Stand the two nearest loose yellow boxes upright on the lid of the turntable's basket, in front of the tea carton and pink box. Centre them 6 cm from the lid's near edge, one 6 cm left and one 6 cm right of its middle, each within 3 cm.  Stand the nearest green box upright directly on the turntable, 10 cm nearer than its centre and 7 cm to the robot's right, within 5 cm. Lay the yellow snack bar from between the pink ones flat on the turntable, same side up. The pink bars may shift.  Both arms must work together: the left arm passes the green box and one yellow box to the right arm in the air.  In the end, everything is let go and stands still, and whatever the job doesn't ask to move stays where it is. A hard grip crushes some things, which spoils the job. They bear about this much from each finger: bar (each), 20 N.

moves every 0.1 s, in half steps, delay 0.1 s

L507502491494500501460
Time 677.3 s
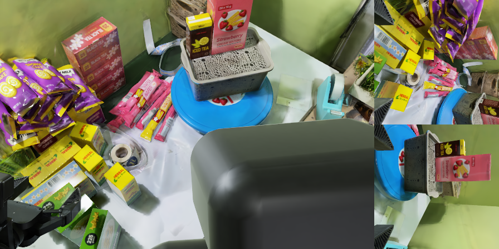C558 R568653348479525594598499522108e591629202 L430655315516559580598503479108e448618186

L514506480488500501460
L528506465480498502460e471468487
L536510450473498503474e430430480
L541514442471500507490
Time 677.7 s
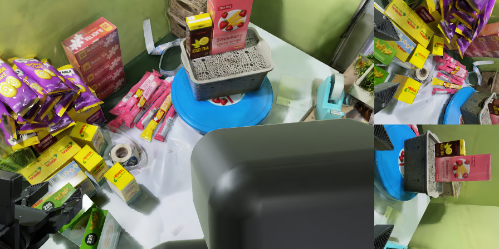C558 R568653348479525594598499522108e591629202 L434657310515567573598500480067e443613185

L533520437469498506500
L524518452477500505500
L519518460483500506500e423374523
L523516462486498502500
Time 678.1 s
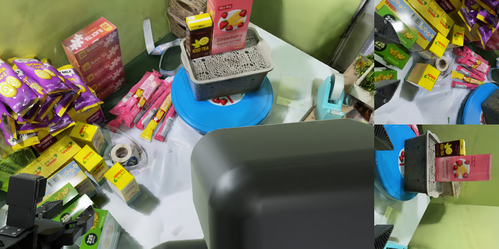C558 R568653348479525594598499522108e591629202 L441659301511578562599500483061e422588185

L525522457484500502500
L520518464486498502500e428376580
L520518464486500500500
L513512475490502501500
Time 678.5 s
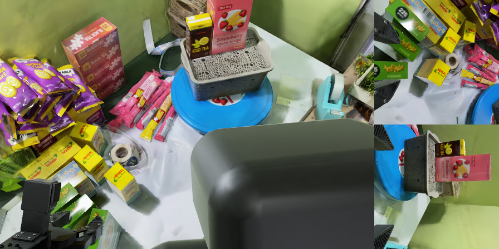C558 R568653348479525594598499522108e591629202 L445662296508583556599500485061e407563197

L510510479492502499500
L508506487496500502500e478462552
L507506489e475462561
L512510481494500499500e479470556
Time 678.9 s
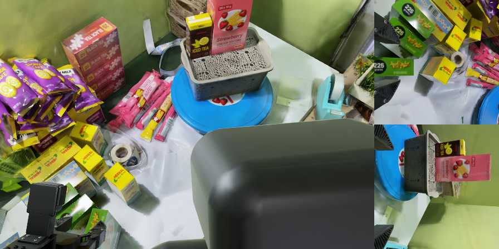C558 R568653348479525594598499522108e591629202 L446663293507584553599500486061e401552209

L508506487494500499500
L507506489494500499500
L507504491
L505502493e488482547
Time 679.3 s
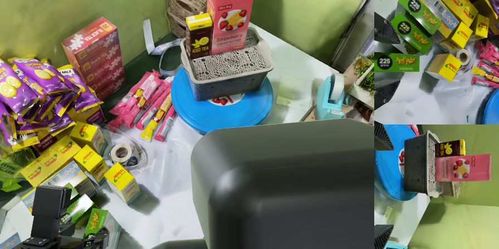C558 R568653348479525594598499522108e591629202 L448664291507586550599500486061e398548218

L503502492e493488529
L500502496
hold
hold
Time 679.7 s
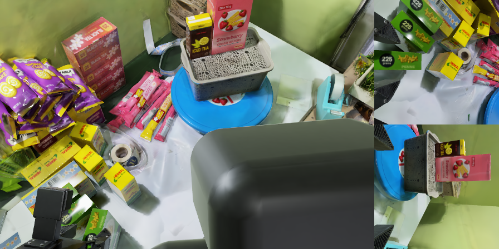C558 R568653348479525594598499522108e591629202 L448664290508586550599499486061e397546224

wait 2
L498520500500502502500
L498534498
L499536494498504500500
L498520496
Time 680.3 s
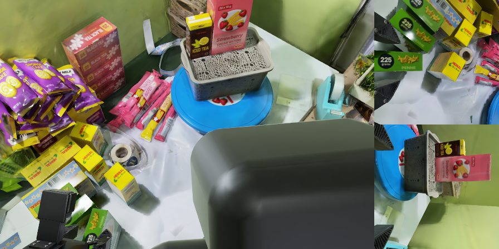C558 R568653348479525594598499522108e591629202 L448668290507586550599500485061e394550226

L500516498
L502520498
L500520498
L498514498
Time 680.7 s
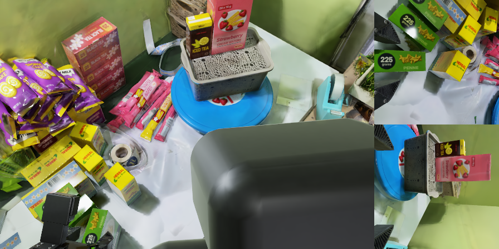C558 R568653348479525594598499522108e591629202 L448672290508587550599500484061e392554228

L498512498
L500512498
L500512498
L500510498
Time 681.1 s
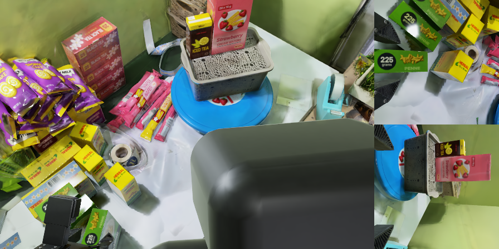C558 R568653348479525594598499522108e591629202 L448674290508587550599500484061e391557229

L498510498
L498506498
hold
hold
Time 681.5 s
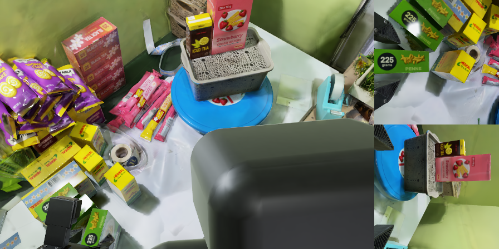C558 R568653348479525594598499522108e591629202 L448676290508587549599500484061e391558230

hold
R500500500500500500466 L500500498500500500460
R500500500500500500466 L500500500500500500460
R500500500500500500471 L500500500500500500460
R500500500500500500486 L500500500500500500466
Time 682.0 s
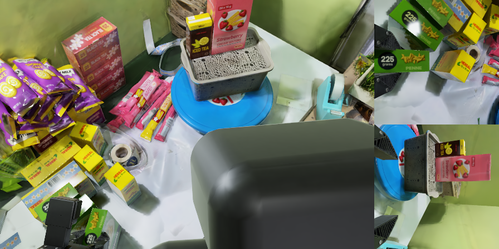C558 R568653348479525594598499522082e591629202 L448676290508586550599500484035e391558230

L500500500500500500467
L498500500500500500468
L498500500500500500468
hold
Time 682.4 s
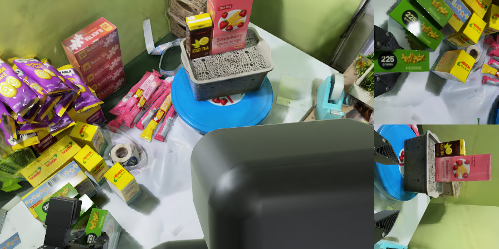C558 R568653348479525594598499522074e591629202 L448676290508586550599500484033e391558229

L493482489
L487462476
Re543492509 L501452488500510500490
Re557488511 L518450502500518500490
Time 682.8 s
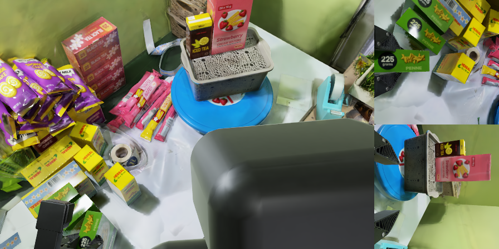C558 R568653349480525595598499521074e592629202 L446671287509587549598500482033e394551226

R496504498 L536460532502528498490
L549476548502534500490
Re543488511 L539482545504526500490
Re553486514 L543480547504528498490
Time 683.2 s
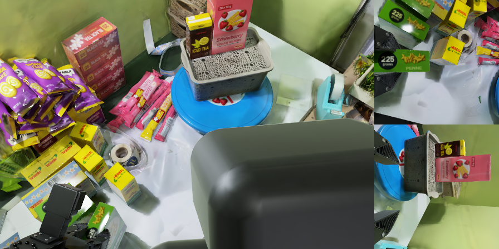C558 R568653349480525595598499521074e597628203 L452666291517588545594500465033e395547227

L551482550502534498490
L539482547506526499490
L537482547506526501490
Re533492512 L547484548502532500490
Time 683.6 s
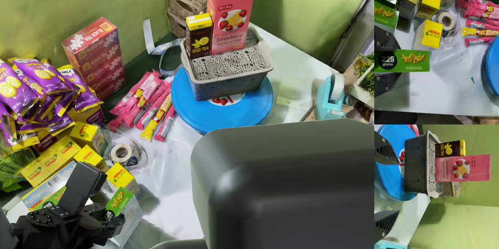C558 R568653348479525594598499522074e602627204 L460664298526588541585499447033e391554234

Re531492512 L541480549506524499490
R490500499498492498500 L537480549506524499490
R482498500496488498500 L545484549502532498490
R490496501498490498500 L539482547504524498490
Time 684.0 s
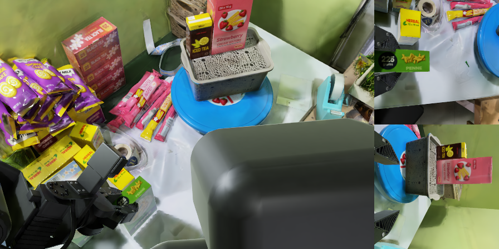C558 R567654348476527593597499525074e607625206 L468662306534588534572499431032e387566243

R479492504498482498500 L537480547504524498490
R466494502495472495500 L547482548502532498490
R475490503499480494500 L539480547506522499490
R475488505499480494500 L539480547506522499490
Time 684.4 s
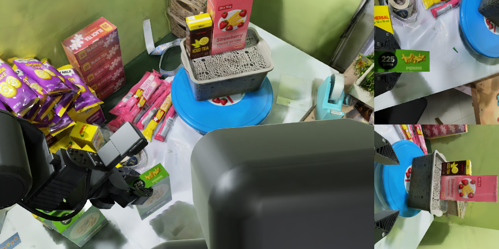C558 R561654348464531588592498539074e613624210 L476659314540587527558499418032e387582256

R464492502495470495500 L547482548502532498490
R477486505498478496500 L539482543502524496490
R477490505499480494500 L537482543504522498490
R464494502495472493500 L545482546502532500490
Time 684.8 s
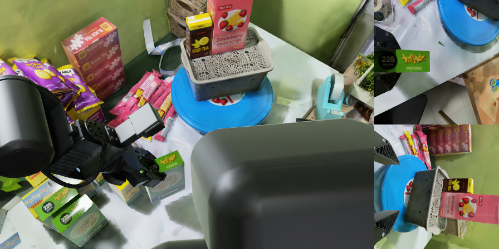C558 R555653347450535579584497554074e619624216 L484657322545587520542499409032e391592269

R475488507498478496500 L542482537502524498490e523504559
R477490507498478496500 L538484537502522498490e522490555
R466496502495472493500 L543486543500532500490
R477492507499480494500 L538486537502524500490
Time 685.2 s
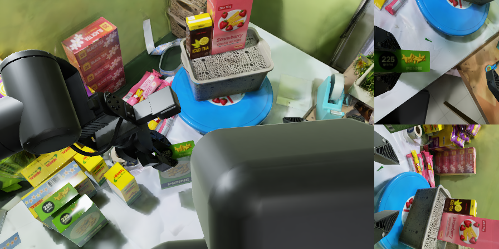C558 R548653346437540567572498569074e625624225 L492655330549587510523499403032e397594281

R475490505499478494500 L536486532502524500490
R464496500495472493500 L546484542500532500490
R475492507498480496500 L536486536502522500490
R475492507498478496500 L534488536502522500490
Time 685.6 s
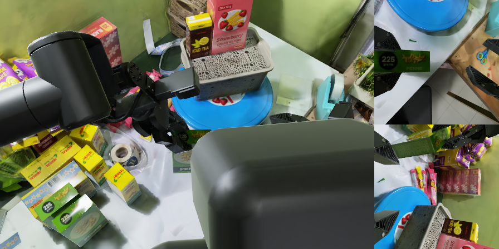C558 R541652346428544553559498581074e631623237 L500652337550587501503499400032e403593292

R466496502495472493500 L543486543500532500490
R477494507499480494500 L536488536502524500490
R473498511498482496500 L534488536502524500490
R459506509496478496500 L544486541500532500490
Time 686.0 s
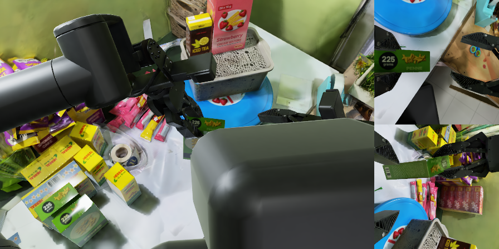C558 R535652345421548539544500590074e633622249 L507650344549587492485500401033e410590301

R468500512500484496500 L534486536500522500490
R470510519502494496500 L519492524500512500490
R463522520 L514494516502510500490
R460520517 L515492514502510500490
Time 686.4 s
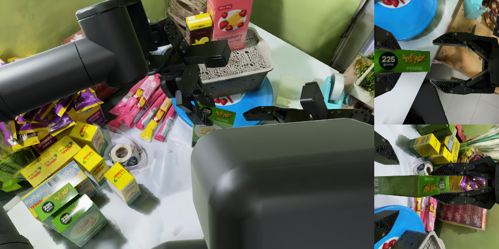C558 R527655347419550531535500594074e631624259 L513649350547587485470499404034e417589307

R470516515 L511492511500508498490
R478512514 L509494509500506498490
R484510512 L505496505
R489508511 L504496500
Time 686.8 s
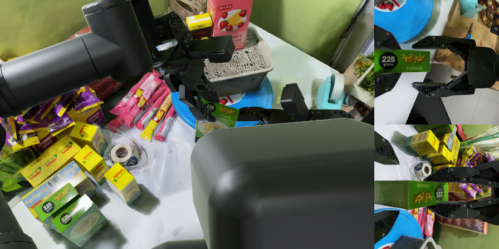C558 R521658349419550530535500594074e626628263 L515648352547586483466500406034e420588309

R491508509 L502496500
R493506509 L502496500
R497506510 L502496500
R499506510 L502496500
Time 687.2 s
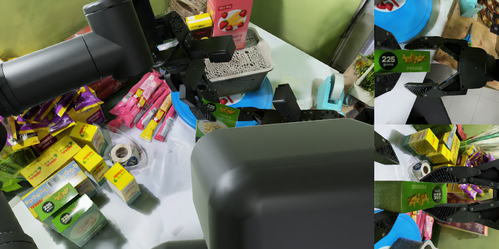C558 R518660350419550530535500594074e624630265 L515648352547586482466500406034e420588309

R497506508 L502496500
R495504507
R499504508
R503502508
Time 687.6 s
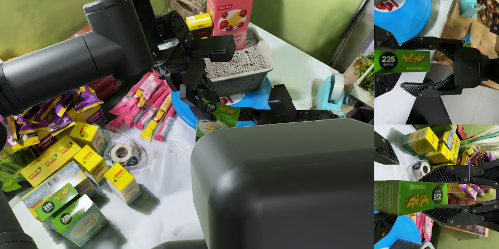C558 R516661351419550530535500594074e623631265 L515648352547587482465500406034e420588309

R505500507
R505500505
R505500505
R505500505
R506500503
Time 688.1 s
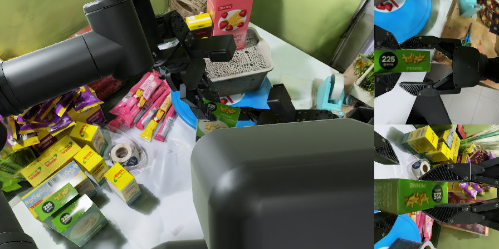C558 R516661351419550531535500594074e623631266 L515648352547586482465500406034e420588309

R504500502
hold
hold
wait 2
R500500500498498500460
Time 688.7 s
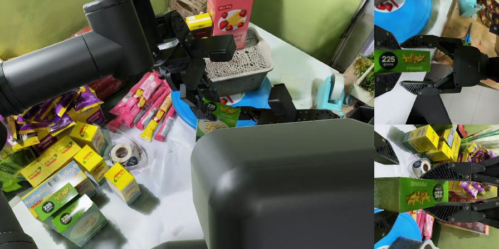C558 R517661352419550531536500593074e623631266 L515648352547586482465500406034e420588309

R500500500498498500460
R502502500500500500460
R500502498500500500460
R500502498500500500465
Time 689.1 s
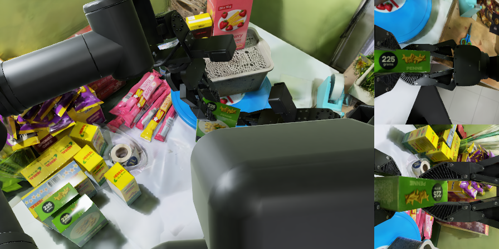C558 R517660352419550531535500594036e623631266 L515648352547587483465500406034e420588309

R500502498500500500466
R500502498500500500467
R500502498498500500467
hold
hold
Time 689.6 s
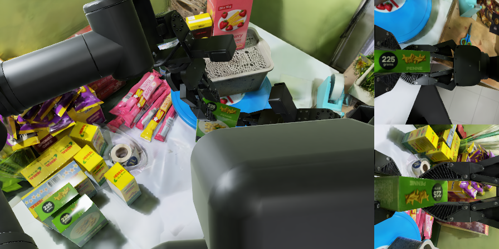C558 R517660352419550531535500594034e623631266 L515648352547586483465500406034e420588309

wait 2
L500500500500500500528
L500500500500500500528
L500500500500500500523
R498490504 L498504498500500502509
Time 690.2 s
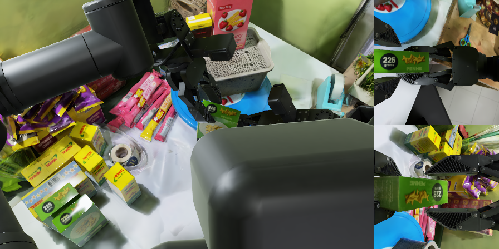C558 R517662351419551530535501594034e623631266 L515647352547586483465500406055e420588309

R498492504 L498504498
R498494504
R500496502
R500496502
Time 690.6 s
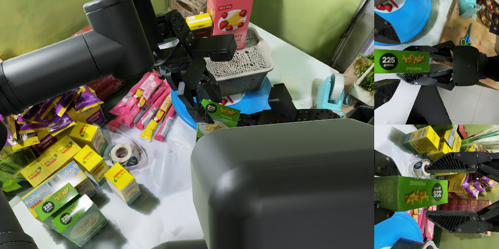C558 R517661351419550530535501594034e623631266 L515647352547587483465500406060e420588310

L496486502
L492470503
L485448508
L479436512500496498500
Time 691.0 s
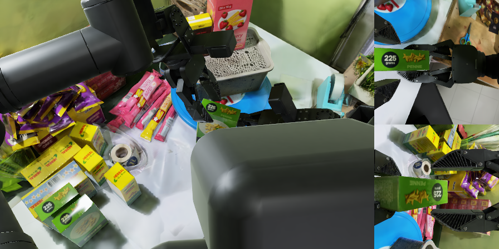C558 R517661351419550530535501594035e623631266 L514644352546587482465499406060e420586309

R506500501 L463460520502484500500
R512502501 L451488524502474502500
R526512501500498498490 L441512523500468504500
R538520502 L439522523498464504500
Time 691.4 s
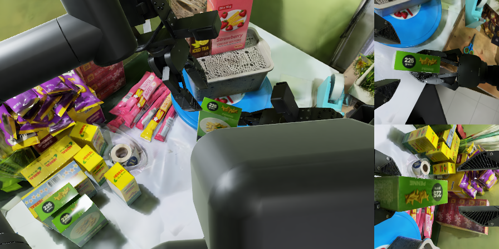C558 R518660352418549530534500594035e624630266 L506638356547587488478499403060e415583307

R532516504 L460516513498478502500
R533516510498496498490 L462516514500478502500
R541516515500492500490 L449522522500468504500
R536514518 L458516513498478504500
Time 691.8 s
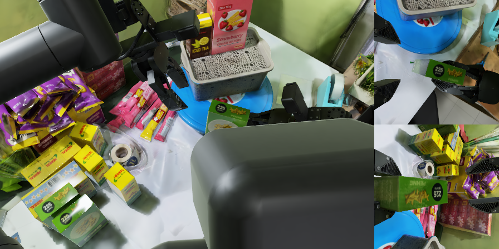C558 R524662353417549527531500595035e627628265 L496642360547588497498498400060e411584302

R531512524498498498490 L468524514500478502500
R535512532498492500490 L463538524500468502500
R543510547500492498490 L465556526498462504500
R539508549500492498490 L477560527498462504500
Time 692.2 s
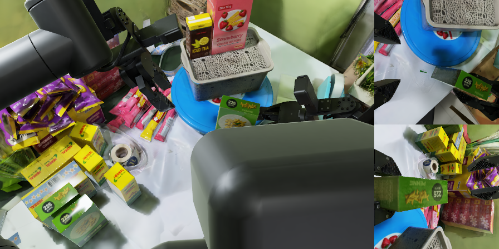C558 R531664358416549523527501596035e628626267 L488649364544590507519498402060e409588300

R524504533 L490538513496478502500
R522506533500494498490 L490540515498478502500e509518505
R526508535500490500490 L482552530500468504500e515528506
R524504535 L486540516498478502500
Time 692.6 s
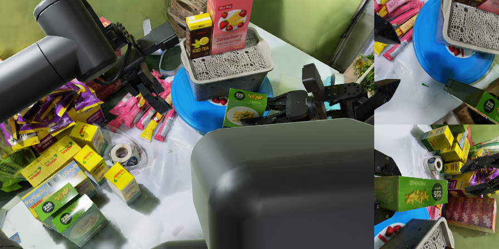C558 R536665365415550518520500598035e626625273 L485659369539591515540498408060e411593301

R522504533500496498490 L490540515498478502500
R526506537500490500490 L483554526498468504500
R522504533 L490542513496478500500
R522504535500496500490 L488542515498478500500e512518501
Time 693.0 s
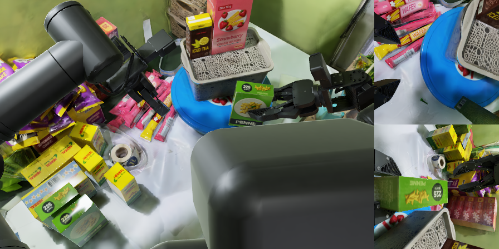C558 R541666372414549514515500599035e624625280 L482668373534592520556498417060e415601301

R528508537498492498490 L481552528500468504500e522526505
R522504533 L484542516498478504500
R517508530500496500490 L490542513496478500500
R517518528500494500490 L483548524498470502500
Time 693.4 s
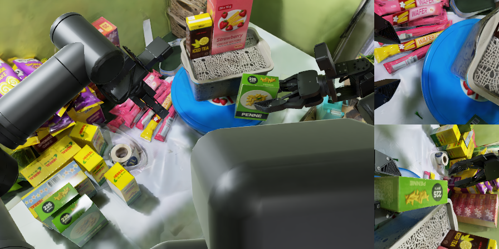C558 R545667378414550510511500599035e620624286 L479677377528593525569499428060e418606302

R515516528 L488544513496476502500e516516504
R508512519500498500490 L493536511498482500500e509504505
R507514513 L482532520500480504500
R505514513 L487532511498482502500
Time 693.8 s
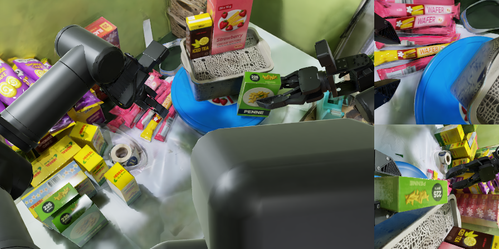C558 R548669382414550508508499600035e616624291 L476685381522593529580499440060e422610302

R505512511 L495526507498486500500
R503510506 L491520509500488502500e504496504
R502508502 L497510506500494500500e497486506
R500506502 L487508507500494502500
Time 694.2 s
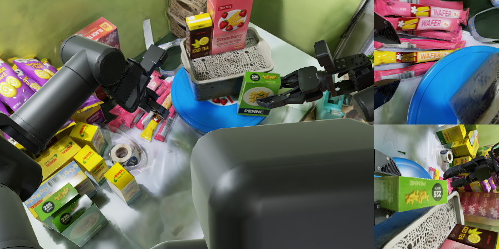C558 R548671384414550508508499600035e614625293 L476690383519594530585499448060e425612303

R502508502 L489510507500494502500
R502508502 L495512505500494500500
R502506502 L498510504500494500500
R500506502 L496510504498494500500e501492506
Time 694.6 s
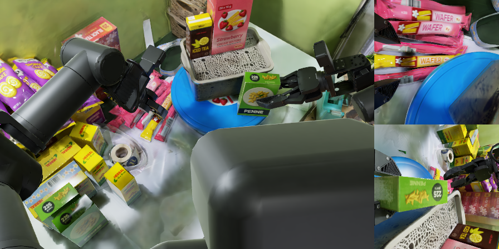C558 R548672384414550508508499600035e614625293 L474692384517594530587500451060e425611303

R502506502 L495510505498494500500e499490506
R502506500 L487508507500494504500
R502504500 L494504503
hold
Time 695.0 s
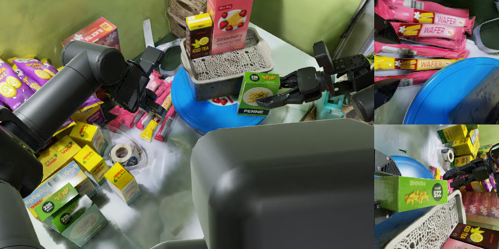C558 R548673385414550508508499600035e613625294 L474693384516594530589500454060e425611304

hold
hold
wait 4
R500500500498500500524 L502514500500500500468
R500500500500500500524 L504526500500502500468
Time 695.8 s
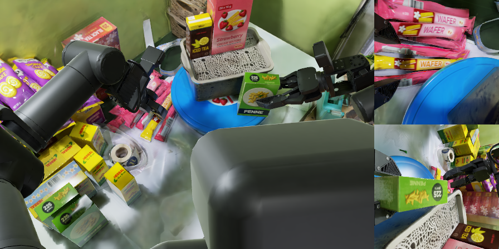C558 R548673385414550507508500600035e613624294 L474693385516594530589500454056e426611304

R524482499500500500521 L504532496500502500477
R549468494498500500509 L502526496500502500492
R565464497 L502524496
R547476497 L502516498
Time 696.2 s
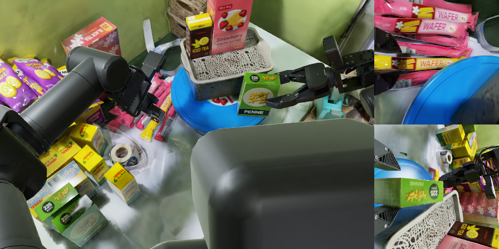C558 R554668384413549507508500600057e616623293 L474698385516594531589500453029e427612304

R539480496 L502516498
R535480494 L500514500
R537482496 L500514496
R529488495 L500510498
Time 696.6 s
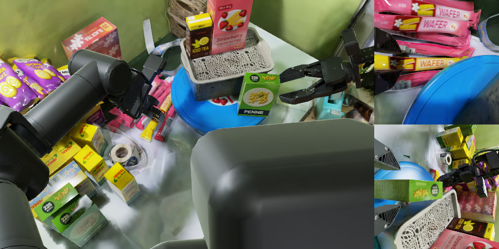C558 R561663384413550507508500600058e620620292 L474701385516594530588500453029e427613304

R523492497 L502510498
R519494496 L500508498
R517494496 L500508496
R514496498 L500506498
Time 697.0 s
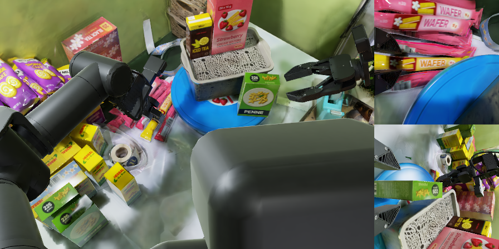C558 R565660384413550507508500600058e622619291 L474702385516594530588500453029e428613304

R514498498 L500506498
R512498497 L500506498
R514496498 L500506498
R512496497 L500506498
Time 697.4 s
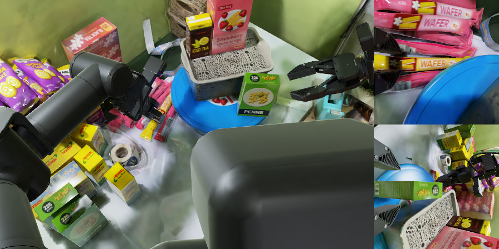C558 R567659383413550507508500600058e622618291 L474703385516594531588500453029e428613304

R510500499 L500506496
R506502499 L500506496
R504502498 L500506496
L498504496
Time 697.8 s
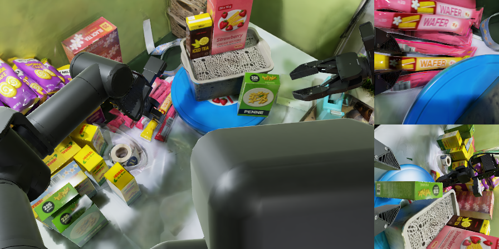C558 R568658383414550507508500600058e623618291 L475703385516594531588500453029e428613304

R504502498 L498504498
R504502498 L498504498
hold
hold
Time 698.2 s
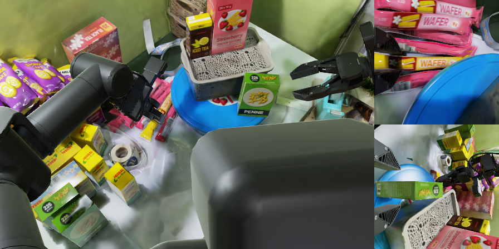C558 R568658383414550507508500600058e623618291 L475703385516594531588500453029e428613304

hold
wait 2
L498506498500500500521
L498510498500500500521
L498512498500500500515
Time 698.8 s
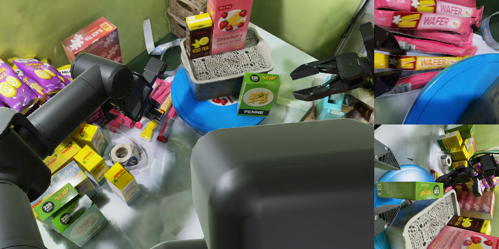C558 R568659383414550507508500600058e623618291 L475704385517594531588500453039e428614304

L498512502500498500505
L498510500
L498504500
L504496504
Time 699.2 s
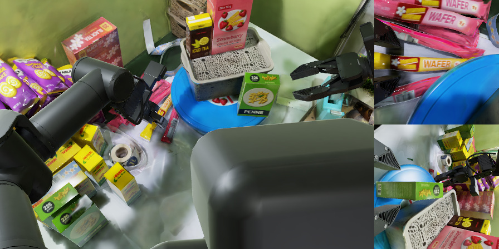C558 R568659383414550507508500600058e623618291 L474706384516594530589500454048e429614303

L504494504
L504494504
L502496504
L502496504
L502496502
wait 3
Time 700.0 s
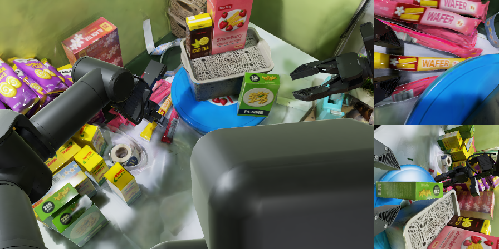C558 R568659383414550507508500600058e623618291 L474706385516594530589500454048e429614303

hold
L500500500500500502495
L500500500500500502495
L502500500500500500490
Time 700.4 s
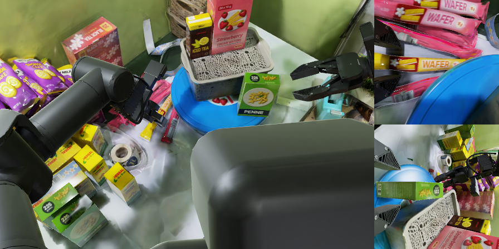C558 R568659383414550507508500600058e623618291 L474706385516594530589500454047e429614303

L498502500500500500490
L498502500500500500490
L498502500500500500490
L498502500500500500490
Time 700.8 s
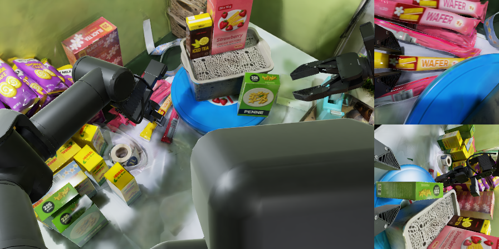C558 R568659383414550507508500600058e623618291 L475706385516594531589500454036e429614304

L498502500500500500490
L498502498500500500495
L500502498500500500495
L500502498498500500495
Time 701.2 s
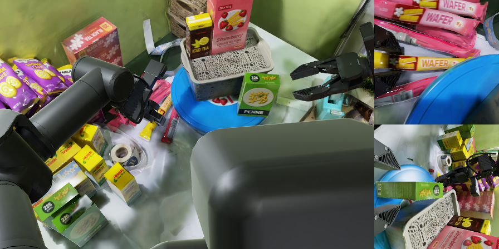C558 R568659383414550507508500600058e623618291 L474706385516594531589500454035e429614303

L500502498498500500505
hold
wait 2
L495492489
L492482483
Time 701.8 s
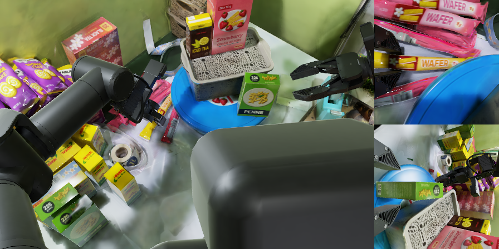C558 R568659383414550507508500600058e623618291 L474705384516594530589500454035e428614303

L488470481502492500500
L488462482502484498500
L494468485502474498500
L495472493502466498500
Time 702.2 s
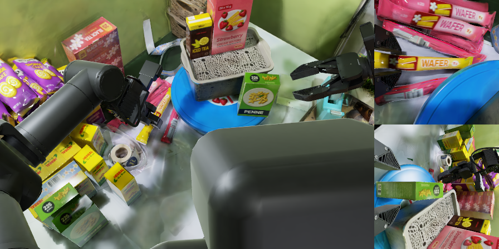C558 R568659383414550507508500600058e623618291 L471701380512594531592501462035e424616299

L512462497500464496500
L518446504502462496500
L529436509502462496500
L529438509500464498500
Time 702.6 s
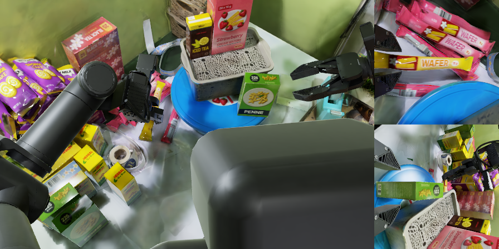C558 R568659383414550507508500600058e623618291 L472692378503594533599501488035e426621296

L549458510502464496500e525510507
L559476509502464496500e529512507
L568492500500466500500
L574496503502464498500
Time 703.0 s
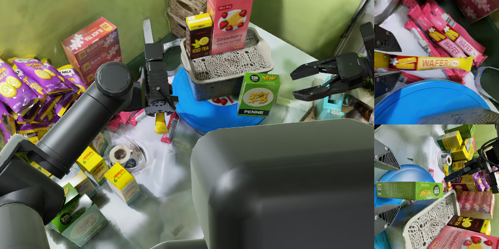C558 R568659383414550507508500600058e623618291 L481686380494594533599501516035e432624297

L577502499500466496500
L569502498500468498500e537484530
L542500501500480500500e510472531
L527496509502486502500
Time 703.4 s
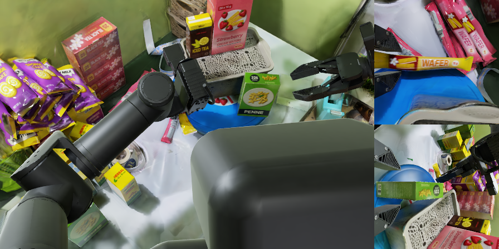C558 R568659383414550507508500600058e623618291 L495686379487594531592500539035e443627300

L531500510502482500500
L538502506502486500500
L525502507502488500500
L515498506500492500500e510480519
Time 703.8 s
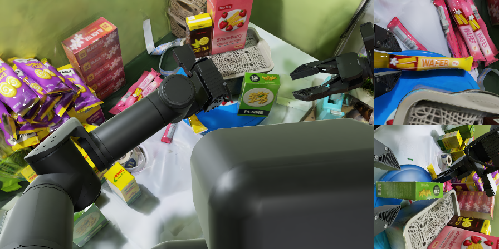C558 R568659383414550507508500600058e623618291 L501687380483594530587500549035e447624304

L511500505e504476521
L507500513
L505504509502496500500
L509502507
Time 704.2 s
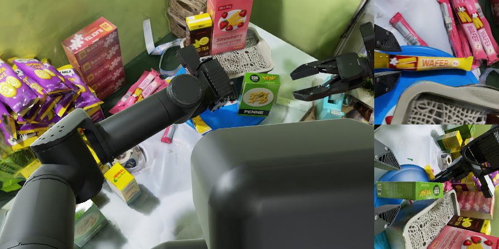C558 R568659383414550507508500600058e623618291 L503689381482594529586500551035e449621307

L509504507e502476518
L507504507e500470520
L501498512
L501498508
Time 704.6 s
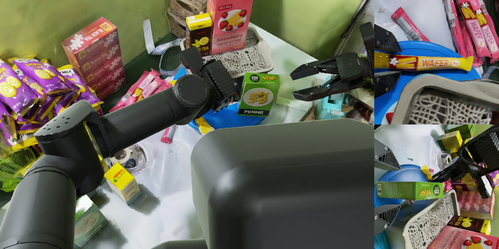C558 R568659383414550507508500600058e623618291 L505690381482594529585500552035e450618309

L504496504
L502496504e501488508
L502496504e501488508
L497496506
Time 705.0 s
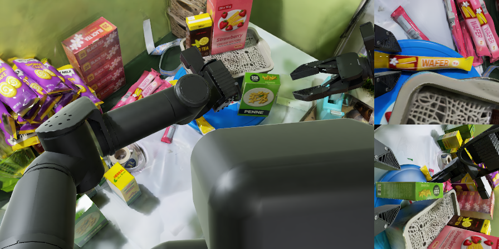C558 R568659383414550507508500600058e623618291 L506690382482594529585500552035e451617310

hold
hold
hold
hold
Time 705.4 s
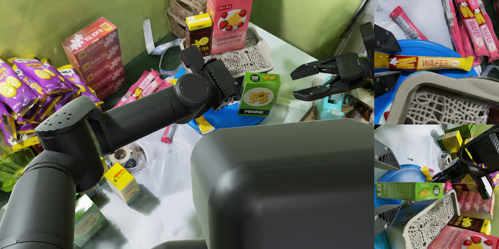C558 R568659383414550507508500600058e623618291 L506690382482594529585500552035e451616310

hold
hold
hold
L500500500500498500539
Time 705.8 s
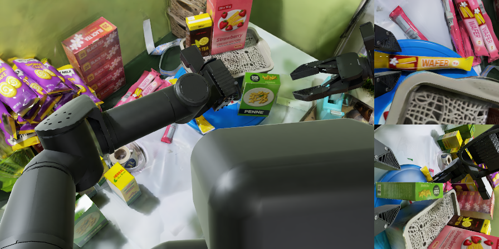C558 R568659383414550507508500600058e623618291 L506690382482594529585500552035e450616310

L500500500500498500539
L502500498500500500530
L502500498500500500512
hold
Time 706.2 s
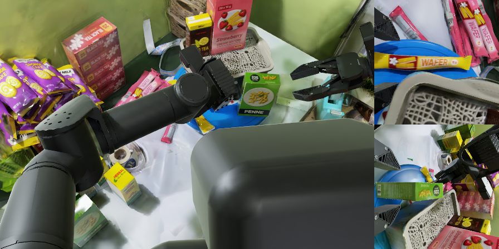C558 R568659383414550507508500600058e623618291 L505690382482594529585500553072e450616311

hold
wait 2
L505480493
L508460487
L504448484500510498500
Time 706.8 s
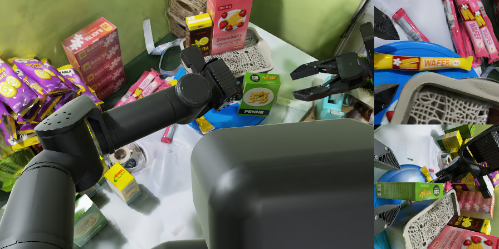C558 R568659383414550507508500600058e623618291 L506688380482594529585500553073e449615311

L496446479502520498500e446454514
L482462478504530498500e428444510
L474474483506538499500
L468484478502538498500
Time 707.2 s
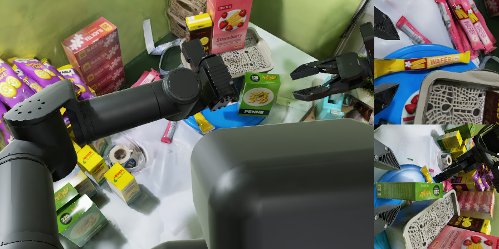C558 R568659383414550507508500600058e623618291 L505679376489594533593498537073e439608312

L473484477502536498500
L475482477502536498500e441450491
L475484477502538498500e443446491
L468480482504538500500
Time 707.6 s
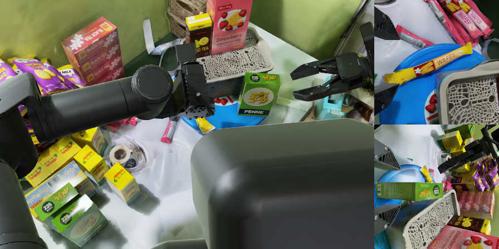C558 R568659383414550507508500600058e623618291 L501676370501594535599495510073e426602309

L470484478504536498500
L473484477502536498500
L473484477502538498500
L472482479504536498500
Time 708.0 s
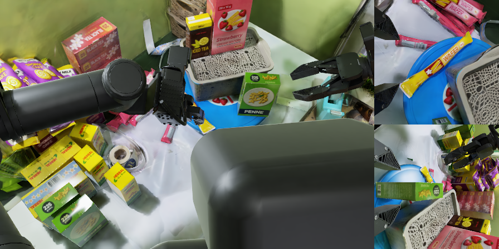C558 R568659383414550507508500600058e623618291 L496674365512593535598494481073e417594305

L471482476502536498500
L473484477502538498500
L472482481502536498500
L475482477502536496500
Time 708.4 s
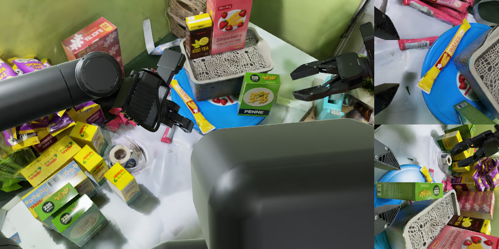C558 R568659383414550507508500600058e623618291 L491671360523592531589493454073e409589300

L474480479504536496500
L473480477502536498500
L475480477502536498500
L474480479504536498500
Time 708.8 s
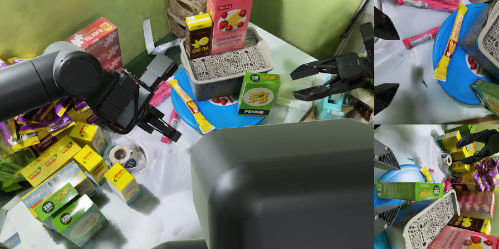C558 R568659383414550507508500600058e623618291 L486668354534591525572492431073e404585295

L475482477502536498500
L475482477502536496500
L475482475502536496500
L475490473502536498500
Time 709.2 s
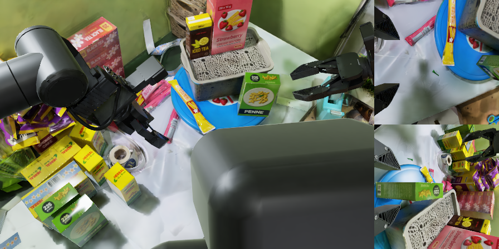C558 R568659383414550507508500600058e623618291 L481664349541590516550492414073e399582289

L475496473502536498500
L473506471502536498500
L473512471502536498500
L473516469500536498500
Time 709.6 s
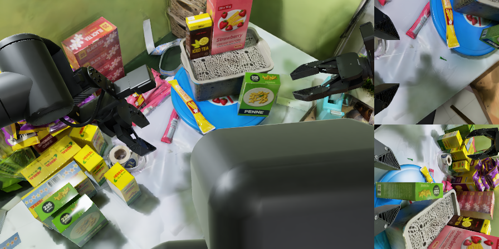C558 R568659383414550507508500600058e623618291 L476664344546589506524494403073e395580283

L473516471500536498500
L471516474500534498500
L471516474500534498500
L471516474500534498500
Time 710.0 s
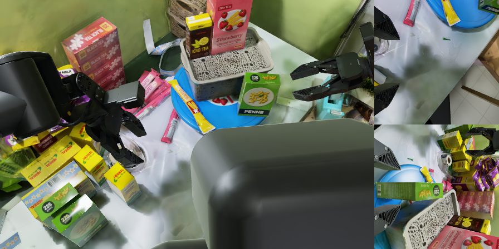C558 R568659383414550507508500600058e623618291 L471667338547588493495495400073e393581278

L471516474500534498500
L469516474502536498500
L469516474502536498500
L469518474500534498500
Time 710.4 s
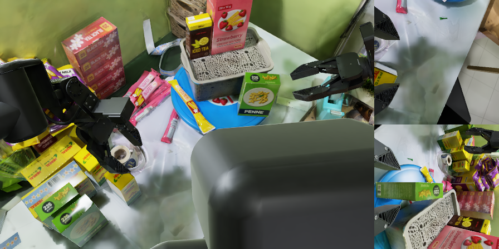C558 R568659383414550507508500600058e623618291 L466669332545587482468497405073e393582277

L473516477500532498500
L482510486500520500500
L485508488500516500500
L485508488500518498500
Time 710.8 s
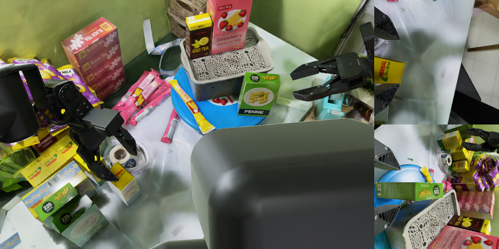C558 R568659383414550507508500600058e623618291 L462672328542587474449499414073e393583278

L485508488500516500500
L487508490500512500500
L491504493500510500500
L491506493500508500500
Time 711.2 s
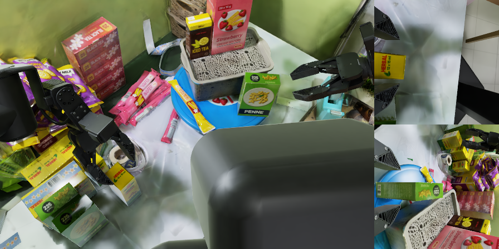C558 R568659383414550507508500600058e623618291 L460673326540587470440500420073e394584279

L493504493500510500500
L489506493500510500500
L491504495500508500500
L492504497
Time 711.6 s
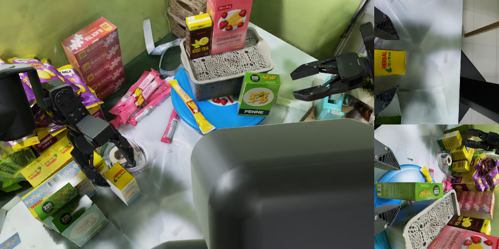C558 R568659383414550507508500600058e623618291 L459674324538587467434501425073e394584280

hold
hold
hold
L498518500
L500532500
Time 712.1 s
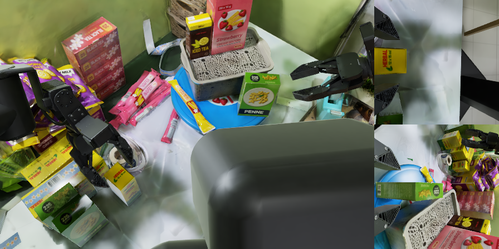C558 R568659383414550507508500600058e623618291 L458675324537587467433500425073e394584280

L500534500
L500526500
L500522500500498500500
L500518500
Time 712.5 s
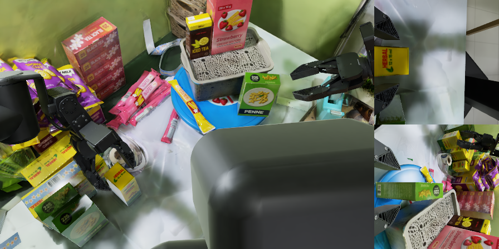C558 R568659383414550507508500600058e623618291 L458680324537587467433500425073e396586282

L500514500
L500510502
L500510502
L500512500
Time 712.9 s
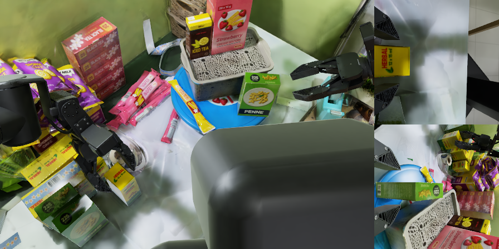C558 R568659383414550507508500600058e623618291 L458683324537587467434500425073e396587283

L500512500
L500508500
hold
hold
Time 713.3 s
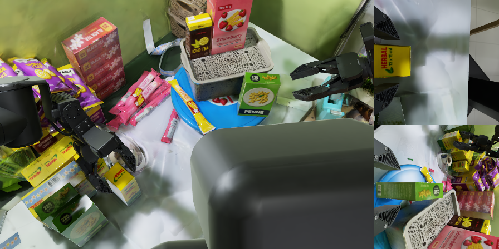C558 R568659383414550507508500600058e623618291 L458685324537587467434500425073e397588284

hold
hold
R500500500500500500529 L500500502500498500460
R500500500500500500529 L500500500500498500460
R500500500500500500522 L500500500500500500460
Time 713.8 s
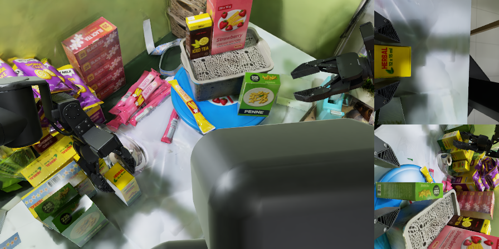C558 R568659383414550507508500600072e623618291 L458685324538587467434500425056e397588284

R500500500500500500508 L500500500500500500460
L500500500498500500460
L500500500498500500460
hold
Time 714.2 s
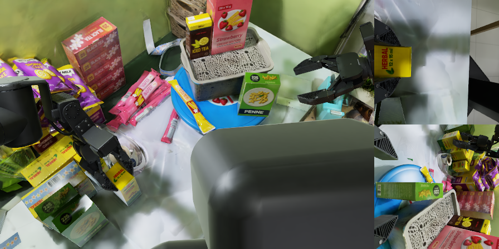C558 R568659383414550507508500600087e623618291 L458685325538587467434500425048e397588284

hold
L512482499
L526464499
L541448511502498498490
L546442523
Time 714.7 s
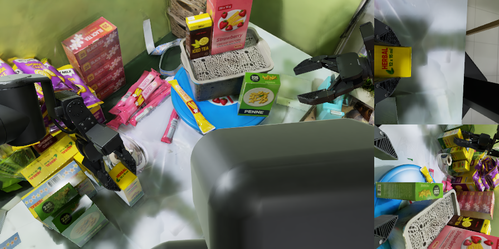C558 R568659383414550507508500600087e623618291 L462681324537586466435499424048e397586284

L549440526502498500490
R497490490500502500500 L551444532502496500490
R492478481500506500500 L550448536
R493474475502506500500 L550450538502496498490
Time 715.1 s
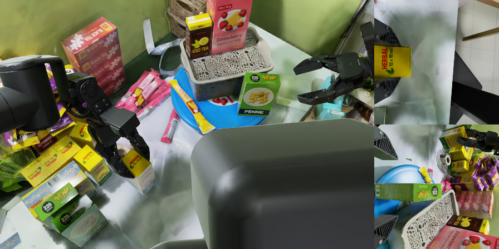C558 R567657382414550508510500600087e625617289 L471671329538586467437498422048e398583287

R496486479 L533466524
R489464458500510500500 L543458531502496500490
R479432437498518500500 L563440546502492500490
R467428424500516496500 L580422558504494498490
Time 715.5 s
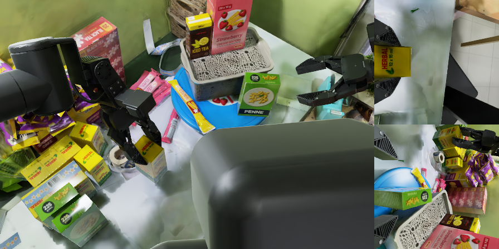C558 R565649376414549516518500598087e632615279 L480663335539586469441498420048e402581293

R452438430500518496500 L576424557502494498490
R440460447498514498500 L563436550502494498490
R436474464498510498500 L551446542504494500490
R432476476500510500500 L546452538
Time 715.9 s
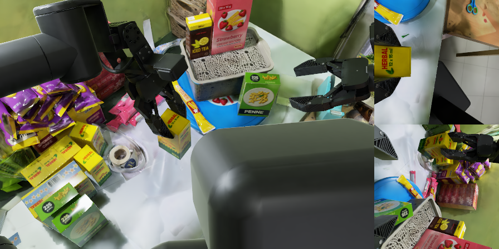C558 R555637365418550526531500595087e640608268 L494650344541586471444499417048e409576302

R453480485502506502500 L533464526502498498490
R453478487502506502500 L531464526502496498490
R443476485500512500500 L538458533500494500490
R428468480502510502500 L550448536502496498490
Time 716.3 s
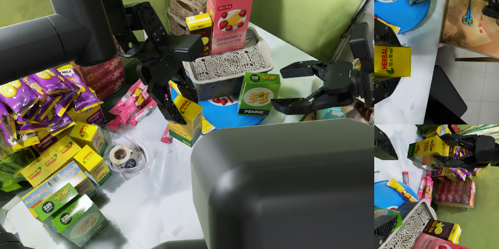C558 R545634362420551533538501592087e639610268 L501643350542587472447499415048e415573306

R449476486502506502500 L533464528
R449480490502504502500 L533464526502496500490
R440482493502508500500 L542456533500494500490
R427476487502508502500 L552446536502494498490
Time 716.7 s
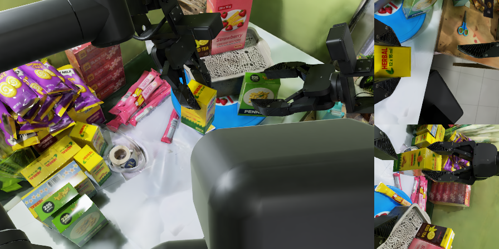C558 R534631360423551538545501589087e634616273 L509636355543587474450499414048e421570311

R451480492 L531464526
R455498507 L520474516
R455516521502502500500 L518478516
R452520517 L520476514502498498490
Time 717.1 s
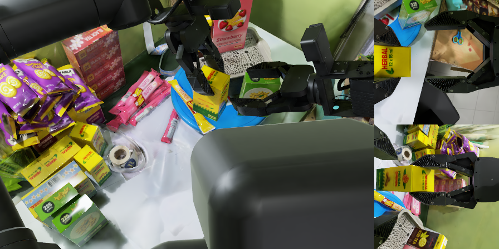C558 R524630360424550541548500588087e627622279 L515631359543587475452499413048e427567314

R460516513 L517478512
R473512511 L513482512
R477508509 L507488507
R481506510 L504492502
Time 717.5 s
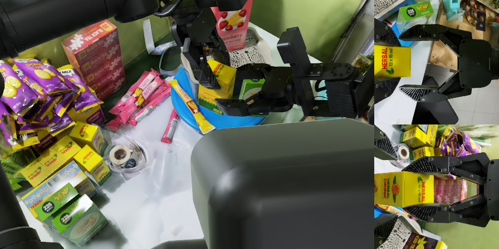C558 R517634362424550541548500588087e621625283 L518628361544587476452500412048e430566315

R483504508 L502492502
R487504509 L502492502
R487502507 L502492502
R489502505 L502492502
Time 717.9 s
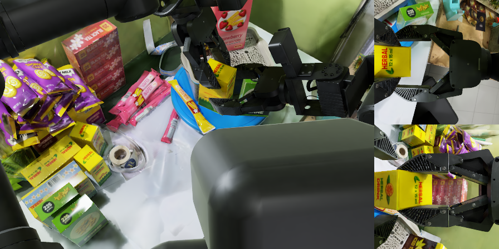C558 R515636364424550541548500588087e619626285 L518628361544587476452500412048e430566315

R489502505 L502494502
R489502507
R489500507
R494498503
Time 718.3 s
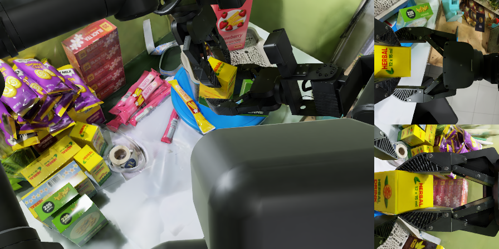C558 R513637364424550541548500588087e618626286 L518627362544587476452500412048e430566315

R498498502
R498498502
hold
hold
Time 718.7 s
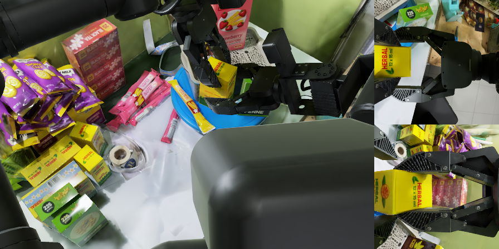C558 R513636365424550541548500588087e618627286 L518627362544587476452500412048e430566315

R498498502500500500460
R498498502500500500460
R500498500500500500460
R500500500500500500460
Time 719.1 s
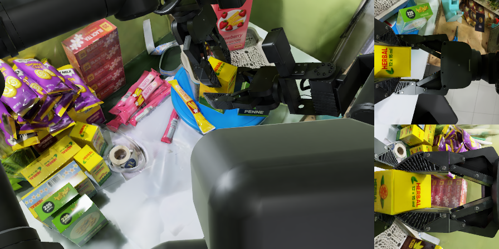C558 R512636365424550541548500588054e618627286 L518627362544587476452500412048e430566315

R500500500500500500460
R502500500500500500460
R502500500500500500460
R500500500500500500460
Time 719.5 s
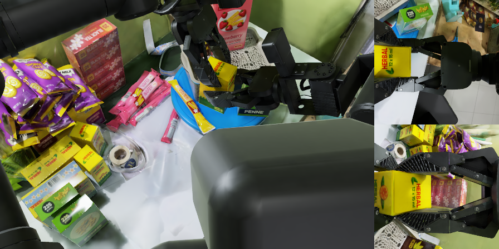C558 R512636365424550541548500588048e618627286 L518627362544587476453500412048e430566315

hold
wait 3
L500500500500500500534
L500500500500500500534
L498502500500498500530
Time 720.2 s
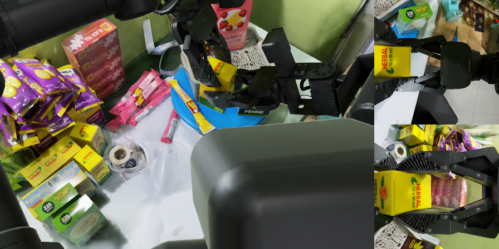C558 R512636365424550541548500588048e618627286 L518627362544587476452500412059e430565315

L498504500498498502513
hold
hold
hold
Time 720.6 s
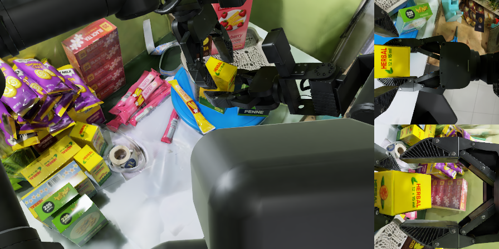C558 R513636365424550541548500588048e618627286 L518627362544587476453500412080e430565315

hold
L496486502
L492468503
L485446508
L481432512
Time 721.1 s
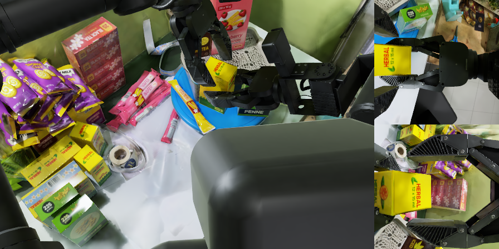C558 R513636365424550541548500588048e618627286 L517623362543587475453499412080e430564315

L487454511
R513500508500504500490 L468484502502486498500
R526500515500508500490 L441500491500476498500
R524502515500506500490 L449500492500482498500
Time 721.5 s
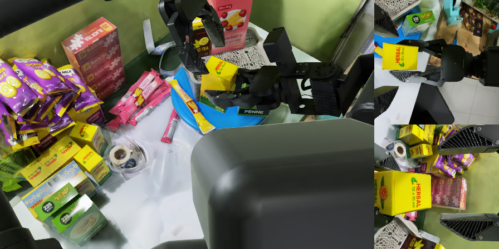C558 R514636366424550543549500587048e618627286 L511616363546586479459500409080e426560312

R530502522500510500490 L455510489500482500500
R540502533500518498490 L445520486500476500500
R542504535498518498490 L437522487500476498500
R530500536498518502490 L446532484500476498500
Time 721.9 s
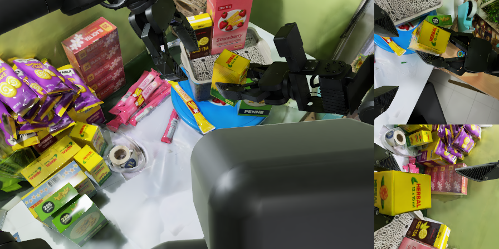C558 R521636371429550550557499582048e618627284 L500619361550586487475500403080e414561304

R527500541500522500490 L450542482500474500500
R522502537500522500490 L454544481500476500500
R520500537500520502490 L454546481500476498500
R522500539498522502490 L450548480498474498500
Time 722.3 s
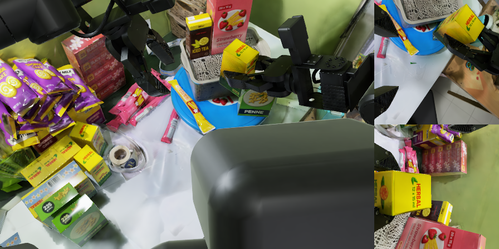C558 R527636380438550560569499572048e614630285 L489626359552585498493502400080e404564295

R522502539498522500490 L452548478498476500500
R518496538500520502490e480504514 L454548481498476500500
R521494543502522500490e484502514 L452550480498474498500
R521498541500520500490 L454548481498474498500
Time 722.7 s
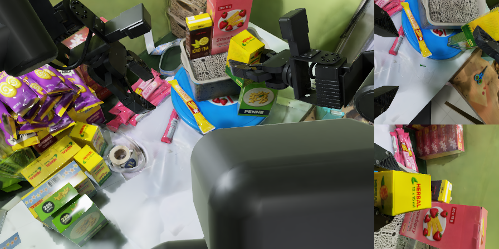C558 R532637388448550569580500560048e608633287 L479636356552585508513502401080e397568285

R516498536500518502490 L454548479498476498500
R521496541500522500490 L452548480500474498500
R521496541500522500490 L452548480498474500500
R517496540500520502490e482496518 L454548479498476500500
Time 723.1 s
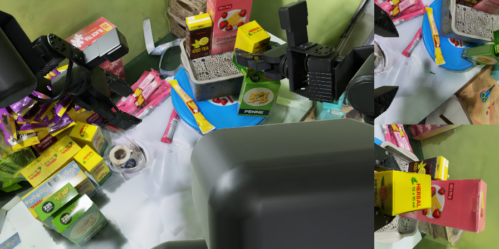C558 R537637396460550577589500546048e602634290 L469645353551584519532502405080e391573274

R521498541500520500490e488494519 L452550480498474498500
R521500541500520498490 L454548479498476498500
R513510540500514500490 L454548481498476498500
R505522541500508502490 L454548481498474498500
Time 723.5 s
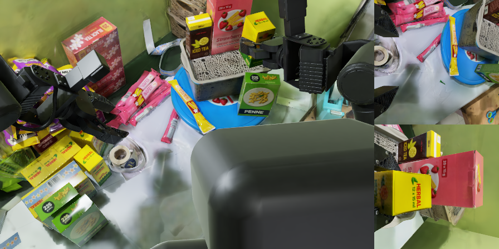C558 R542637405472550582594500533048e598634293 L459655350547584528549501413080e388576265

R510530537500508500490 L454548479498474498500
R502536530 L460544479500476498500
R497540524 L462540483498480500500
R498538518 L470536484498484500500
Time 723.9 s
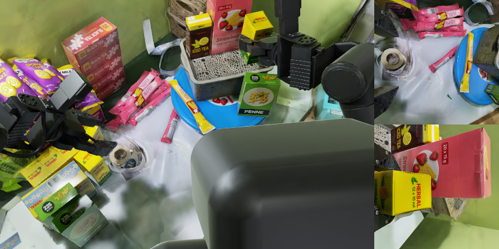C558 R543643412475550583596501529048e597634294 L449664347542583536564501423080e387579256

R502530516 L475528491500486498500
R501524512 L479524490498488498500
R503518508 L481518492498490500500
R501514506 L485514494500492500500
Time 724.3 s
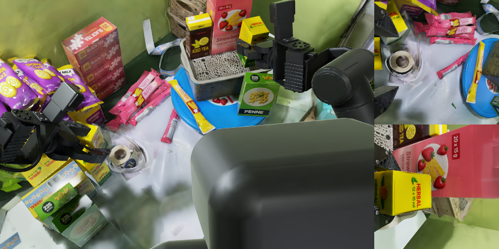C558 R543649415475550583596501529048e597634294 L444669345539583540571500430080e387580252

R502512502 L489512495500494500500
R500512500 L491510495
R502510502 L490508497500496500500
R502510502 L490510497500494500500
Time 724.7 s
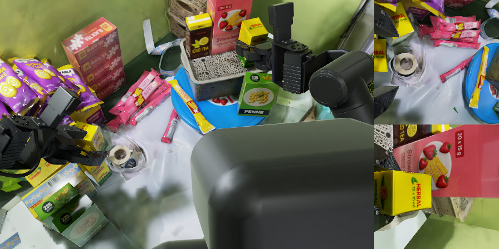C558 R543651416475550583596501529048e597634293 L442671344537583541574500432080e387580250

R502510502 L492510497
R502510500 L492508497500496498500
R502508498 L494506497
R502506500 L496504498
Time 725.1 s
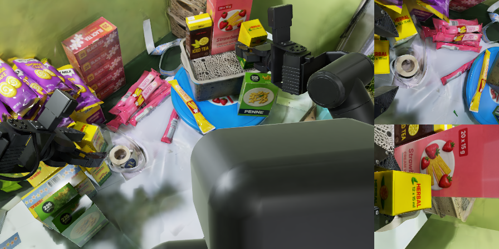C558 R543653416475550583596501529048e597634293 L441672344537583543576500435080e386580249

hold
hold
hold
hold
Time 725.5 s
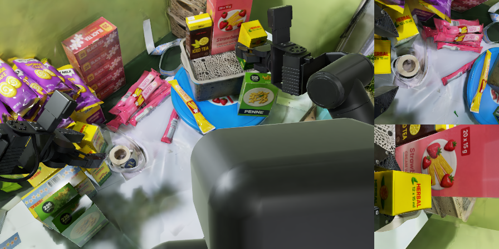C558 R543653416475550583596501529048e598634293 L441672343537583543576500435080e386580249

R500500500500500498524 L498506502500500500490
R500498500500500498524 L498510502500498500490
R510480479500500500521 L498520504498498502492
R519468458500500500509 L497528506
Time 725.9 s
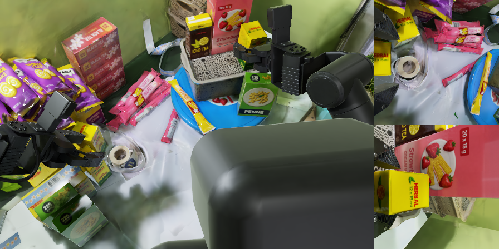C558 R543652415475550583596500529065e598634293 L440674344536583543577500436072e387580250

R526462451 L498526504500498500500
R522468452 L498524500
R519474462 L500520500
R516480468 L500514500
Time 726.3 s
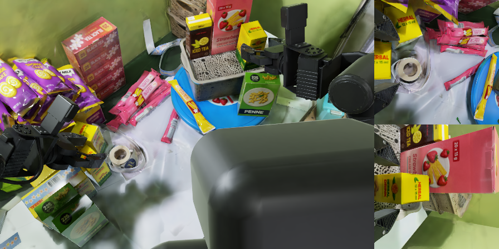C558 R547644406475550583596500529070e601635289 L440678345536583543577500437071e387581252

R513486473 L498510500
R512488479 L500508500
R510492483 L502506500
R508494487 L502504498
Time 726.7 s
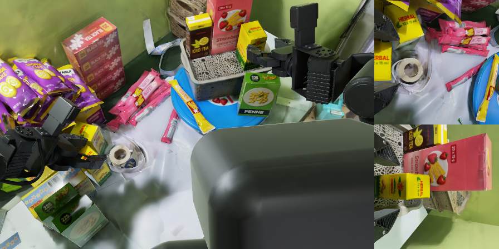C558 R549640402475549583596500529070e603636286 L439680345535583543577500437071e387581253

R505498489
R505498489 L500504500
R503498488
R503498490
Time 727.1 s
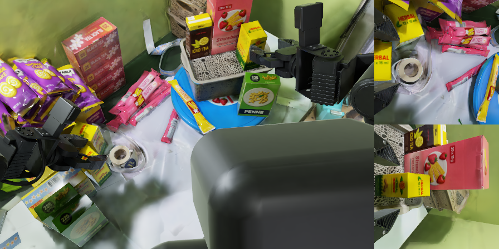C558 R550639400475549583596500529070e603636286 L439680345535583543577500437071e387581253

R503500490e516492498 L500502500
R501500492e518492498 L500502500
R504504496
R498504498
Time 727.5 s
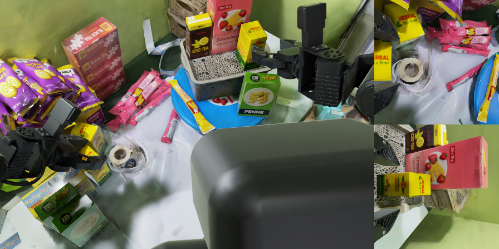C558 R551638398475550583596500528070e605635285 L439681345535583543577500437071e387581254

hold
hold
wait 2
L502500500500500500460
L502500500500500500460
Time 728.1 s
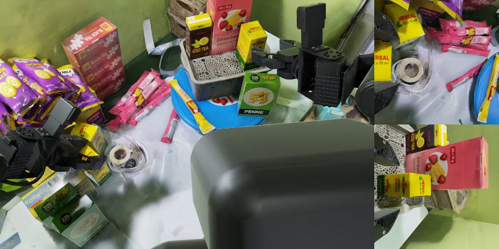C558 R551638398475550583596500529070e605635285 L439681345535583543577500437066e387581254

L500502498500500500460
L498504496498500500460
L498504496498500500460
L498504496498500500460
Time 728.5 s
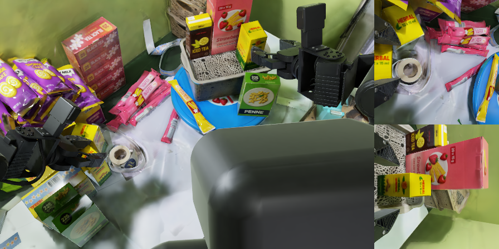C558 R551638398475550583596500529070e605635285 L440680346536583544577500437056e387581253

L500504496
L500504496
L498504496
L498504496
L498504496
L498504496
L498502496
L498504496
L503484490
L506462483
L518424484
L524400487504498500490
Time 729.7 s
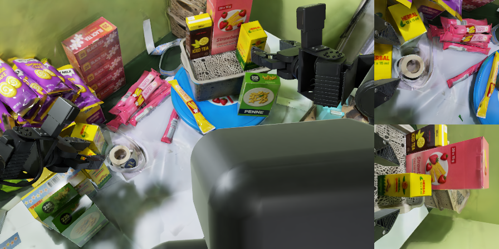C558 R551638398475550583596500529070e605635285 L440676342536584541577498437057e387581251

L540408517506490501490
L555424545506482501490
L560444551504484500490
L555458551504486500490
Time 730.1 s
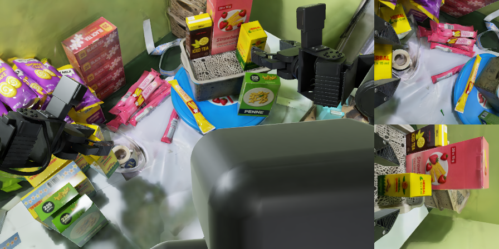C558 R551638398475550583596500529070e605635285 L449661345531583546584499445057e387579253

L549466550502484500490
L530476534502490500490
L530474534502490500490
L538472541502484500490
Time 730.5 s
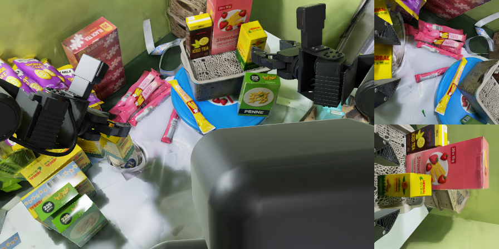C558 R551638398475550583596500529070e605635285 L458656352526584548589499454057e389577266

L552462552504484498490
L531476532502490500490
L531476532502490500490
L540472541502484500490
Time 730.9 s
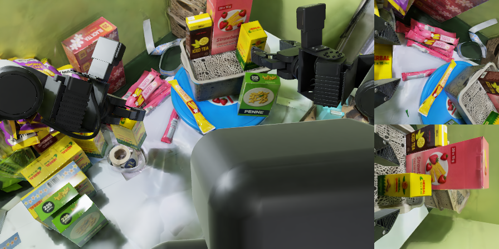C558 R551638398475550583596500529070e605635285 L465652360521584551593500463057e392576277

L555464551504484498490
L531476532502490500490
L531476532502490500490e524482539
L540470541502484500490
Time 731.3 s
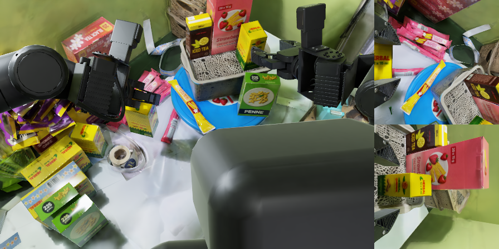C558 R551638398475550583596500529070e605635285 L473647367515583553596500473057e398575287

L551464548502484500490
L529478530502490500490
L531474532502490498490
L540472541500482500490
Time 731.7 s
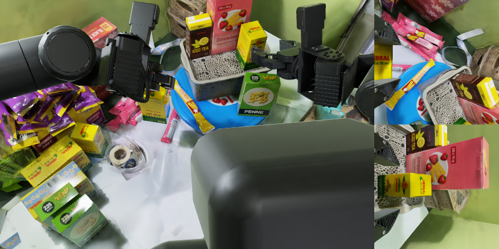C558 R551638398475550583596500529070e605635285 L480643374510583554598500483057e405572297

L555464549502482500490
L533474530502490498490
L531474530502490498490
L540470541502484500490
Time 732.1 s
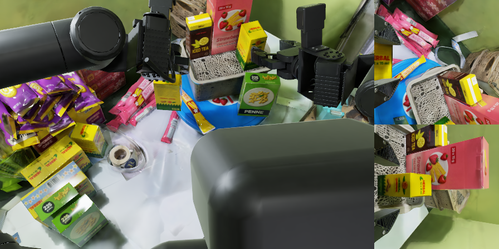C558 R551638398475550583596500529070e605635285 L488639381504584555600500493057e413571305

L557462549504484500490
L531474530502490500490
L531476530502490498490
L537472543502484498490
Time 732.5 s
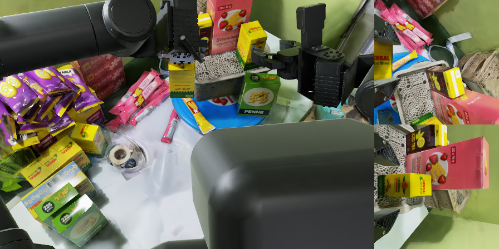C558 R551638398475550583596500529070e605635285 L496634388498583555600500503057e424569312

L555468549502484498490e577468533
L548478554500488500490e577468529
L541486561502494502490
L535494560
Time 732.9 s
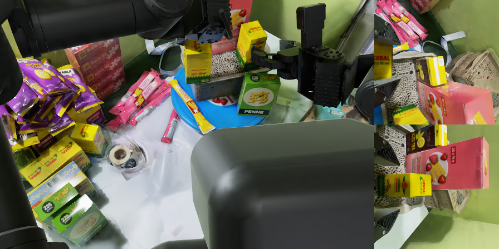C558 R551638398475550583596500529070e605635285 L506630398493583555599500512057e438565318

L532506552
L525514545
L518518534
L513514528
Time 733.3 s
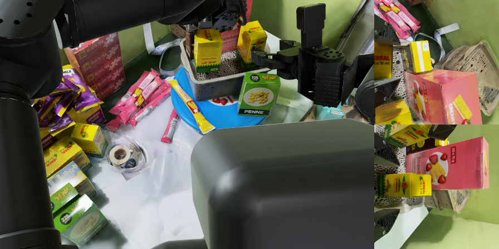C558 R551638398475550583596500529070e605635285 L512632408493583555599500513057e450566322

L510508521
L505510513
L503512508
L501512506
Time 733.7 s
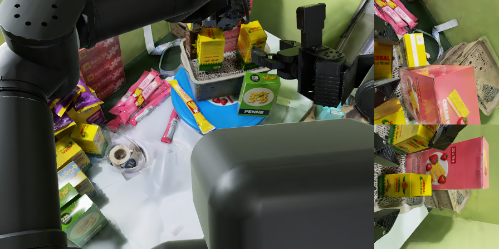C558 R551638398475550583596500529070e605635285 L514635411493583555599500513057e454568322

L502508504
L502508504
L502508504
L502506504e500518502
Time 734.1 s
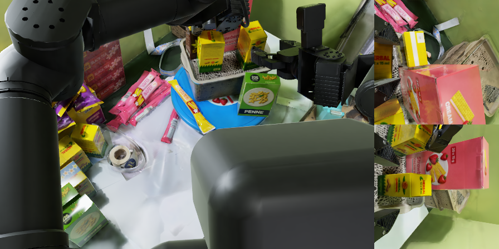C558 R551638398475550583596500529070e605635285 L514638412492583555599500513057e456569323

L502506504e500518502
L504504500
hold
L502494502
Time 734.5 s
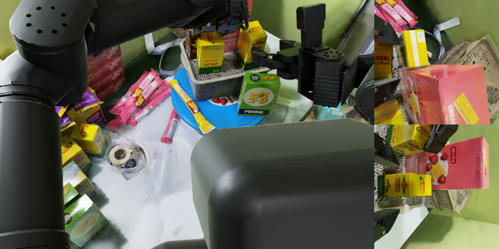C558 R551638398475550583596500529070e605635285 L514640412492583555599501513057e456572323

L502494502
L502496500
hold
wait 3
L500500500500498500522
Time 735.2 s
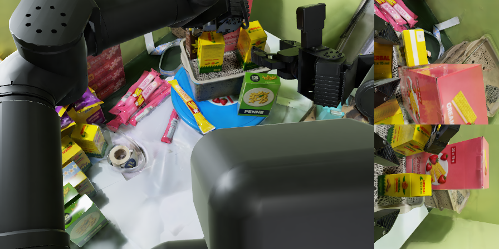C558 R551638398475550583596500529071e605635285 L514639412493583555599500513057e456572323

L498500500500498500522
L500500500500500500519
L500502500500500500508
hold
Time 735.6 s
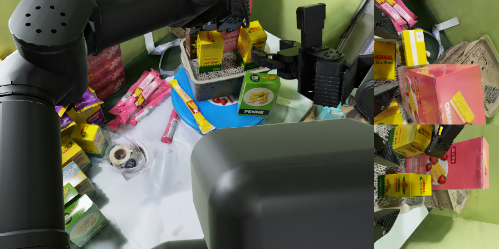C558 R551638398475550583596500529071e605635285 L514638413492583555599500514077e456571323

hold
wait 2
L499484488
L501464476
L495436455
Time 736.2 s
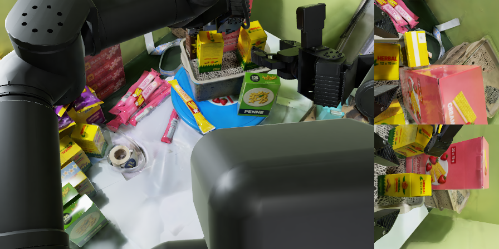C558 R551638398475550583596500529071e605635285 L514637411492583555599500514078e454571322

L485422436
L485434442
L489452454
L495478475
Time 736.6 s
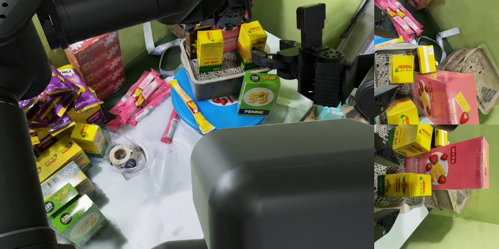C558 R551638398475550583596500529071e605635285 L511625400492583555599500514078e444565320

L499490494e495480495
Le500484498
L498496502
hold
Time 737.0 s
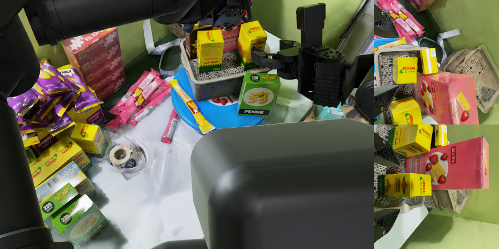C558 R551638398475550583596500529071e605635285 L511622398492583555599500514078e442563319

hold
hold
hold
hold
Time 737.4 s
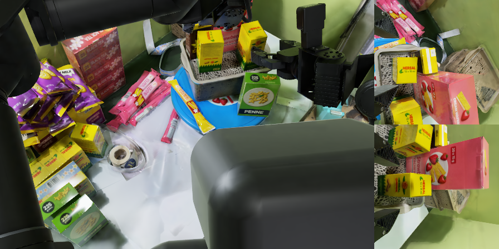C558 R551638398475550583596500529071e605635285 L511622398492583555599500514078e442563319

hold
hold
hold
hold
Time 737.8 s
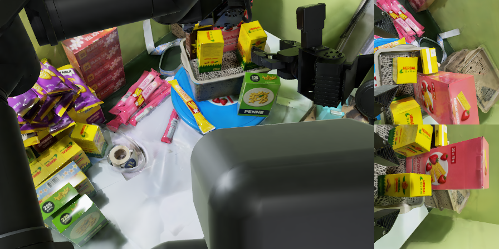C558 R551638398475550583596500529071e605635285 L511622398492583555599500514078e442563319

hold
hold
hold
hold
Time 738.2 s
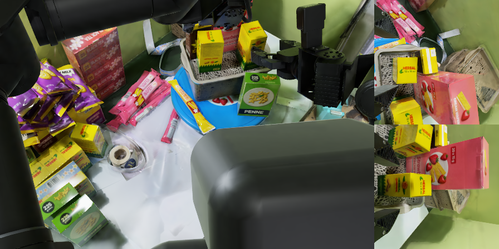C558 R551638398475550583596500529071e605635285 L511622398492583555599500514078e442562319

done
